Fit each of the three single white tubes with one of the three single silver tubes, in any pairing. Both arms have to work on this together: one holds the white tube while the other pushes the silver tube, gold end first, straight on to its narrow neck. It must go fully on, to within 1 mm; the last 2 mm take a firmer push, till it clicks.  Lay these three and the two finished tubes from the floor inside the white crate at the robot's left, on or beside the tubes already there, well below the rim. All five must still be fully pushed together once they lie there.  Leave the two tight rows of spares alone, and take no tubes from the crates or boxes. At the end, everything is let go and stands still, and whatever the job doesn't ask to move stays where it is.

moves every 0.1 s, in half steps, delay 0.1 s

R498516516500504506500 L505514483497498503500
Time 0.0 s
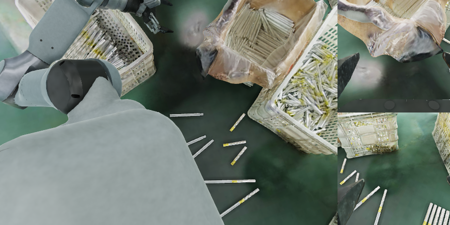C581 R593707165555558560573502431102e461666125 L504706366581559500503496400101e389669292

R497532533499506513500 L511526468493496506500
R493554564500510522489 L522546438489494511491
R491570583498514530489 L529558421486492514491
R485578602498514532484e544484462 L535568402483492515486e495498470
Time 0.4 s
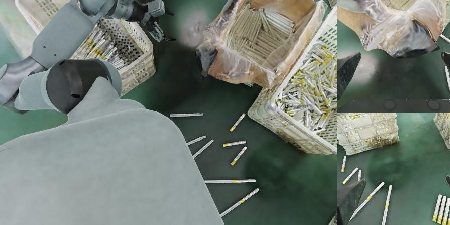C581 R591718175550567555566512425093e466665122 L506714357576565500509489401094e389670288

R488582606496514531489e587420400 L538570399483492515491e497500475
R472596603492508534486 L537574390480492516487
R467604599491506533491e650450431 L538572394480492516491
R469600600488500528488e648494473 L540572395484494517488e464426613
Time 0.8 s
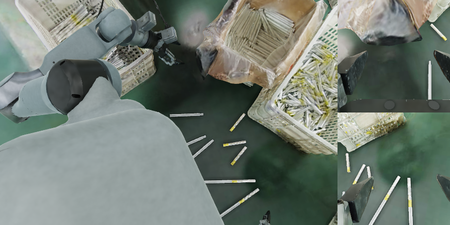C581 R589735196540578548554522419078e485659112 L515729338570572498520478404079e389668290

R477594597486498522492 L526584392485496524492e486442626
R479592597484494517490 L526586387487500525490
R480590600484490513493e627548544 L531584394492506525493
R477592597480482507492 L534586404501512529492e592522643
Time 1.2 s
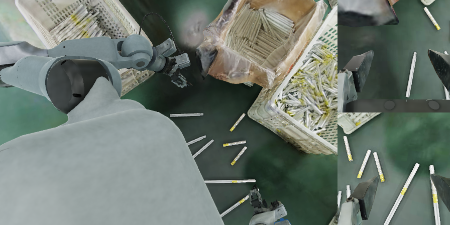C581 R585754215528588540553521418066e512664115 L521746318556583494526475407067e393663314

R478590595478476501495 L532592409506516533495e629534647
R474582587476470496500e616534575 L530590417511524535495
R477574575475466492500e615518577 L533588427515526537500
R482556553482472492500 L531574446517528533500e693528587
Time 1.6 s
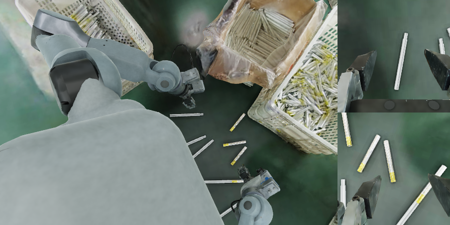C581 R579772235523593529571505429062e534672129 L526766299529596494517489402061e424670338

R489538537485480494500 L526564459517528531500e689512566
R496520514491490496500e544492525 L519548480517522522500
R502506505 L519534486512516514500
R505502493 L504520495505506509500e554498510
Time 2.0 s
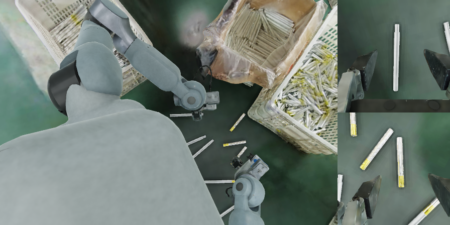C581 R578775238523594526575499434062e543673135 L530775293514599499504499400061e448673346

Re509492499 L504506502e525494508
Re509492499 L501502507
L500502504
hold
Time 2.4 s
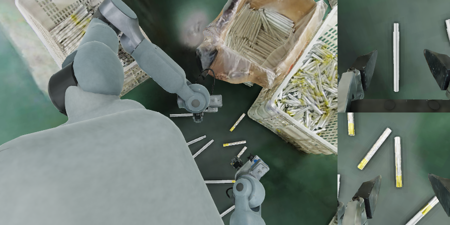C581 R578775238523594525575499434062e544672135 L530775294513599500504500400061e452673347

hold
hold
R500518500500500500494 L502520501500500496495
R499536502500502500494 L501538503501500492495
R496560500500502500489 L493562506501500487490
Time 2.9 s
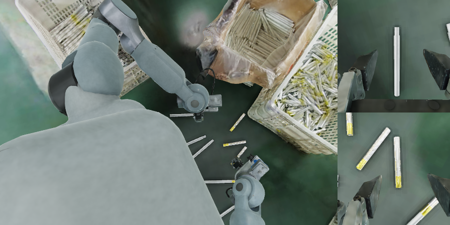C581 R579778238524594525575499434058e545672137 L531779294517598501504500400057e452673347

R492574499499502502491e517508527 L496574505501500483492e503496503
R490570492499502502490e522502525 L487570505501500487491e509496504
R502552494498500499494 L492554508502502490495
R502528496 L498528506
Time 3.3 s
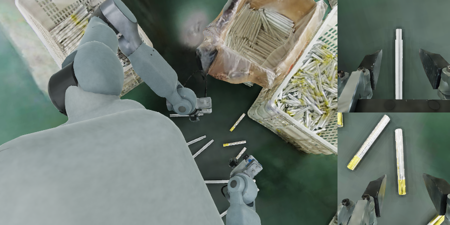C581 R578792237524594525574499433047e547674140 L531792295529596501504500400046e452673347

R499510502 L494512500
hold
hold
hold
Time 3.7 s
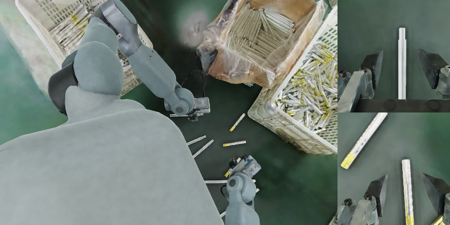C581 R578792237524594525574499433046e547675141 L531793295529596501504500400046e452674347

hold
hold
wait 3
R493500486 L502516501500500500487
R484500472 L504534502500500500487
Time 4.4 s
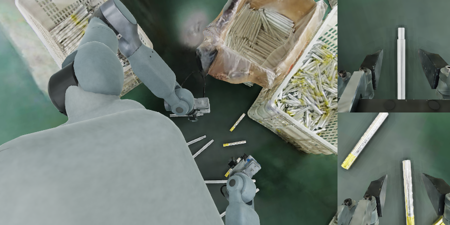C581 R578792237524594525574499433046e546674140 L531793295529596500504499400042e452674346

R469502450 L500538504501500503490
R458502441e496466457 L500534506
R461500449499498502500e500468463 L500520504502500501467
R469500461 L498508504500498500468
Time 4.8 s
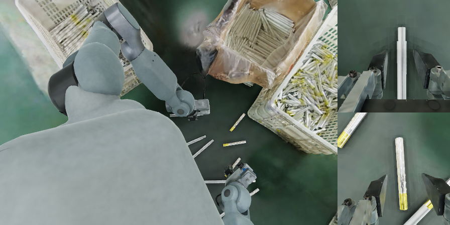C581 R572793226524594525574499433046e545670135 L532800295528596501504500400021e454676344

R485498483 L499502502500500500480
R489502491 L500500500500500500490
R496500498 L500500500500500500490e512494507
L500500500500500500490e512492507
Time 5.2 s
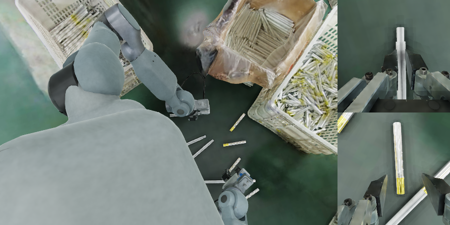C581 R570792225524594525574499433046e545668132 L532800295529596501504500400010e454677344

Re510492502
Re510492502
hold
hold
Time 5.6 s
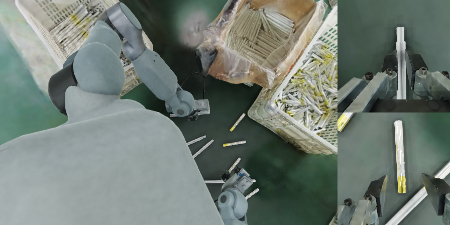C581 R570792225523594525575499433046e546667132 L532800295529596501504500400010e455676345

hold
hold
hold
hold
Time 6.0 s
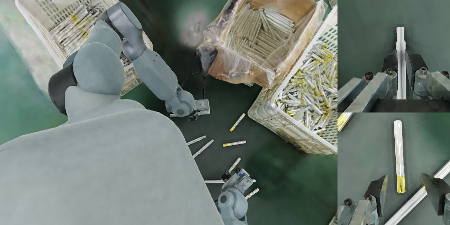C581 R570793224523594525575499433046e546667132 L532800295529596501504500400010e455676345

hold
hold
hold
R501516503500500500487
R504534506500500500487
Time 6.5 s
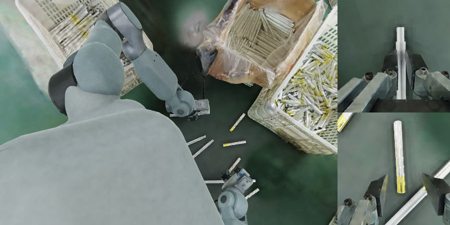C581 R570794225523594525574499433040e546668134 L532800295529596501504500400010e455676345

R504538506500498500490
R504534502
R503520499500500500466
R500510500500500500467
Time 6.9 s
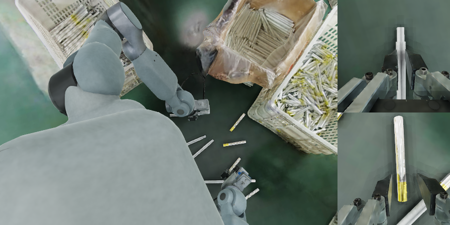C581 R571799225523594525575499433017e546671136 L532800295529596501504500400010e455676345

R498504499500500500478
R497504501500500500490
R497502501500500500490 Le510494506
R496502500500500500490 Le510494506
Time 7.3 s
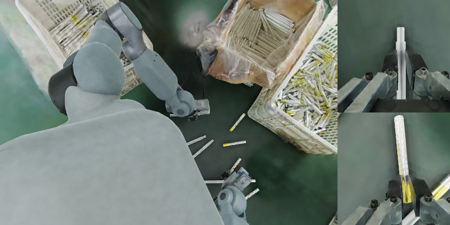C581 R571799225524594525575499433011e546670136 L532800295529596501504499400010e455675345

R496480500 L498476499
R493458501 L496454498
R487428527510508506490 L501422472484494496490
R479410554519514512490 L503402451470490494490
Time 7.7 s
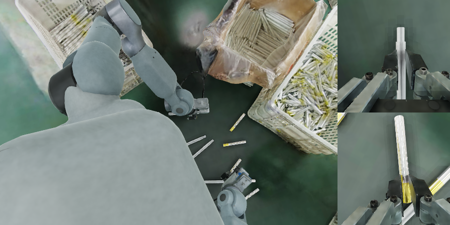C581 R569792226522594526573502431011e546669134 L530792294528596498506497400010e453671349

R472416583528522516490 L505406437460486492490
R463432597533526520490 L503418425454484490490
R462440601535528521490 L499426426453482489490e447470512
R465440600535528521490 L499428430454482491490e448474506
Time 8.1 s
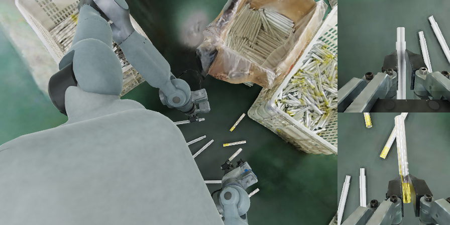C581 R562776247516588545554530422011e543669132 L530774279537588470517462409010e443663354

R463440599535528521490 L497432434456482492490
R463440599535528521490e457540510 L500434437458484491491
R462444595533526520490e452544512 L497452451467488495490
R463446589531526519490 L499464465477490497490
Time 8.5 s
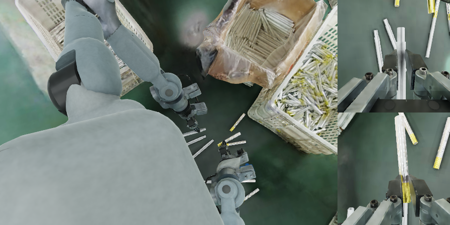C581 R555766264514579560535553423011e538675134 L529763269544577453523440423010e437659355

R463462563522518514490 L502480484488494497490
R460476539513510510490 L502492494
R476490516507504505490 L503496499
R491494507 L503498499
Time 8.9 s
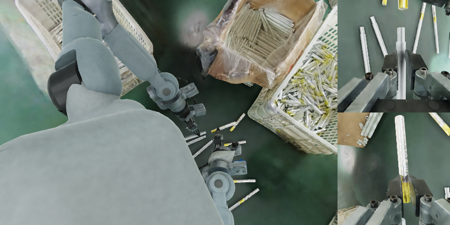C581 R549761274514572568524564427011e533679136 L529761267546574450524436427010e435658355

L503498497
L502498496
hold
hold
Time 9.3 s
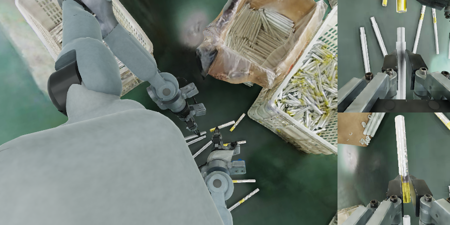C581 R549761274514572568524564427011e532680135 L529761267546574450524436427010e435658355

hold
R494500500
R486500496
R486500496
R492500499
hold
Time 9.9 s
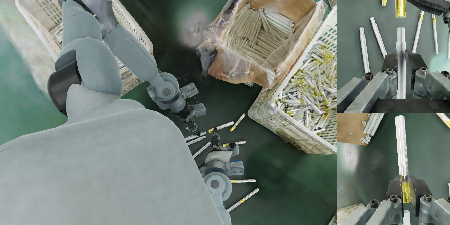C581 R547760273515572568524564427011e531680135 L529761267546574450524436427010e435658355

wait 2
R492502499
R486502496
R481502494
R481502494
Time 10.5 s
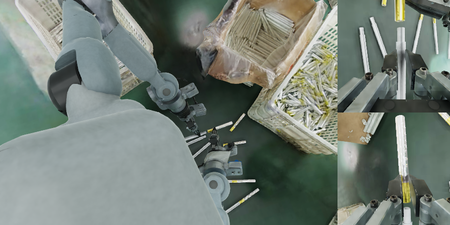C581 R545761273515572568524564427010e531680135 L529761267546574450524436427010e435658355

R481502494
R478502495
R476502494
R478500495
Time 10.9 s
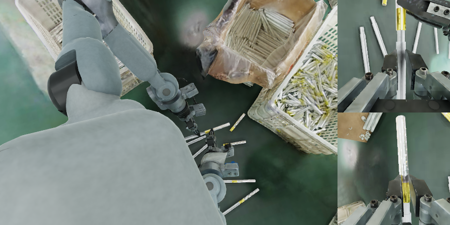C581 R542761272515572568524564427010e529679133 L529761267546574450524436427010e435658355

R478500495
R478500495
R478500495
R474502495
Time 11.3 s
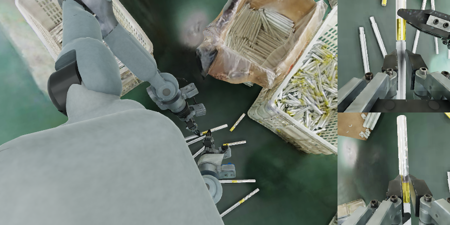C581 R540761271516572568524564427010e529679133 L529761266546573450524436427010e435658355

R479502498
R481502499 L503500503
R483502499 L505500504
R482502501 L505500504
R482502501 L505500504
R485502500 L505500504
R485502500 L505500504
R485502500 L505500504
R485502500498498504522 L505500504
R483500499498498504522 L505500504
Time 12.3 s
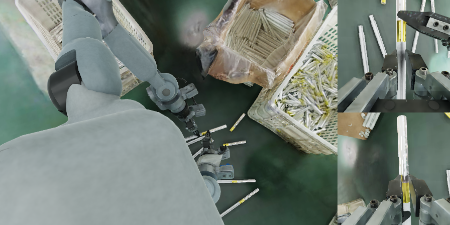C581 R539761270516572568524564427013e528679132 L529761266546573450524436427010e435658355

R487500501499498502518 L505500504
R506498500501500498506 L494504500
R506484485 L494504500
R502470470 L496502500
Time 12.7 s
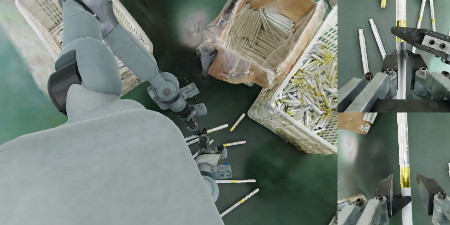C581 R536760269514572568524564427031e528678131 L530761267547573450524436427011e436658355

R512470455490504498500 L496502500
R525476445479506498500
R553512466467506495506 L484488513
R576548489460508492506 L471474527
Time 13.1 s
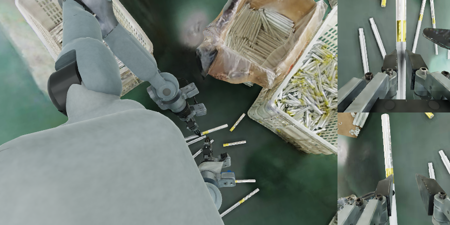C581 R541759259517582555522551417033e530677131 L529760268546574450524436427011e434654356

R589564500458510491507e510568591 L452450547
R588572491456510492505e508564599 L440432560500498500490
R589576490456510490506 L432422569
R589580490456510490500 L429416566
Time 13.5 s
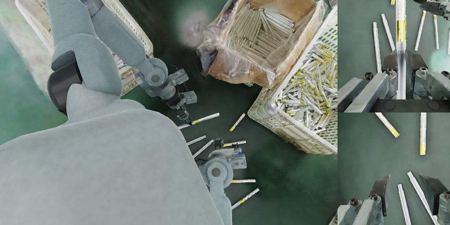C581 R558772258525593526519522404040e533687148 L516749281546574451525436427011e427634360

R576584490463510491505 L425420570501498498490
R567586491470508489500 L422424573502496501490
R544574488482504490500 L413432572503496503490
R526560489490502492500e484514528 L413436572506496502490
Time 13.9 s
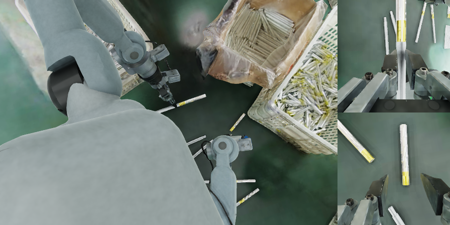C581 R570788257532595506514501401044e535693165 L500733297547575453527437427011e422602359

R512534492495502496500e484510513 L407444572507496503490e528352469
R497514497 L404448573507494505490e543366466
R503500497 L398456572508494508490
L396460578510492506490
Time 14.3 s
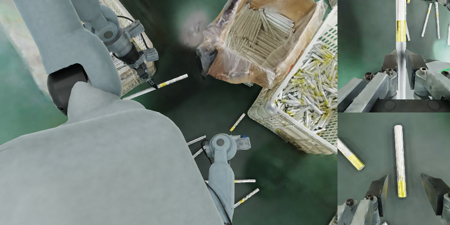C581 R571792256534594504514499401044e533694168 L481722312547578459531442425011e426576352

L391468580512492507490
L389474579514492508490
L388478581516490509490
L388480581516490509490
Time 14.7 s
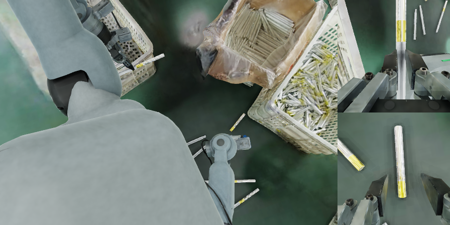C581 R571792256534594504514499401044e533694168 L457715330546584471539451422011e431563345

L387492583516490509490e514490497
L389502588518490510490e508504508
L393522590517490511490
L400536593519488512490
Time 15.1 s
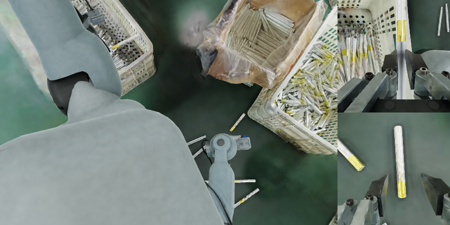C581 R571792256534594504514499401044e533694168 L438716345542589482546462420011e431563346

L413554594519490512490
L420564592518490514490
L432576591517492511490
L437582588517492511490
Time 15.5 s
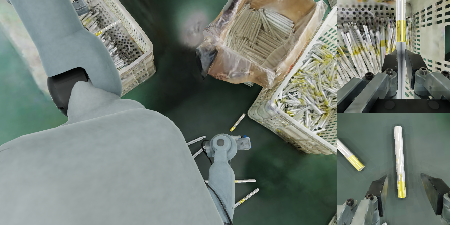C581 R571792256534594504514499401044e533694168 L419731366534594498556478420011e426576352

L439586589519492512490
L439584589519492512490
L439584589516492513490
L438584591516492513490
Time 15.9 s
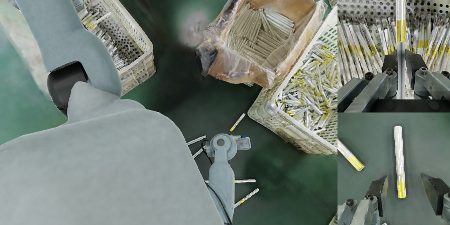C581 R571792256534594504514499401044e534694168 L409746381526596510562491422011e423591358

Re510496498 L437584593519492512490
Re510496498 L436586590519492512490
L438584591518494514490
L439582594518494514490
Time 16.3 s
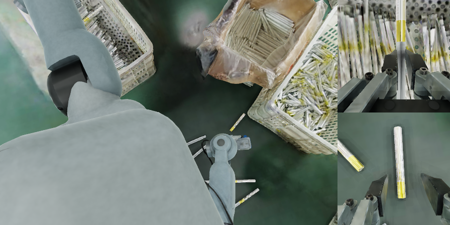C581 R571792256534594504514499401044e534694168 L396765398516596523567506426011e422612361

L447586580515494511490
L454590563511496509490
L476582537507498505490
L490570520
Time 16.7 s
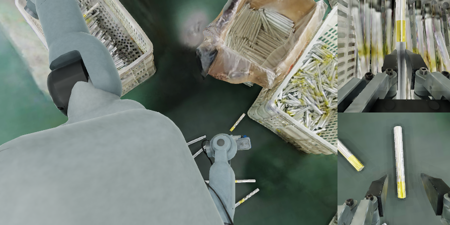C581 R571792256534594504514499401044e535694168 L388783409510595530569515430011e422634359

L495548511e488552478
L499532508e486534481
L497510512
L500504504
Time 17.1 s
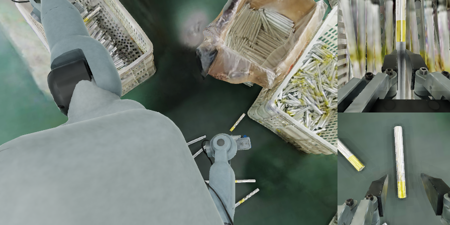C581 R571792256534594504514499401044e535694168 L388791410510595531569516429011e421643356

hold
hold
hold
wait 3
R494518504500498500488 L500500500500500500514
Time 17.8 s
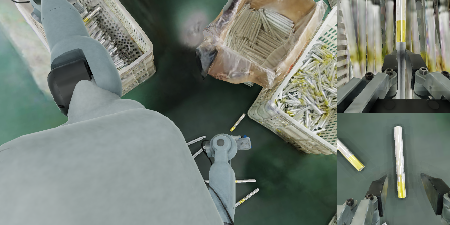C581 R571793256534594504514499401043e534694168 L388791410510595531569516429011e421644356

R489534506501498498488 L500498500500500500514
R492540503500498500491 L500498500500500500512
R496538498
R502522496500500500467 L501476498
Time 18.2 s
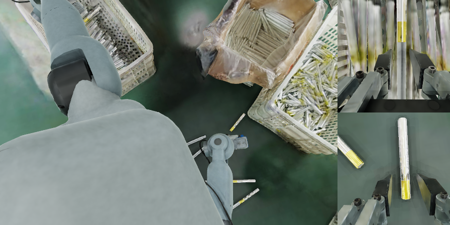C581 R570799257534594504515499401033e534695169 L388790411510595531569516429024e421641357

R500508500500500500467 L501452498
R497502501500500500478 L510418487498502499500
R497502501500500500490 L523400466494504498500
R497502501500500500490 L546402437489504491500
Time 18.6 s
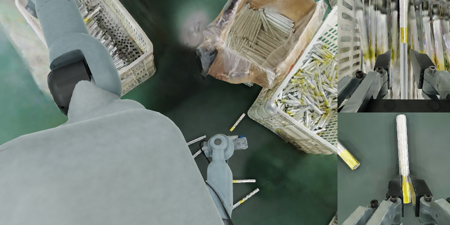C581 R571799257534594505514500401010e534695170 L390772409511595530567515427024e422623360

R497502501500500500490 L563416412484506487500
R496480498 L572422400482508486500
R494458498 L577420404482508486500
R496428490516496504490 L576420406482506486500
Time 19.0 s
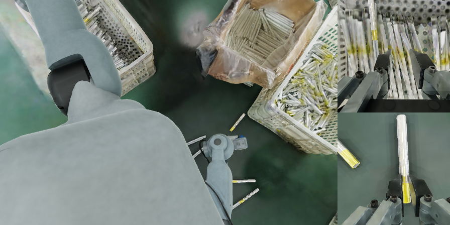C581 R570796256534594504514499401010e534693165 L401756393519596519564503423024e424603361

R495408481530492506490 L576420406484506487500e532410492
R498414464540492508490 L575418408484508487500e539414490
R490426472547488511490 L573418405481510488500
R493436460546488510490e480422368 L569416408483508489500
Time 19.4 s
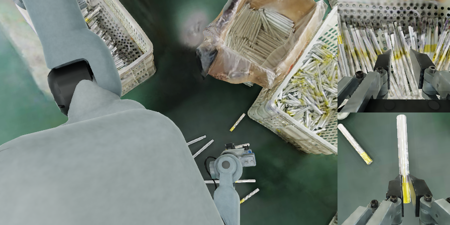C581 R569781251527591531520527406010e534683143 L416739376528596507559488420024e430584358

R496438457544490510490e475418383 L571416408483508489500
R493442460541492511490 L574420405481508488500
R498448458539492510490 L578424407484508487500
R498462469530492506490 L585438406483508489500
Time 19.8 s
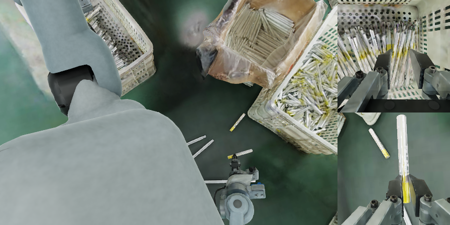C581 R568768244517577561523557421010e532668123 L430723359536593494552475418024e436569352

R502478470518496503490 L594448405483508489500
R499490487510498502491 L605464405483508489500e513460473
R501500492 L607478404483508489500e509472480
L616496410483508489500
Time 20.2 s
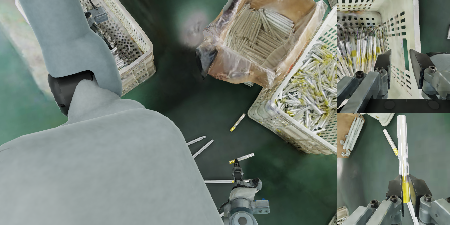C581 R568765241515572568524564427010e531661118 L450715341542589482545462419024e439561347

L616508414484508491500
L615518418486506492500
L613524417488506493500
L606532419492506494500
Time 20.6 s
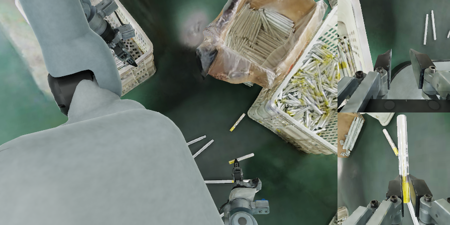C581 R568765241515572568524564427010e531661118 L472719325545585472540453421024e438565350

L601536419495506496500
L592542421499506497500
L588548424
L578554427503504499505
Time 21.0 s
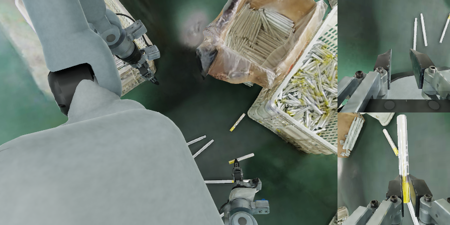C581 R568765241515572568524564427010e531661118 L490730311544585471538453420024e431583357

L572556431506504500505
L566558435508502501505
L562560439510500502500
L554564443511500505500
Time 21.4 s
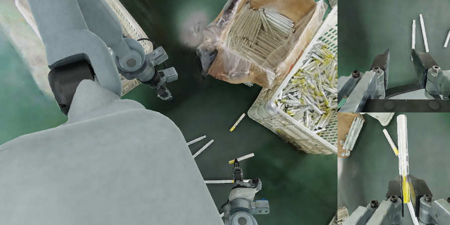C581 R568765241515572568524564427010e531661118 L503743298541588476537460416029e423616360

L552566448513500505500
L551566452514500504505
L547568450514500504505e496670427
L542572451515500506506e509658417
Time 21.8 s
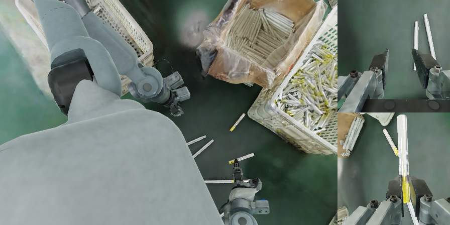C581 R568765241515572568524564427011e531661118 L514758286537592487538473412034e421655349

L540574452514498508500
L541576454514500508500
L540576452515502506500
L539576453515502506505
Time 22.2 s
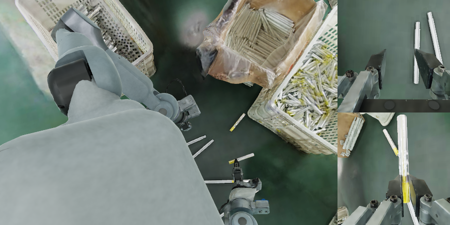C581 R568765241515572568524564427011e531661118 L522771278533594496539483410037e427678334

L537576453514500508505
L538578455516500509505e557572411
L537578453516502509500e558564409
L529566462514502508500
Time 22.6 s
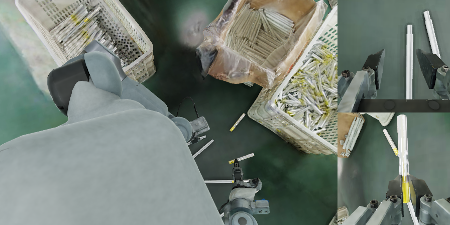C581 R568765241515572568524564427011e531661118 L531787266528596507539495408043e439693317

L522554473513500505500
L511532489507500503500
L499514497
L500502504
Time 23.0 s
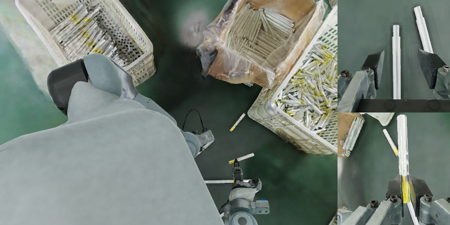C581 R568765241515572568524564427011e531661118 L533792264526596511539500408043e445698309

hold
hold
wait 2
L503518503500500500490
L505536509500498500490
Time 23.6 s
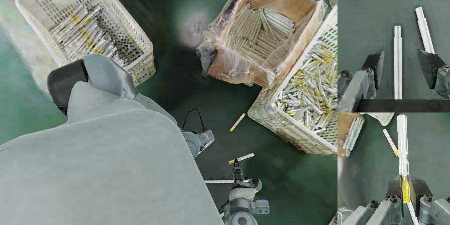C581 R568765241515572568524564427011e531661118 L534793264526596511539500408040e445698309

L505540509500498500492
L502534505
L501518503502500501467
L500506500502500501467
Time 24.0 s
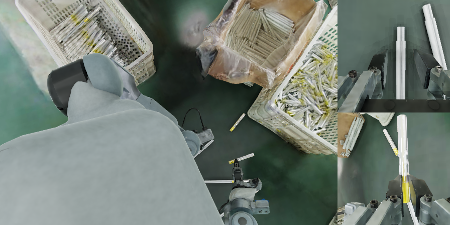C581 R568765241515572568524564427011e531661118 L534800265526596511539500408021e447698309

L503500499500500500480
L500500500500500500490
L500500500500500500490
L500500500500500500490
L498478499
L498458499
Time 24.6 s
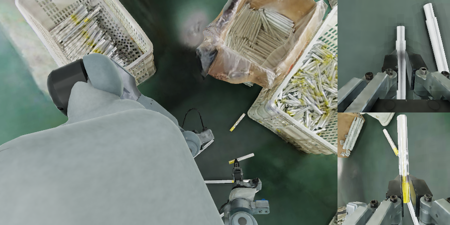C581 R568765241515572568524564427011e531662118 L534799266525596512539501408010e445697311

R492498518 L500424500483502493490
R486496538 L500402506472504488490
R474488573 L502402520466504483490
R468484593 L506410511456504481490
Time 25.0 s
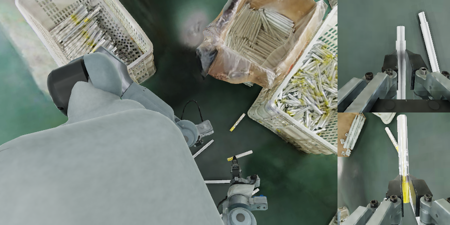C581 R566765247515573567524563426011e530667122 L533783267532595494537482409010e438690322

R457480612 L500422522456506481490
R458482617e478578569 L503424525458506482490
R457480612e474576572 L498432525460504486490
R459482602 L501436524463504485491
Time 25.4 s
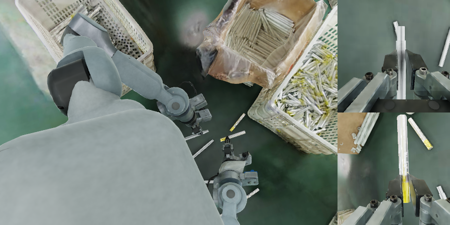C581 R557762270515572567524563427011e528679133 L533768270542583463529449419010e428675338

R461490568 L497454518472504488490
R463494543 L495470517482502492490
R479500515 L496486509490500498490
R488500508 L497500507
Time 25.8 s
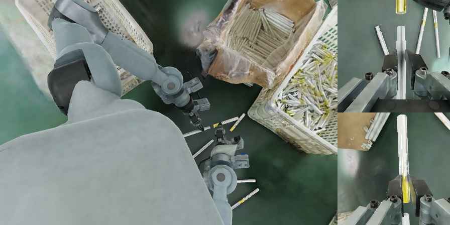C581 R550760280514572568524564427011e525686140 L533761273546573450524436427010e424666345

hold
hold
R494502500
R486502496
R480502496
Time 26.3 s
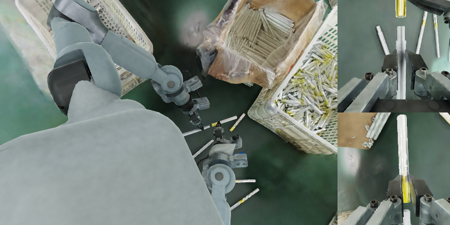C581 R550760279515572568524564427011e525686140 L533761273546573450524436427010e424665345

R480502496
R481502494
R478500495
R480500496
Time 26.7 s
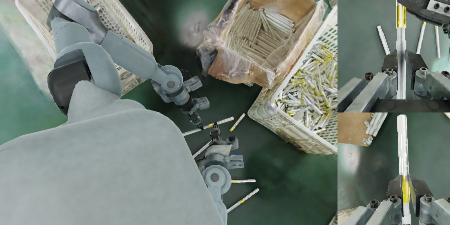C581 R546761278515572568524564427011e523686139 L533761273546574450524436427010e424665345

R480500496
R480500496
R478500495
R478500495
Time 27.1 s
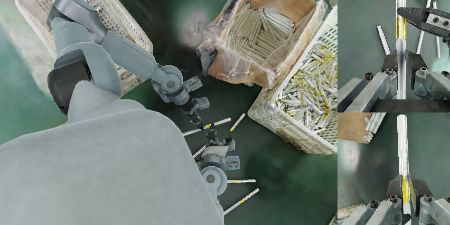C581 R544761277516572567524563426011e522686138 L532761273546574450524436427011e424665345

R476500496
R481498499 L504498502
R483500499 L505498504
R484500502 L505498504
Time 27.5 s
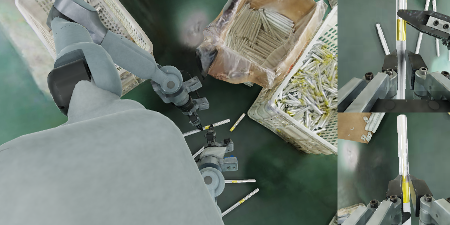C581 R543761276516572567524563426011e521685137 L532761272545573449524435428010e424665345

R484500502 L507498505
R484500502 L507500505
R484500502 L507500505
R484500502 L507498505
R484500502 L507498505
R484500502500498504522 L507498505
R484498502500498504522 L506498507
R488498502501498503518 L505498504
R507498499501500498506 L496502498
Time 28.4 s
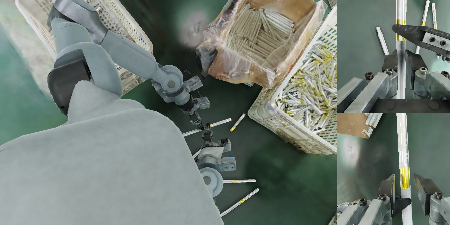C581 R540760277513572568524564427030e521685136 L533760273546573450524435428010e424665345

R505484483 L496502498
R501470468 L496502498e509492510
R495472450489494495500 L496502498e510490513
R493482439478488491500
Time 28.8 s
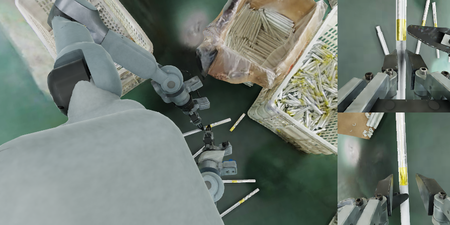C581 R540757270514575565526561425031e522682134 L533761273546574450524436427010e424664347

R500516452471482486506 L485486511
R507546473466478483506 L470474524
R509564478462478482507e509536551 L448452541
R514568478462478482500e505538556 L434436548501498498490
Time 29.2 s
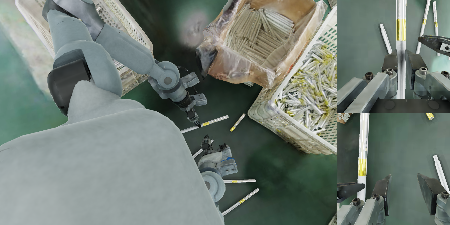C581 R540764262515587547543537418037e526683137 L527756278546573450524436428010e422652351

R510574476461480484506 L422426556
R515576476462480482500 L414422555502500501490
R513584479468480482505 L412424561503498503490
R517592481471482481500 L408428559
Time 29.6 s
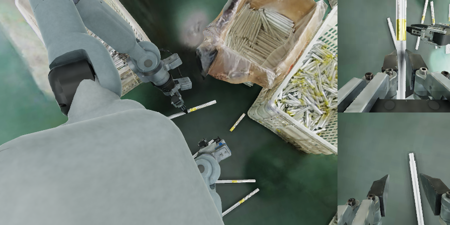C581 R542779258521594527559510420043e527690148 L511740292547574452525437427010e423620360

R515582485482490486500 L402436563503498503490
R510564496495496491500e516504524 L398442568507496505490
R509536495e521498511 L395448569508494508490e585352477
R507512499 L394450571508492508490e578378470
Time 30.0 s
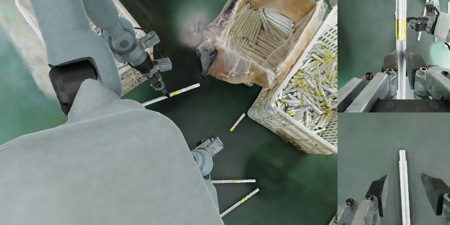C581 R544792256527594521563499422044e529692154 L490726306547576456528439425010e437583359

R504500502 L390458575510492506490
L389462579512490507490
L388468585514488508490
Re516494502 L389470588516488509490
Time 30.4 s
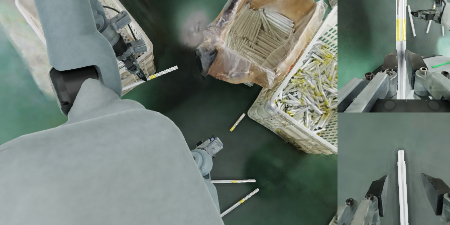C581 R544792256527594521563499422044e530691155 L469718320546581463534446423010e446568354

Re520494504 L387474589516488509490
R505500498 L387478589518488508490
L387490594520488509490
L388496596520488510490
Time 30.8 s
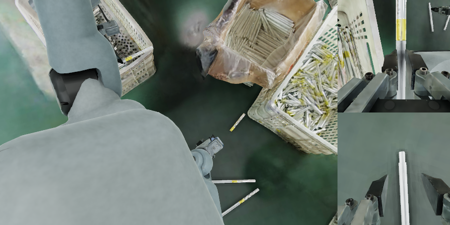C581 R544792256527594521563499422044e532691155 L450715334544586473541454421010e446565352

L394514599520488510490e454510500
L397530600521488511490e443520502
L408548600521488511490
Re516494502 L417560600521488511490
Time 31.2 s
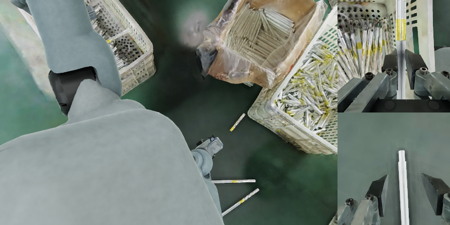C581 R544792256527594521563499422044e532691155 L430721352539591487550468420010e439571354

Re516494502 L427572595521490511490
L433578593521490513490
L437580593521490513490e456566516
L439582594519490512490e458570513
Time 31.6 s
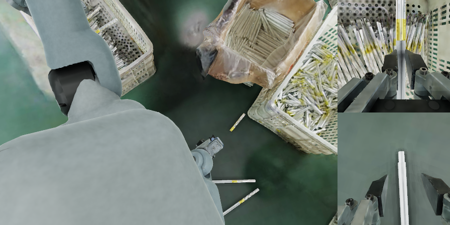C581 R544792256527594521563499422044e534690155 L417738369531595502558483420010e432585359

L437582593519490512490
L435580594521492513490
L435580592521492513490
L436580595519492512490
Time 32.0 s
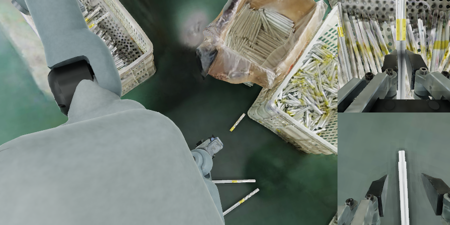C581 R544792256527594521563499422044e534690155 L404756385522596515564497423010e425602361

L438580596519492512490
L439580600521492513490
L452582584518494510490
L462582569514496508490
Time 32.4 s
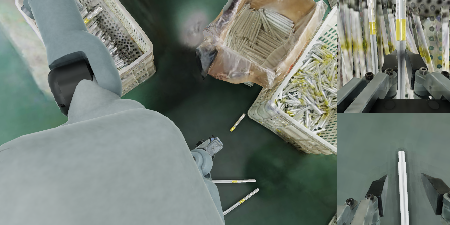C581 R544792256527594521563499422044e534690156 L393775400513596526568510428010e421622360

Re510496502 L479572545509498504490
Re512496503 L493560532506500500490
L497540523
L497526518
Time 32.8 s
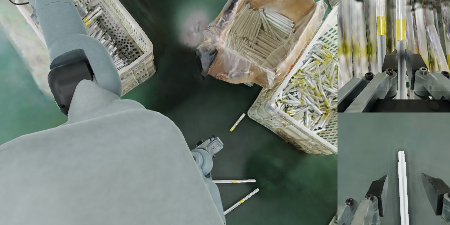C581 R544792256527594521563499422044e535690156 L391790404511595528569513429010e419638357

L497506518
L499498513e493498497
L499492513e492492499
L499492513
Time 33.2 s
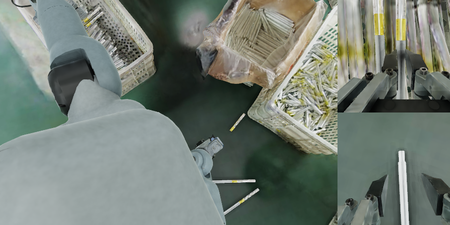C581 R544792256527594521563499422044e535690156 L391792404511595529569513429010e419641356

L499492513
L500494511
L501496509
L501496507
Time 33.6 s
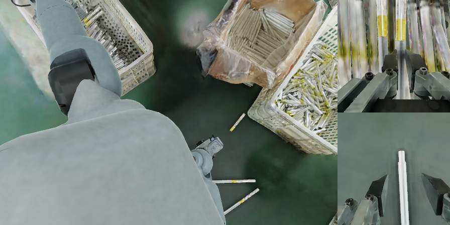C581 R544792256527594521563499422044e535690156 L390791405511595529569514429010e418641356

L500498504
hold
hold
hold
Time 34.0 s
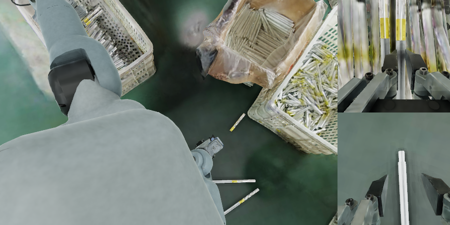C581 R544792256527594521563499422044e535690156 L390791406511595529569514429010e418641356

hold
R499518502500500500489 L501500498500500500514
R497534503500500500489 L500498500500500500514
R498538504500500500491 L501498498500500500512
R499534502
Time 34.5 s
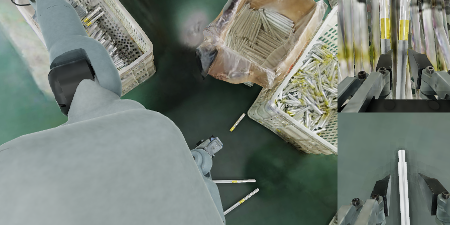C581 R544798256527594521562499422034e535691158 L390791406511595530569514429023e419639356

R498520499500500500466 L501476498
R496508500500500500467 L500452500
R494502504500498500478 L507420488498502499500
R496500505502498501491 L518402467494502498500
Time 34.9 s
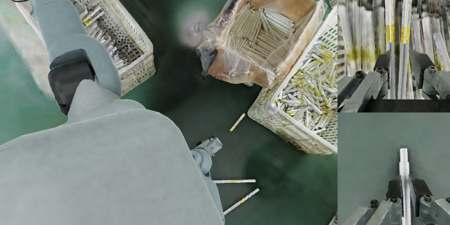C581 R545800256528594521562499422010e535691158 L392778406512595530568514428024e420627359

R495500502502500501491 L540402436488504493500
R496500500500500500491 L556410413482506490500
R496476500 L564418403480508490500
R494452498501500503491 L565416406483508489500
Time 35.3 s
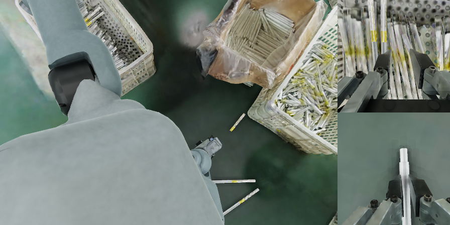C581 R544797256527594520563499422010e534689154 L403759393520596520564503423024e426605362

R495424485518508510491 L565416406483508489500
R498406469529516514491e485452390 L565416406483508489500e545416497
R496416453535520519491e475436373 L566416410483508489500e547422491
R492428458543522522491 L567416409481508488500
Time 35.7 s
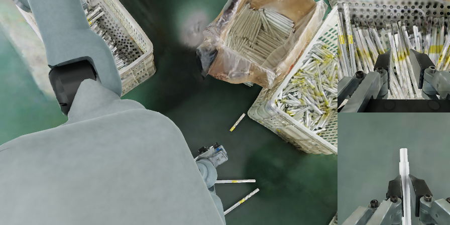C581 R543783250521592534554519418010e533681140 L415743377527596509560491420024e432589360

R499440445541524521491 L568414411483508489500
R499440445539524521490 L563414412485508489500
R498444447537522520490 L568420409483508489500
R500448448535520519490 L572426406483506489500
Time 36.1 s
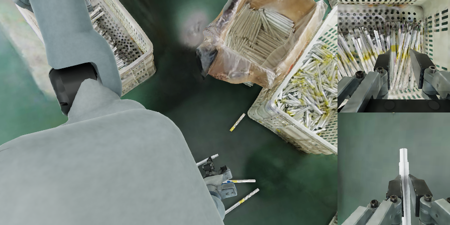C581 R543771240515581557535550421010e530664120 L429726361535593496553477418024e440573355

R500462459527516513490 L581440404484506491500e513432458
R501474468518512510491 L589452401484508491500e507438457
R499486487508506506490 L601470404487506490500
R503496493 L602486402489504491500
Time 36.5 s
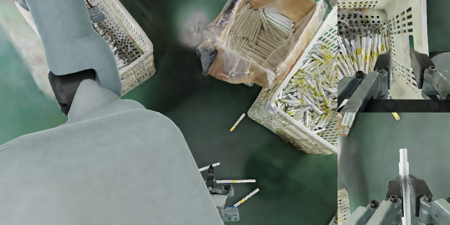C581 R542766233514573567523563426010e529654112 L445716343540590485547466418024e444563349

L606502397489504491500
L603512400487504495500
L605518401489504495500
L605520401490504494500
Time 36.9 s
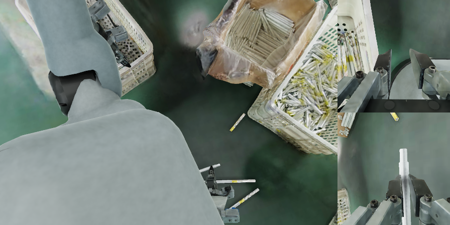C581 R542765233514573567523563426011e529653112 L469719322543587478543459420024e443565351

L606520397488506493500
L605520401490506494500
L605518405492504494500
L605518405491504496500
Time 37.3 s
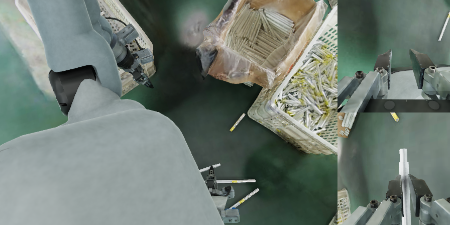C581 R543765233514573567523563426011e529653112 L486724306545585473540453421024e437577356

L605524414493502495500
L605528420495500496500
L603534430
L605540442501498498500
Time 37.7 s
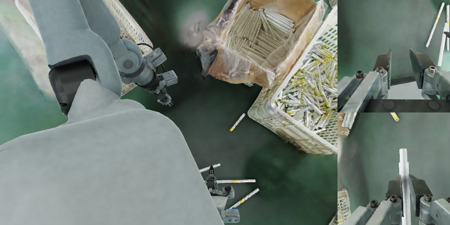C581 R543765233514573567523563426011e529653112 L506731289545584469539451422024e426610360

L603548461504494500500
L600550464506490502500
L594558477508490506506
L587560478508490506506
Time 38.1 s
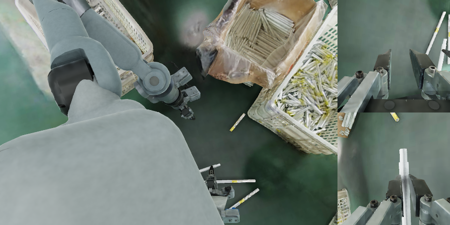C581 R543765233514573567523563426011e529653112 L525742281543587475545456422025e422653350

L583566489512488507506e554646418
L576570490513488510500e562628415
L573570496513488510505
L569570501515488511500
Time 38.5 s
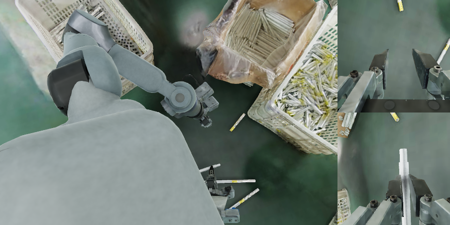C581 R543765233514573567523563426011e529653112 L543757279539591489555467423033e436682333

L566572504514488512505
L566572504514486512500
L567574506517486511500
L564574503515488511500
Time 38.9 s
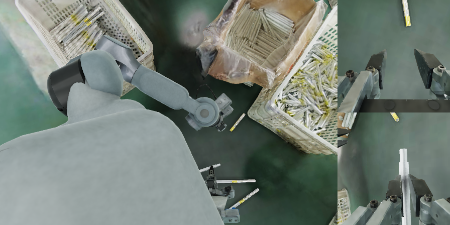C581 R543765233514573567523563426011e529653112 L555769279533594501563478426036e451693321

L563574505514488512505e584532429
L563574509516486513505e588524429
L562574507516486513506
L561576510516486513500
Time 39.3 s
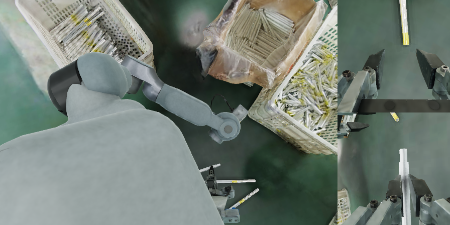C581 R543765233514573567523563426011e529653112 L569783278526596513571490430042e469698308

L548564509514488512500
L538552512511490509500
L520530510507496505500e545488491
L503512508e521492507
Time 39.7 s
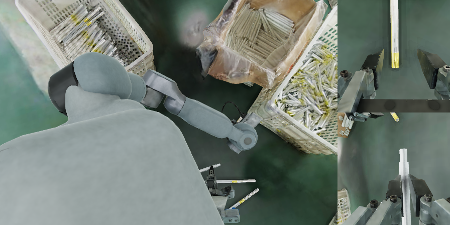C581 R543765233514573567523563426011e529653112 L578792279519596520576499435043e483698299

L499502508
hold
hold
L500512506500498500492
L498524510500498500492
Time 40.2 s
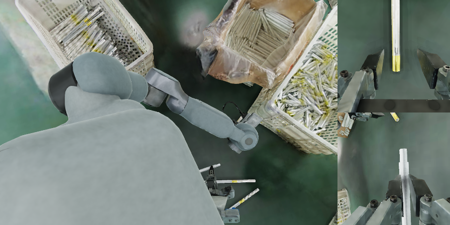C581 R543765233514573567523563426011e529653112 L578794280519596521576499435039e485697300

L495528511502500501491
L499526508502500501495e515492511
L501524503e519490512
L503520508
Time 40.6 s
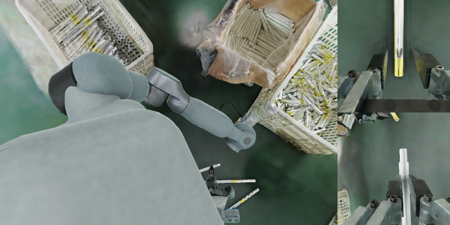C581 R543765233514573567523563426011e529653112 L578798281519596521576500435033e486696300

L498514506500500500467
L499506502500500500467
L500500500500500500479e512492514
L500500500500500500491e515490517
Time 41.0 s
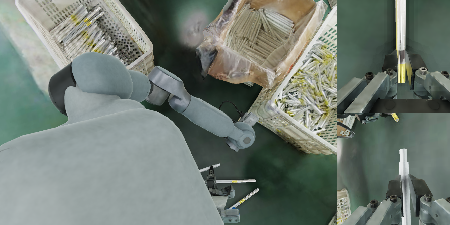C581 R543765233514573567523563426011e529653112 L578800281519596522576500435010e488695301

L500500500502502501490
L500500500500500500490
R494500519 L496480498
R488500538 L494458500
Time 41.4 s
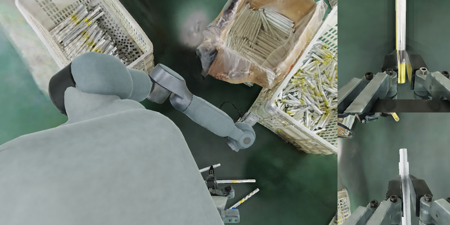C581 R542766234514573566523563426011e529656113 L577799282518596522576500435010e487694305

R477496575 L488430488488510493490e463492567
R471498594 L476414479478520486490e432488595
R466494607 L467422480472528479490
R467496603e469582554 L463436463466530477490
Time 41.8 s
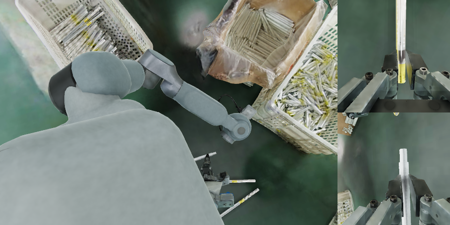C581 R536765254514573567523563426011e526668121 L572784280530595503565482426010e473691321

R475498581e470564546 L456446471466530477490
R483502556 L455448473466530477490
R494504524 L454452476467528480490
R498500510 L454454476467528480490
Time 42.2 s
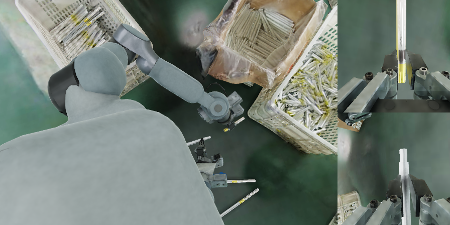C581 R533765263514573567523564426011e523677127 L565775276542588477546457422010e458684335

L453456478470526483490
L452462480474524485490e449456539
L460472477479518487490e461470525
L459486479485510494490
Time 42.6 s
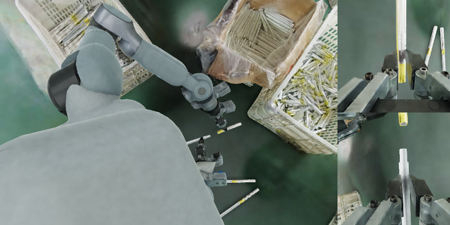C581 R533765263514573567523564426011e523677128 L557767272546576454526438426010e447676344

L475492481492504499490
L489498489
L497498492
L498498495
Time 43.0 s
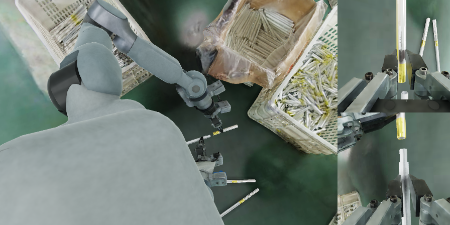C581 R533765263514573567523563426011e523677128 L554766270546574451524436427010e445675345

L498500495
L498500495
hold
hold
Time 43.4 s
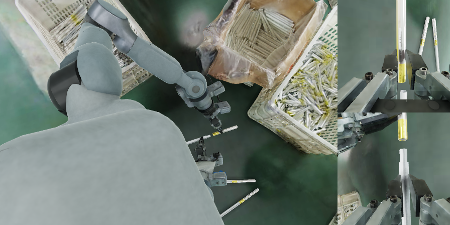C581 R533765263514573567523563426011e523677128 L554766270546574450524436427010e445675345

hold
hold
L493498497
L488498493
L482500490
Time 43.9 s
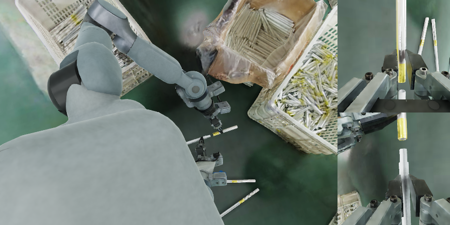C581 R533765263514573567523563426011e523677128 L553766269546573450524436428010e444674345

L482500492
L481502494
L482502492
L480502491
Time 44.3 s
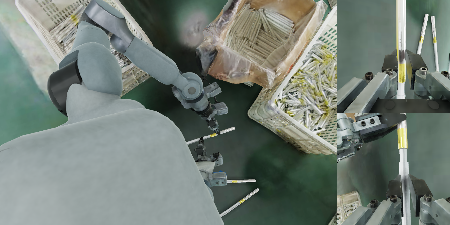C581 R533765263514573567523563426011e523677128 L550766268546574450525436427010e442673346

L482500492
L482500492
L482500492
L480500491
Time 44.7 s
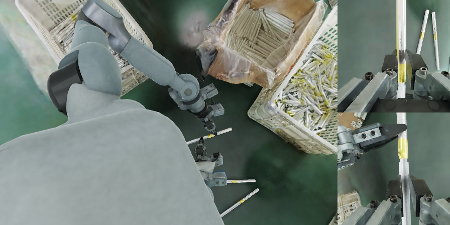C581 R533765263514573567523563426011e523677128 L547766267546574451525436427010e440672346

L480500491
L482502490
R505500498 L489502491
R505502498 L489502491
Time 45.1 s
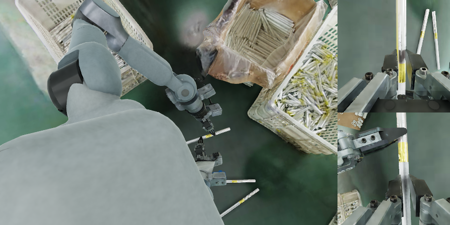C581 R532765264514573567523564427011e523677128 L546766267547574451525436427010e439672346

R505502498 L489502491
R505502498 L489504491
R505502498 L489504491
R507500499 L490502492
R507500499 L490502492
R507500499501500498523 L490502492
R505500498501500498523 L490502492
R505500498500500500518 L492502492
R494500498501498503506 L505500504
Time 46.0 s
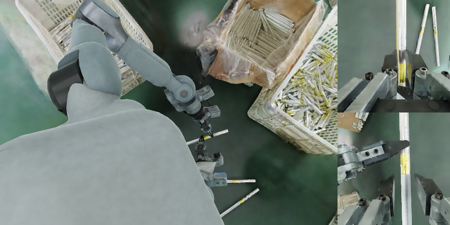C581 R533765263514572568523564427031e523676127 L544766266546574450524436428010e439672346

R492484484 L505498504
R492468468 L505500504
R495466439491504501500 L503500503
R503470415481508499500
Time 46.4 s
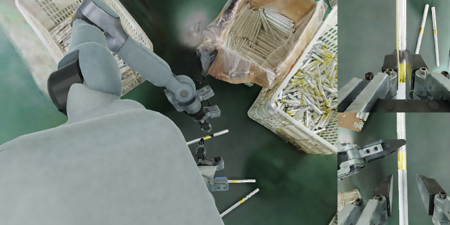C581 R534761256515574565523561424032e523672123 L544766266546573450524435428010e438671347

R520506406468512498505 L487488516
R533540410460516498505e484502496 L472474530
R543556412458518497507e478522510 L449452548
R544560410458518497505 L435434557
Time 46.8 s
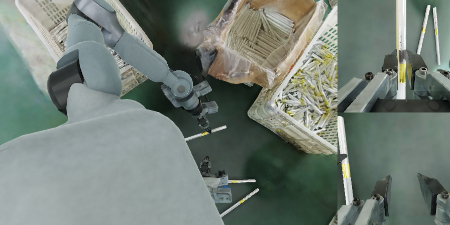C581 R541767236523589540515538408037e523669121 L539761272546574450525436427010e434662351

R545566408456516497506 L426426569503498499490
R548566412457516495500 L421420569
R544572425464514493505 L416420567
R540580436471512492500e477544538 L419424570e470334524
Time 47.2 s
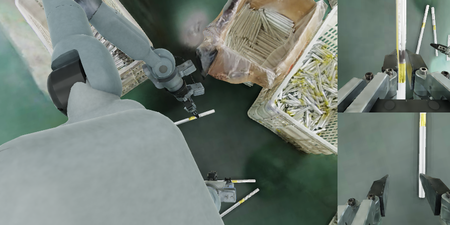C581 R550780218530595509504508400042e521676126 L523746288547574452525437427010e425634359

R523574460482508492500e472538531 L416428571502498501490
R509564478492504494500 L413432574
R499538491 L405438571505498504490
R496514494 L404444575506496507490e546332478
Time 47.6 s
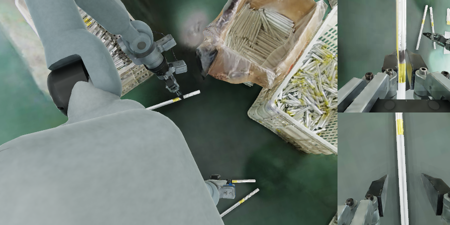C581 R555792212535594500500499400044e518682131 L506731305548575455526438426010e425600360

R496502500 L400448573506494507490e558348470
R495502502 L397456576508496506490
R495502502 L391462578510494508490
R495502502 L391468584511492509490
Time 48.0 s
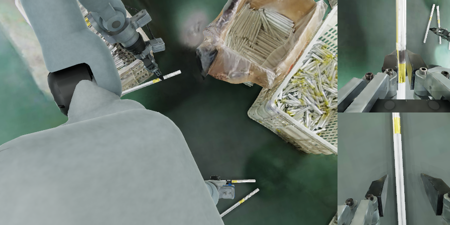C581 R555792212535594500501499400044e518682131 L484719323547579461532444424010e433571352

R495502502 L390472586514490508490
L388476585516490509490
L388482587516490509490
L389486590516488509490
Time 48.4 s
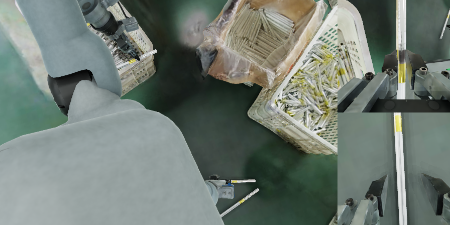C581 R554792212534594500501500400044e518682131 L465715337546584471538452421010e436562347

L389504594517488511490
L393518596519488512490
L403538596519490512490
L408554596518490514490e491548533
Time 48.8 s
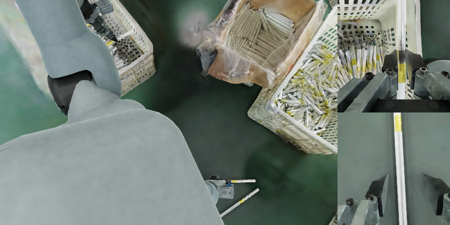C581 R554792212534594500501500400044e518682131 L444718356541590486548465420010e435565349

L420572592519490512490e486564540
L424582588518490514490
L432590584516490513490
L436590586516490513490
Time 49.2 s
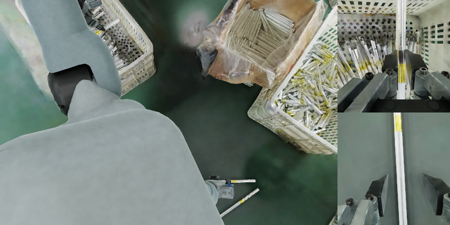C581 R554792212534594500501500400044e518682131 L428737376533595502558481420010e431581356

L437592584516490513490
L438592585518492514490
L438592587518492514491
L438592587516490513491
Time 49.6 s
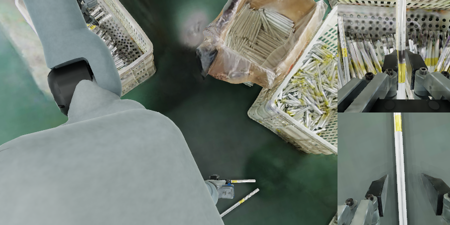C581 R554792212534594500501500400044e518682131 L418754390524596513563495423010e426597360

L437590588518490514490
L439590589519492512490
L450592577515494511490
L457594567513494510490
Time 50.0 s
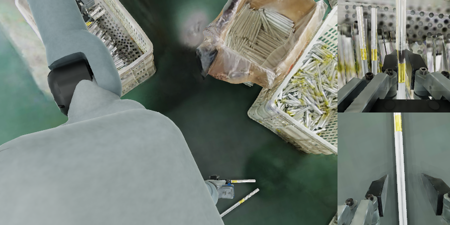C581 R554792212534594500501500400044e518682131 L406774405515596524568508427010e422618361

L478582543509496504491
L489570521
L495548513
L498534510
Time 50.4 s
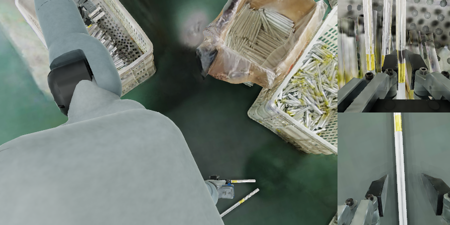C581 R554792212534594500501500400044e518682131 L404789409513595528569512429010e420634358

L496514509e489516491
L498504504e490504494
L494498504
L497498501
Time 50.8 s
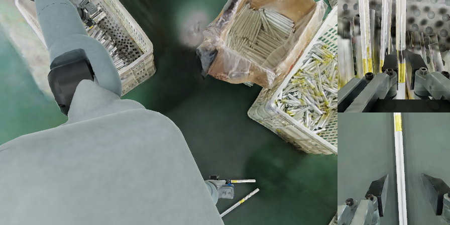C581 R554792212534594500501500400044e518682131 L404791410513595529569512429010e419638357

L496498500
hold
hold
hold
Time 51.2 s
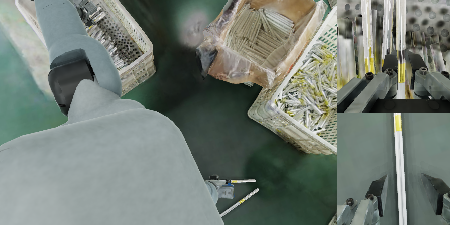C581 R554792212534594500501500400044e517683132 L403791411513595529569512429010e419638357

hold
R498516504500500500489 L500500500499500502514
R494532508500500500489 L500500500499500502514
R498538506500500500491 L502498501500500500512
R504532500
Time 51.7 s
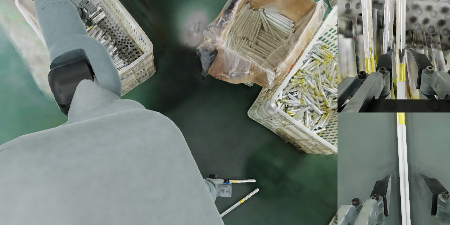C581 R553797214534594501501500400034e517684133 L403791410512595528569513429023e419636357

R508518497498500499466 L502476501
R505506498498500499467 L502456501
R506500502500500500478 L505424489498502499500
R504500502500500500490 L511406468495504496500
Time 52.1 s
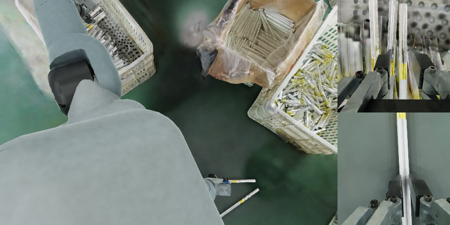C581 R553800214534594500501499400010e517685135 L404782411513595529569512428023e421627359

R504498502500500500490 L525404441490506494500
R502498501500500500490 L537412411484506491500
R500476500 L546418400482508490500
R497456501 L546418400482508490500
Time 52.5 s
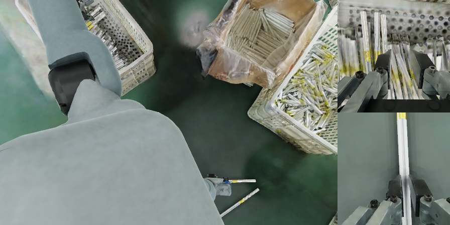C581 R554797213534594499501499400010e517684133 L412759397521596519565502424024e426604362

R486430529510496502490 L547418403483508489500
R471416553520492504490e483478467 L545418404483508489500e547422496
R461422583531488504490e477482471 L545418404482508490500e551426493
R452434604539486505490 L547418405484510491500
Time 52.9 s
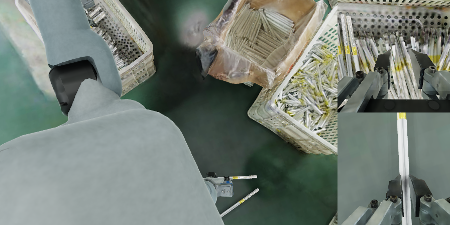C581 R548783226531593517507516402010e516681129 L422742379529595507559488420024e434587360

R451440607539484505490 L548416405485508489500
R450442605538484507490 L545416404482508490500
R447442606538482507490e478500495 L550420406484508491500
R448442604538484507490e474506500 L556424408485508489500
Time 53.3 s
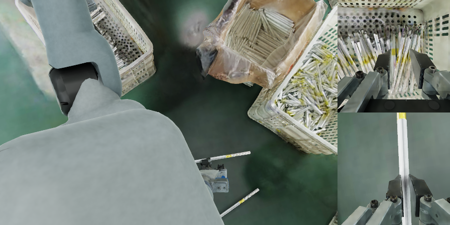C581 R538771249523586546518543412010e513680128 L432725361536593495552475418024e442573355

R452446599536486507490 L567436402483508489500e514438462
R457450593534486506490 L576448406484508491500e507442462
R466462570526488505490 L593466409485506489500
R477474551518492503490e486512512 L601480408485508489500
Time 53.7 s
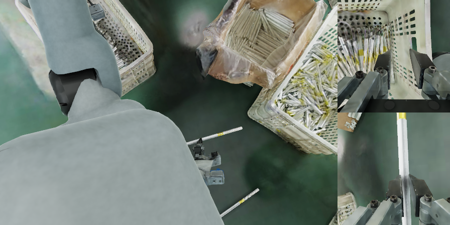C581 R530762265515574565523561424010e511681129 L446716345541590485547465419024e445564350

R489488526508496501490e486508507 L604496411484508491500
R498498506 L608508417484506491500
R502502496 L609518420486506492500
L609522422488506493500
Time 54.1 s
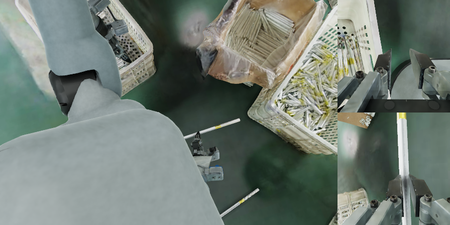C581 R529760269514572568524564427010e510682130 L467718329545586474541455421024e445564350

L609526422488508493500
L609528422487508495500
L608532424487506495500
L606536423490508494500
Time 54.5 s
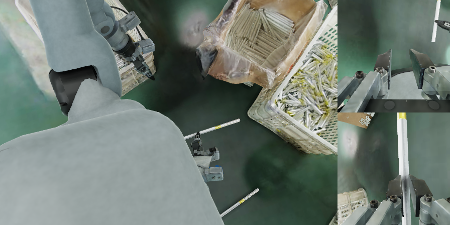C581 R529761268514572568524564427011e510682130 L488724314546582465536447423024e439576356

L603540426490508494500
L602542428492506492500
L601550436494506493505
L601552434493506495505
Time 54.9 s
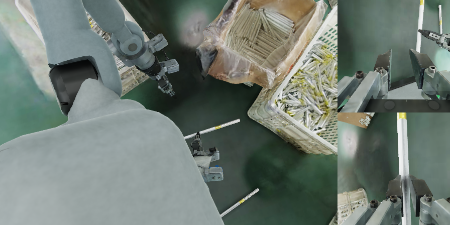C581 R529761268514572568524564427011e510682130 L508734297546578457530441425025e428605360

L601554440493504495505
L602554443493504495500
L596556447495504496500
L591554449495504496500
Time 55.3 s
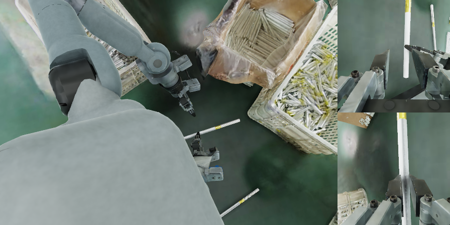C581 R529761268514572568524564427011e510682130 L529747282546574451525437427029e419648352

L566544462
L547534476
L522520490
L505508498
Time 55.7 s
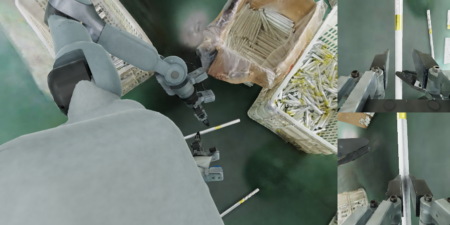C581 R529761268514572568524564427011e510682130 L537752277546573450524435428029e423663347

L498506504
L498504504
L498504504
hold
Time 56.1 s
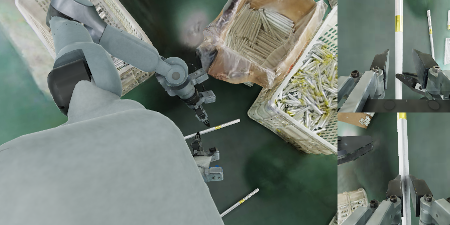C581 R529761268514572568524564427011e510682130 L537752277546574450524436427030e424665346

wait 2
L508512492
L518524484
L523530477
L524534480e535524495
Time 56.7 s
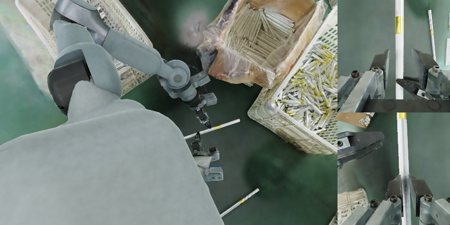C581 R529761268514572568524564427011e510682130 L540756275546574451524436427030e426668344

L520530484e533514503
L516524487
L510512491498500499470
L503504497498500499470
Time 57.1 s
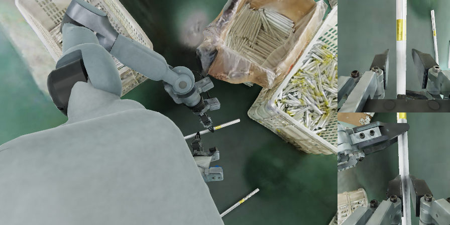C581 R529761268514572568524564427011e510682130 L543761272546574450524436427015e431671344

L501500503500500500481e512490514
L502500501500500500490e513488516
L502500501501500498490
L502500501500500500490
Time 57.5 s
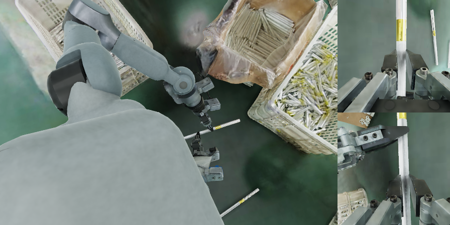C581 R529761268514572568524564427011e510682130 L543761272546573450524436427011e432671345

hold
hold
hold
hold
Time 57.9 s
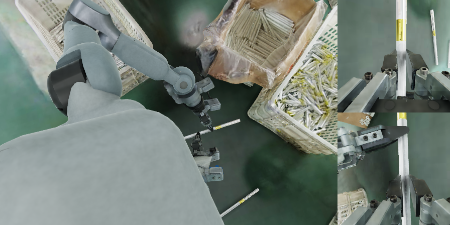C581 R529761268514572568524564427011e510682130 L543761272546574450524436427011e433671345

hold
hold
R500500500500500500522
R500500500500500500522
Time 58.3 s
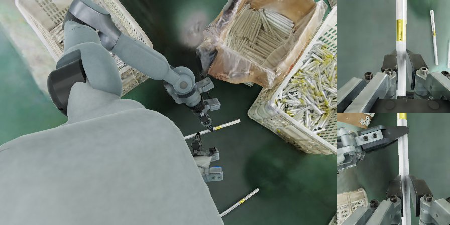C581 R529761268514572568524564427020e510682130 L543761272546574450524436427011e433670345

R498500499500500500518
R498498499500500500506
R497482486 Le508490512
R495468470 Le511488515
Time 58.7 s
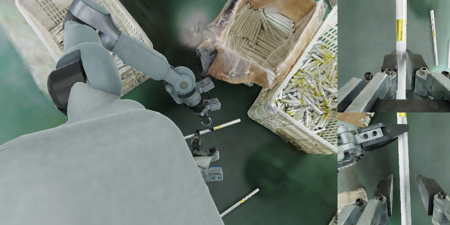C581 R528760267514572568524564427031e510680127 L543761272546574450524436427011e433670346

R500460439496500498500
R505460415493498497500
R527492401483494493500 L483488510
R541522396478490491500 L465476520
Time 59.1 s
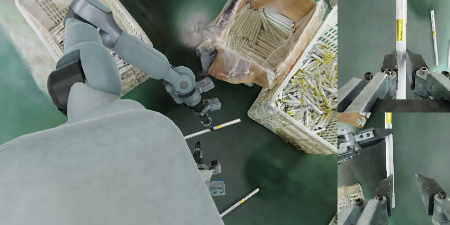C581 R530754251514576563527558423031e513669118 L542761273546574450524436427011e432666348

R553538390476490490505e515444463 L441456536
R555542391476490490505e509448469 L426440543501498498490
R553546388473492491506 L413432552
R554546386474492489500 L406426547
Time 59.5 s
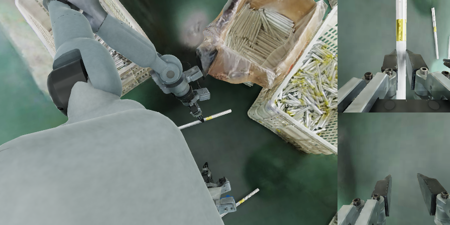C581 R540763229515585550537542417036e517657111 L528751283547574451524436427011e425646355

R552544385474490489500 L404428553500498500490
R551546385473490491500 L404430553
R553544388474490489500e506472490 L399436555503498503490
R558544388474490489500e501478492 L395440558505498504490
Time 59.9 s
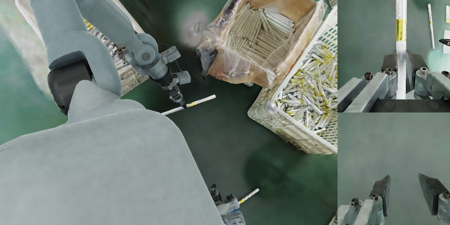C581 R551771206519592535546523414038e522649108 L509736296548574453525437427011e424611361

R552548387473492491506 L394444557504496506490
R553548388474492489506 L394450562504494506490
R548558407480492490506 L392454565507492505490e563374470
R543568423485494489500 L390458571510492506490e561394467
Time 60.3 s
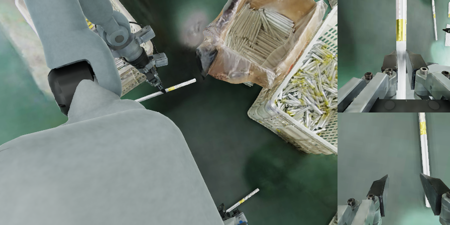C581 R561781185524595520553505415043e522648107 L489725308548576456528440425011e433581357

R527566455493498491500 L386464571511492509490
R517558481499500493500 L388466577512490507490
R507532494e479530509 L386472580514488508490
R506510496e486512503 L386476585516488509490
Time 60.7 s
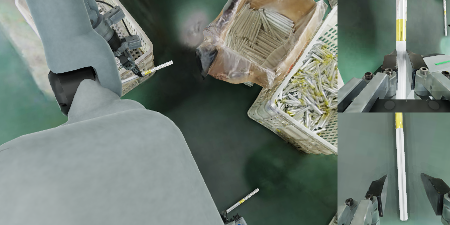C581 R565792179529594518554499416044e520653109 L464717324546582465535447422011e441566351

L388480585516488509490
L387484589518488508490
L390500593520488510490
L391514595520486510490
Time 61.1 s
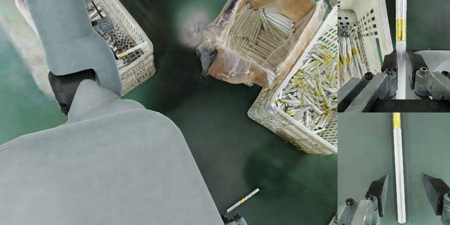C581 R565792179529594518554499416044e519654109 L445715338543587476543457420011e442565351

L402534593520488510490
L407550593521488513490
L423566591521488511490e449550518
L429578587521488513490e447560517
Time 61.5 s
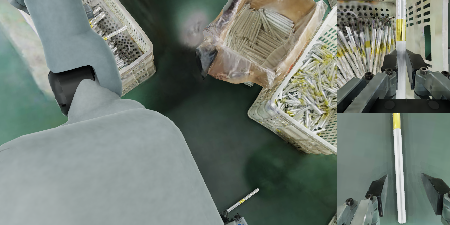C581 R565792179529594518554499416044e519654109 L427725355537592491552471420011e436574354

L438586585519490512490
L443590584520490510490
L443590584519490512490
L443590584519490512490
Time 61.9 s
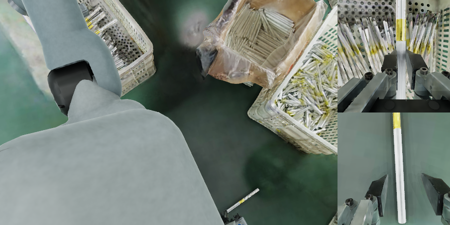C581 R565792179529594518554499416044e519654109 L415745371529596505560486421011e428589359

L444590587519490512490
L443590584519490512490
L444588587520490510490
L445588585520490510490
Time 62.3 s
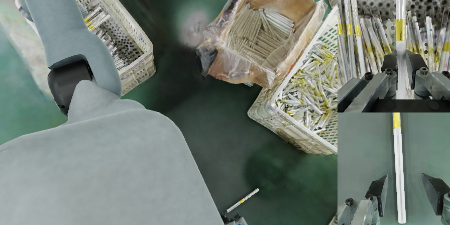C581 R565792179529594518554499416044e519654109 L403767388519596519567502426011e423611361

L452590573515494511490
L462590560511496509490
L480578542509498504490
L494564526506500500490
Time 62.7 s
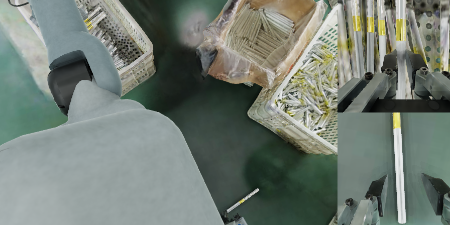C581 R565792179529594518554499416044e519654109 L397786395514596525569509428011e421629360

L497542518
L498528514
L498510514
L500500511
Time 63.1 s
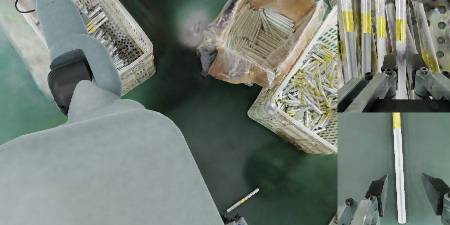C581 R565792179529594518554499416044e519654109 L397792396514596526569509428011e420637358

L498494510
L499494508
L499494508
L501496509
L501496507
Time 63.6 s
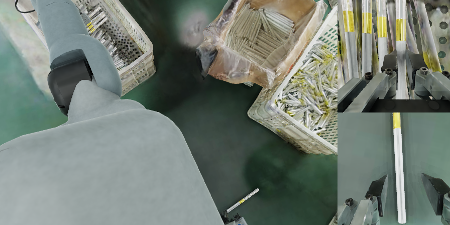C581 R565792179529594518554499416044e519654109 L397791396514596526569510428011e420637358

L500498504
hold
hold
hold
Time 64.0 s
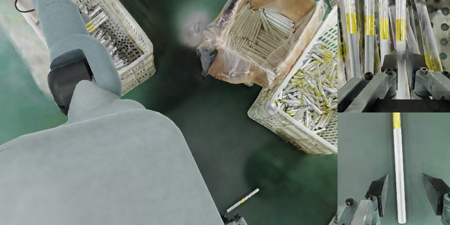C581 R565793179529594518554499416044e518655110 L397791397514595526569510428012e421637358

R496512505500500500491 L500500500500500500514
R494522508501500498491 L500498500500500500514
R496526509500500500490 L500498500500500500511
R502526505500500500494
R507522503 L502476496
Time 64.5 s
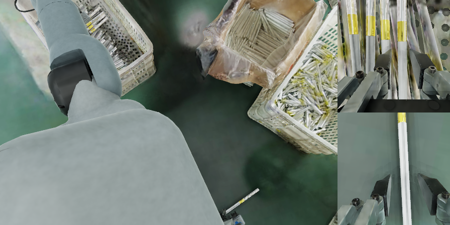C581 R564797180529594518554500416034e517658111 L397791397514595527569510428023e421634359

R504522500 L502454496
R504512500500500500467 L507420488498500499500
R504504502500500500467 L519400471494502498500
R502500501500500500479 L540396447490506494500
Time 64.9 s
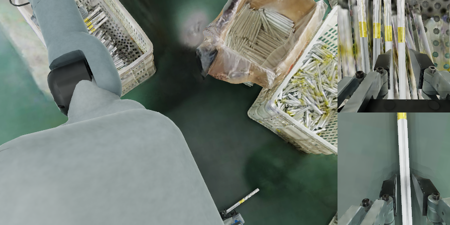C581 R564800180529594518554500416010e517660112 L398775396515595526568509427023e422621360

R501500503500500500490 L555404426485508489500
R502500501500500500490 L564410414481508488500
R502500501500500500490 L565408417483508489500
R499476502 L569408418484508487500
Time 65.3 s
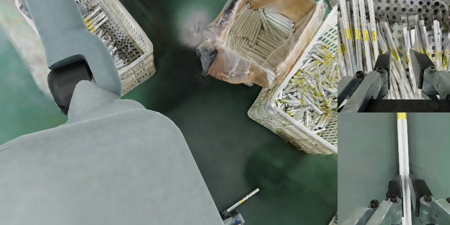C581 R564800181529594518554500416010e517659112 L409755383523596515563497422023e426599361

R497452503 L568408416484508487500e539412490
R483430536508502501490 L564408419483508489500e543416485
R468422571515506506490 L563408418482510490500
R456434605522508509490e476502496 L564410419483510489500
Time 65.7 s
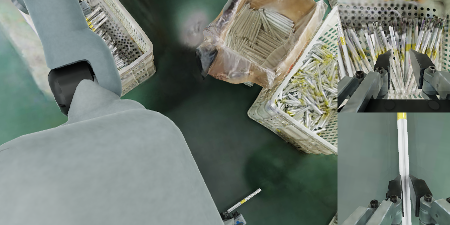C581 R561788186527594521552504414010e517656110 L423736367532595502557483419023e432581357

R453448621526508511490e463528506 L567412418483508489500
R447458627527510513490 L577422415483508489500
R452458625526510511490 L584432414485510489500
R454458626526510511490 L594452409483510489500
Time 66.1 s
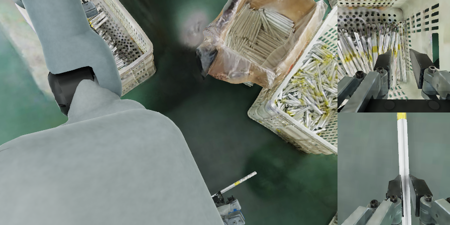C581 R551779211522591536545524414011e511661112 L437719352539592490549470418023e438566351

R454456626526510511490 L601466408482508490500e512460472
R454456626526508511490e452556536 L609486411484508491500e503478482
R452456625526508511490e445558542 L615500416484508491500
R451458623526510511490 L618512415484508491500
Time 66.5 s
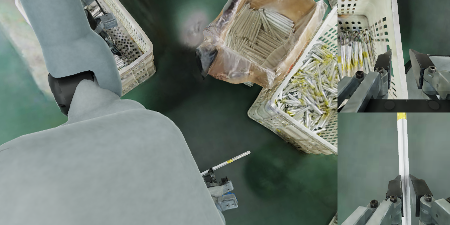C581 R541771237517584551537543417011e503672119 L458716335543587477543458420023e440561348

R452458621526510511490 L616518419486506492500
R453460617523510512490 L613524417486506492500
R460462611521510511490 L612528419488508493500
R468470586518506508490e458536548 L610534418488508493500
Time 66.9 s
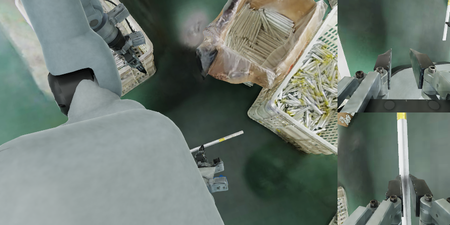C581 R532763261515576564527559424011e494681128 L481722319546583468538450422023e436570352

R476480562513504505490e463524537 L609536420490508494500
R489494526505504504490 L607540421490508494500
R497498507 L608542424490508494500
L604550429492506494500
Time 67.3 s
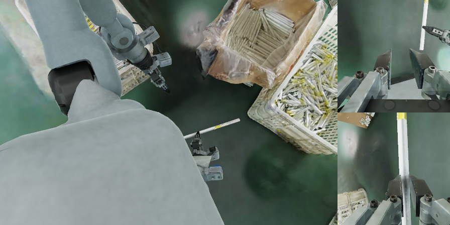C581 R529761269514572567524564427011e490685134 L502731303546579459532443425023e428595359

L603552435493506495500
L601556434493506495506
L604558439496504494506
L596558443495504496506
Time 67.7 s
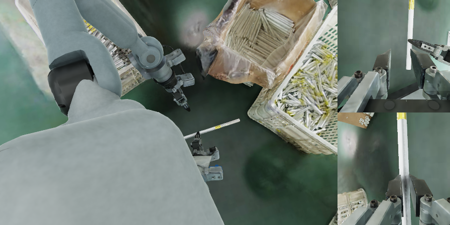C581 R529761269514573567524564427011e490685134 L521743288546576454527438426028e421633358

L592556445495504496500e517670440
L570546462496502498500e523620451
L549534475
L525520493
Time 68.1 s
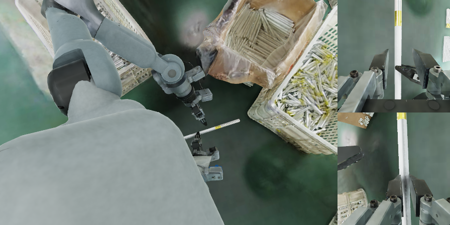C581 R529761269514573567523564426011e489685134 L537752278546573450524435428031e424659349

L505508498
L498504504
L497504501
L499502502
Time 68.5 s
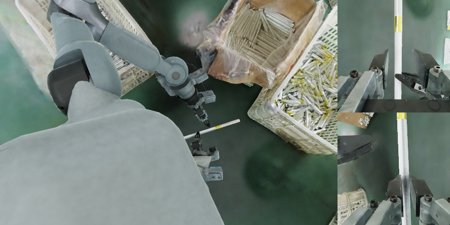C581 R529761269514573567523564426011e489685134 L537753278546574450524436427031e426663348

hold
L508512492
L517524485
L521532481
L523536481e530528491
L518530484e529520497
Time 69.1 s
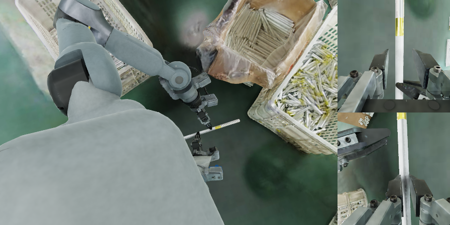C581 R529761269514573567523564426011e489685134 L541758274546573450524436427031e428668345

L514524486
L509512493500502500469
L504504500500502500469
L503500503501500498480
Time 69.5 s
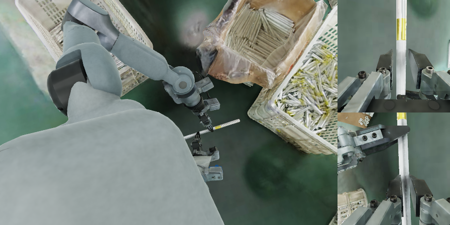C581 R529761269514573567523564426011e489685134 L543761272545574450524436427011e432670345

L502502501501500498490e510490513
L502502501500500500490e510490513
L499500502500500500490
hold
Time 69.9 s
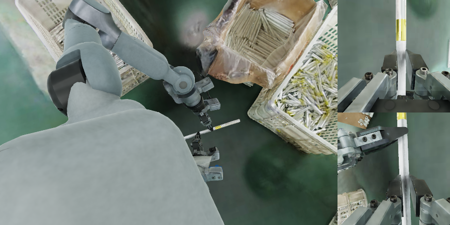C581 R529761268514573567523564426011e489685134 L543761272546573450523435427011e433670346

hold
hold
hold
hold
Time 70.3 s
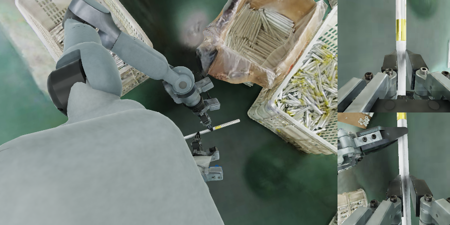C581 R529761269514573567523564426011e489685134 L543761272546573450523435427011e433669346

hold
R500500500500500500522
R498500499500500500522
R499498497500500500518
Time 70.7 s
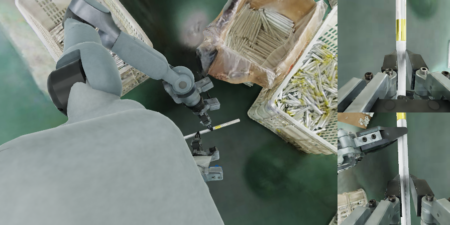C581 R529761269514573567523564426026e489685133 L543761272546573450523436427011e433669346

R501498498500500500506
R499486487
R495474476 Le511492511
R497456455 Le512492512
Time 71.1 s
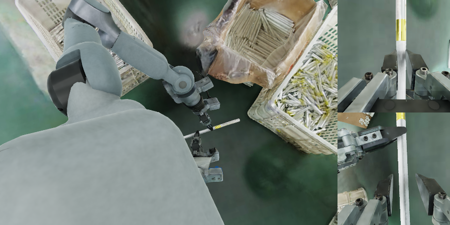C581 R528758266514573567523564426031e490682130 L543761272546573450524436427011e433669347

R501444442
R523444425 L484488508
R542448416 L468476519
R552458418e517422438 L444456535
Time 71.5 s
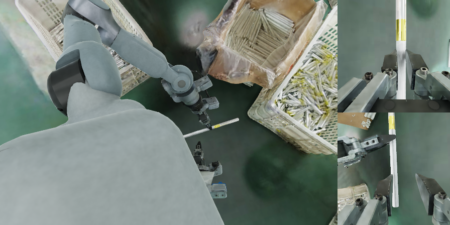C581 R533747249514573567523564427031e492669117 L538758276546574450524436427011e430660351

R548464427e515428450 L428442542500498500490
R537476444 L414434551
R530484459 L409426546
R513490479 L407428552500498500490
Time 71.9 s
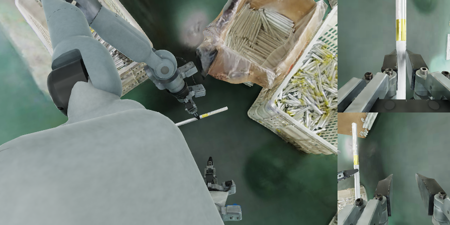C581 R540743239514573567523564426031e495659109 L521745288547574451524436427011e424634358

R505496493 L407430552
L401436554503498503490
L398440557505496504490
L396444556503496503490
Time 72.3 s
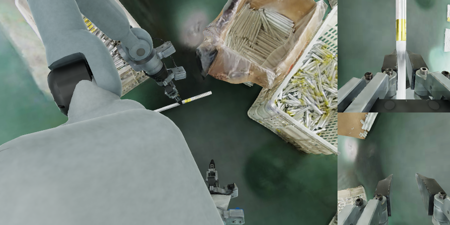C581 R540742238514573567523563426031e496657108 L505733298548574453525438426011e425603360

L393448559504494506490
L392454565508492508490e563368470
L393458568508492506490e561390467
L390464571510492508490
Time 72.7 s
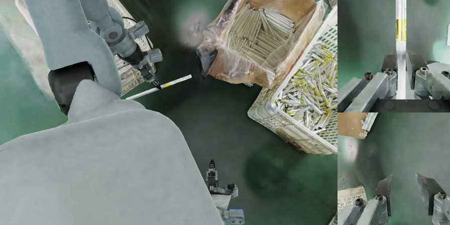C581 R540742238514573567523564426031e496657108 L484722310547577457528441425011e435576356

L387468578512490507490
L388470581515488506490
L387476583516488509490
L389478584516488509490
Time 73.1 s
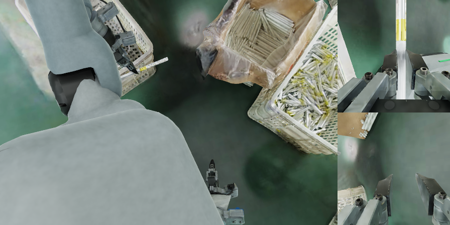C581 R540742238514573567523564426031e496657108 L463716325546582466535448422011e441565351

L388482585518488510490
L390496591520486510490
L393508594520486509490
L400530593520488510490
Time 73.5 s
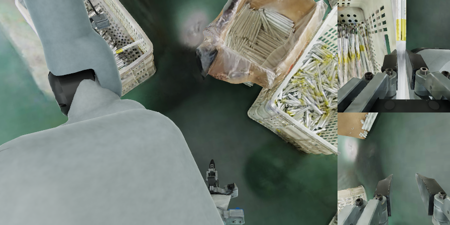C581 R540742238514573567523564426031e496657108 L442716341543588479544459420011e440565350

L405548592521488513490
L421566590521488511490e451552519
L427578586520488510490e448560520
L440586581518488510490
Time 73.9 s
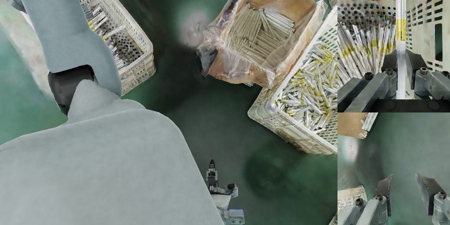C581 R540742238514573567523564426031e496657108 L424732359535593495554475420011e433578356

L443590580519488512490
L445592579519488512490
L448592578519488512490
L447592580519490512490
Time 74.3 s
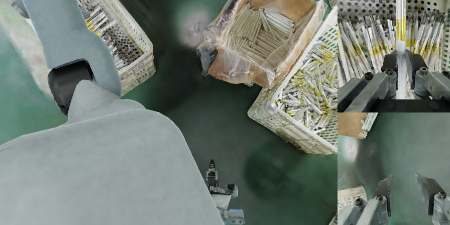C581 R540742238514573567523564426031e496657108 L414750372527596507562488422011e427593360

L449592581518490510490
L448592582520490510490
L446592583519490512490
L457592567513492510490
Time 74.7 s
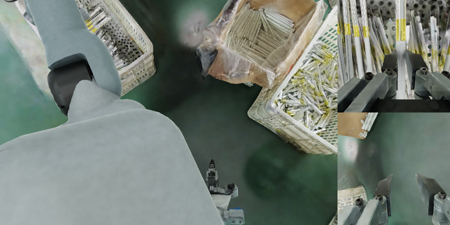C581 R540742238514573567523564426031e496657108 L404770385519596519568501426011e423613361

L467590558512496507490
L482576538509498504490
L492562525506500502490
L497542518
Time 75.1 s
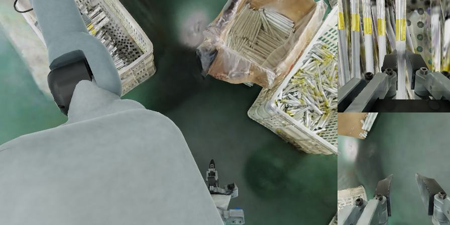C581 R540742238514573567523564426031e496657108 L400789391515596523569507428011e421631359

L499528517
L500508515
L501498513
L500494511
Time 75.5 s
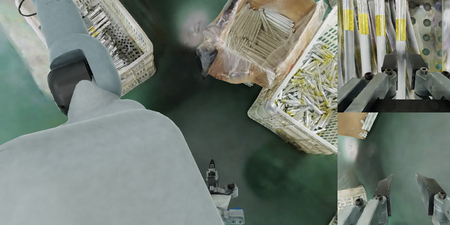C581 R540742238514573567523564426031e496657108 L400792391515596524569507428011e421635358

L501494509
L501494509
L501494509
L500496506
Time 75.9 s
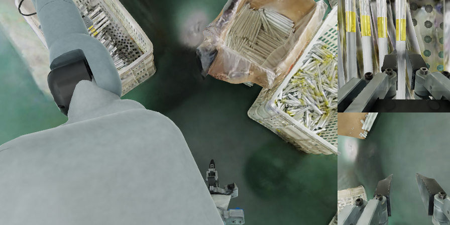C581 R540742238514573567523564426031e496657108 L400791392515596524569508428011e421635358

hold
hold
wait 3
L500500500501500498514
L500500500500500500514
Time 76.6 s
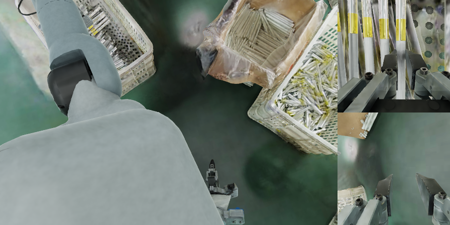C581 R540742238514573567523564426031e496657108 L400791393515596525569508428016e421635359

L496500498499500502511
hold
L501476498
L502454496
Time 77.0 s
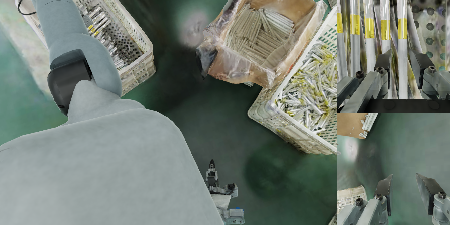C581 R540742238514573567523564426031e496657108 L400789392515596525569508428023e421631359

L501418498
L503396493499500497500
L503378493497498497500
L502374486493498495500
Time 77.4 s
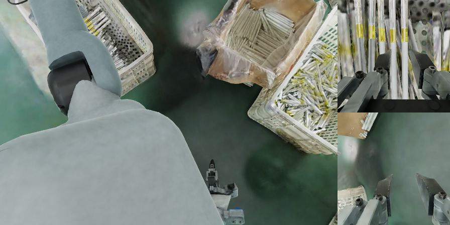C581 R540742238514573567523564426031e496657108 L400768394516596525569507428023e423613361

L502372486493500495500
L502372486494500498500
L503378488495500496500e544404493
L501386487495498496500e546418489
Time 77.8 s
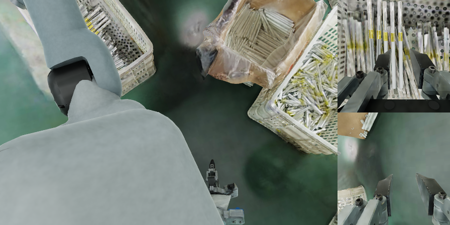C581 R540742238514573567523564426031e496657108 L401741393520596522569502428023e428592360

L498414488496500498500
L500436494
L501470492
L499490497
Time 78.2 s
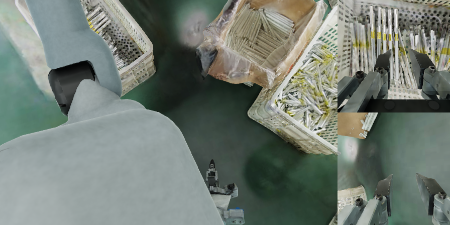C581 R540742238514573567523564426031e496657108 L400728392520596521569501428023e433581358

L502502496
hold
hold
hold
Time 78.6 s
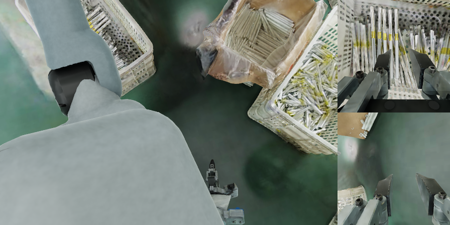C581 R540742238514573567523564426031e496657108 L401728392520596521569501428023e433581358

hold
hold
hold
hold
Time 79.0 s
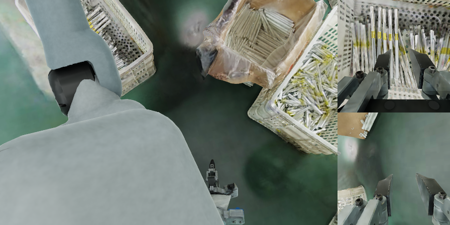C581 R540742238514573567523564426031e496657108 L401728392520596520569501428023e433581358

hold
hold
hold
hold
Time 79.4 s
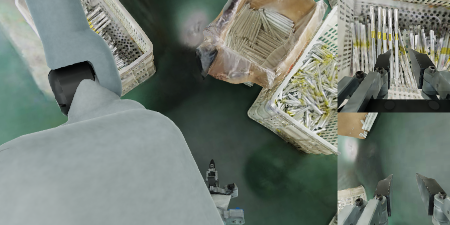C581 R540742238514573567523564426031e496657108 L401728392520596520569501428023e433581358

hold
hold
hold
hold
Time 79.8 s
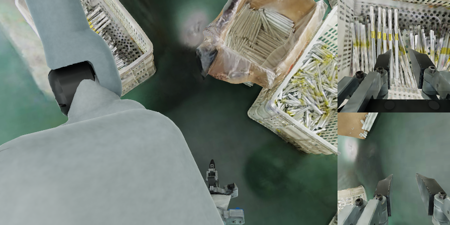C581 R540742238514573567523564426031e496657108 L401728392520596520569501428023e433581358

done
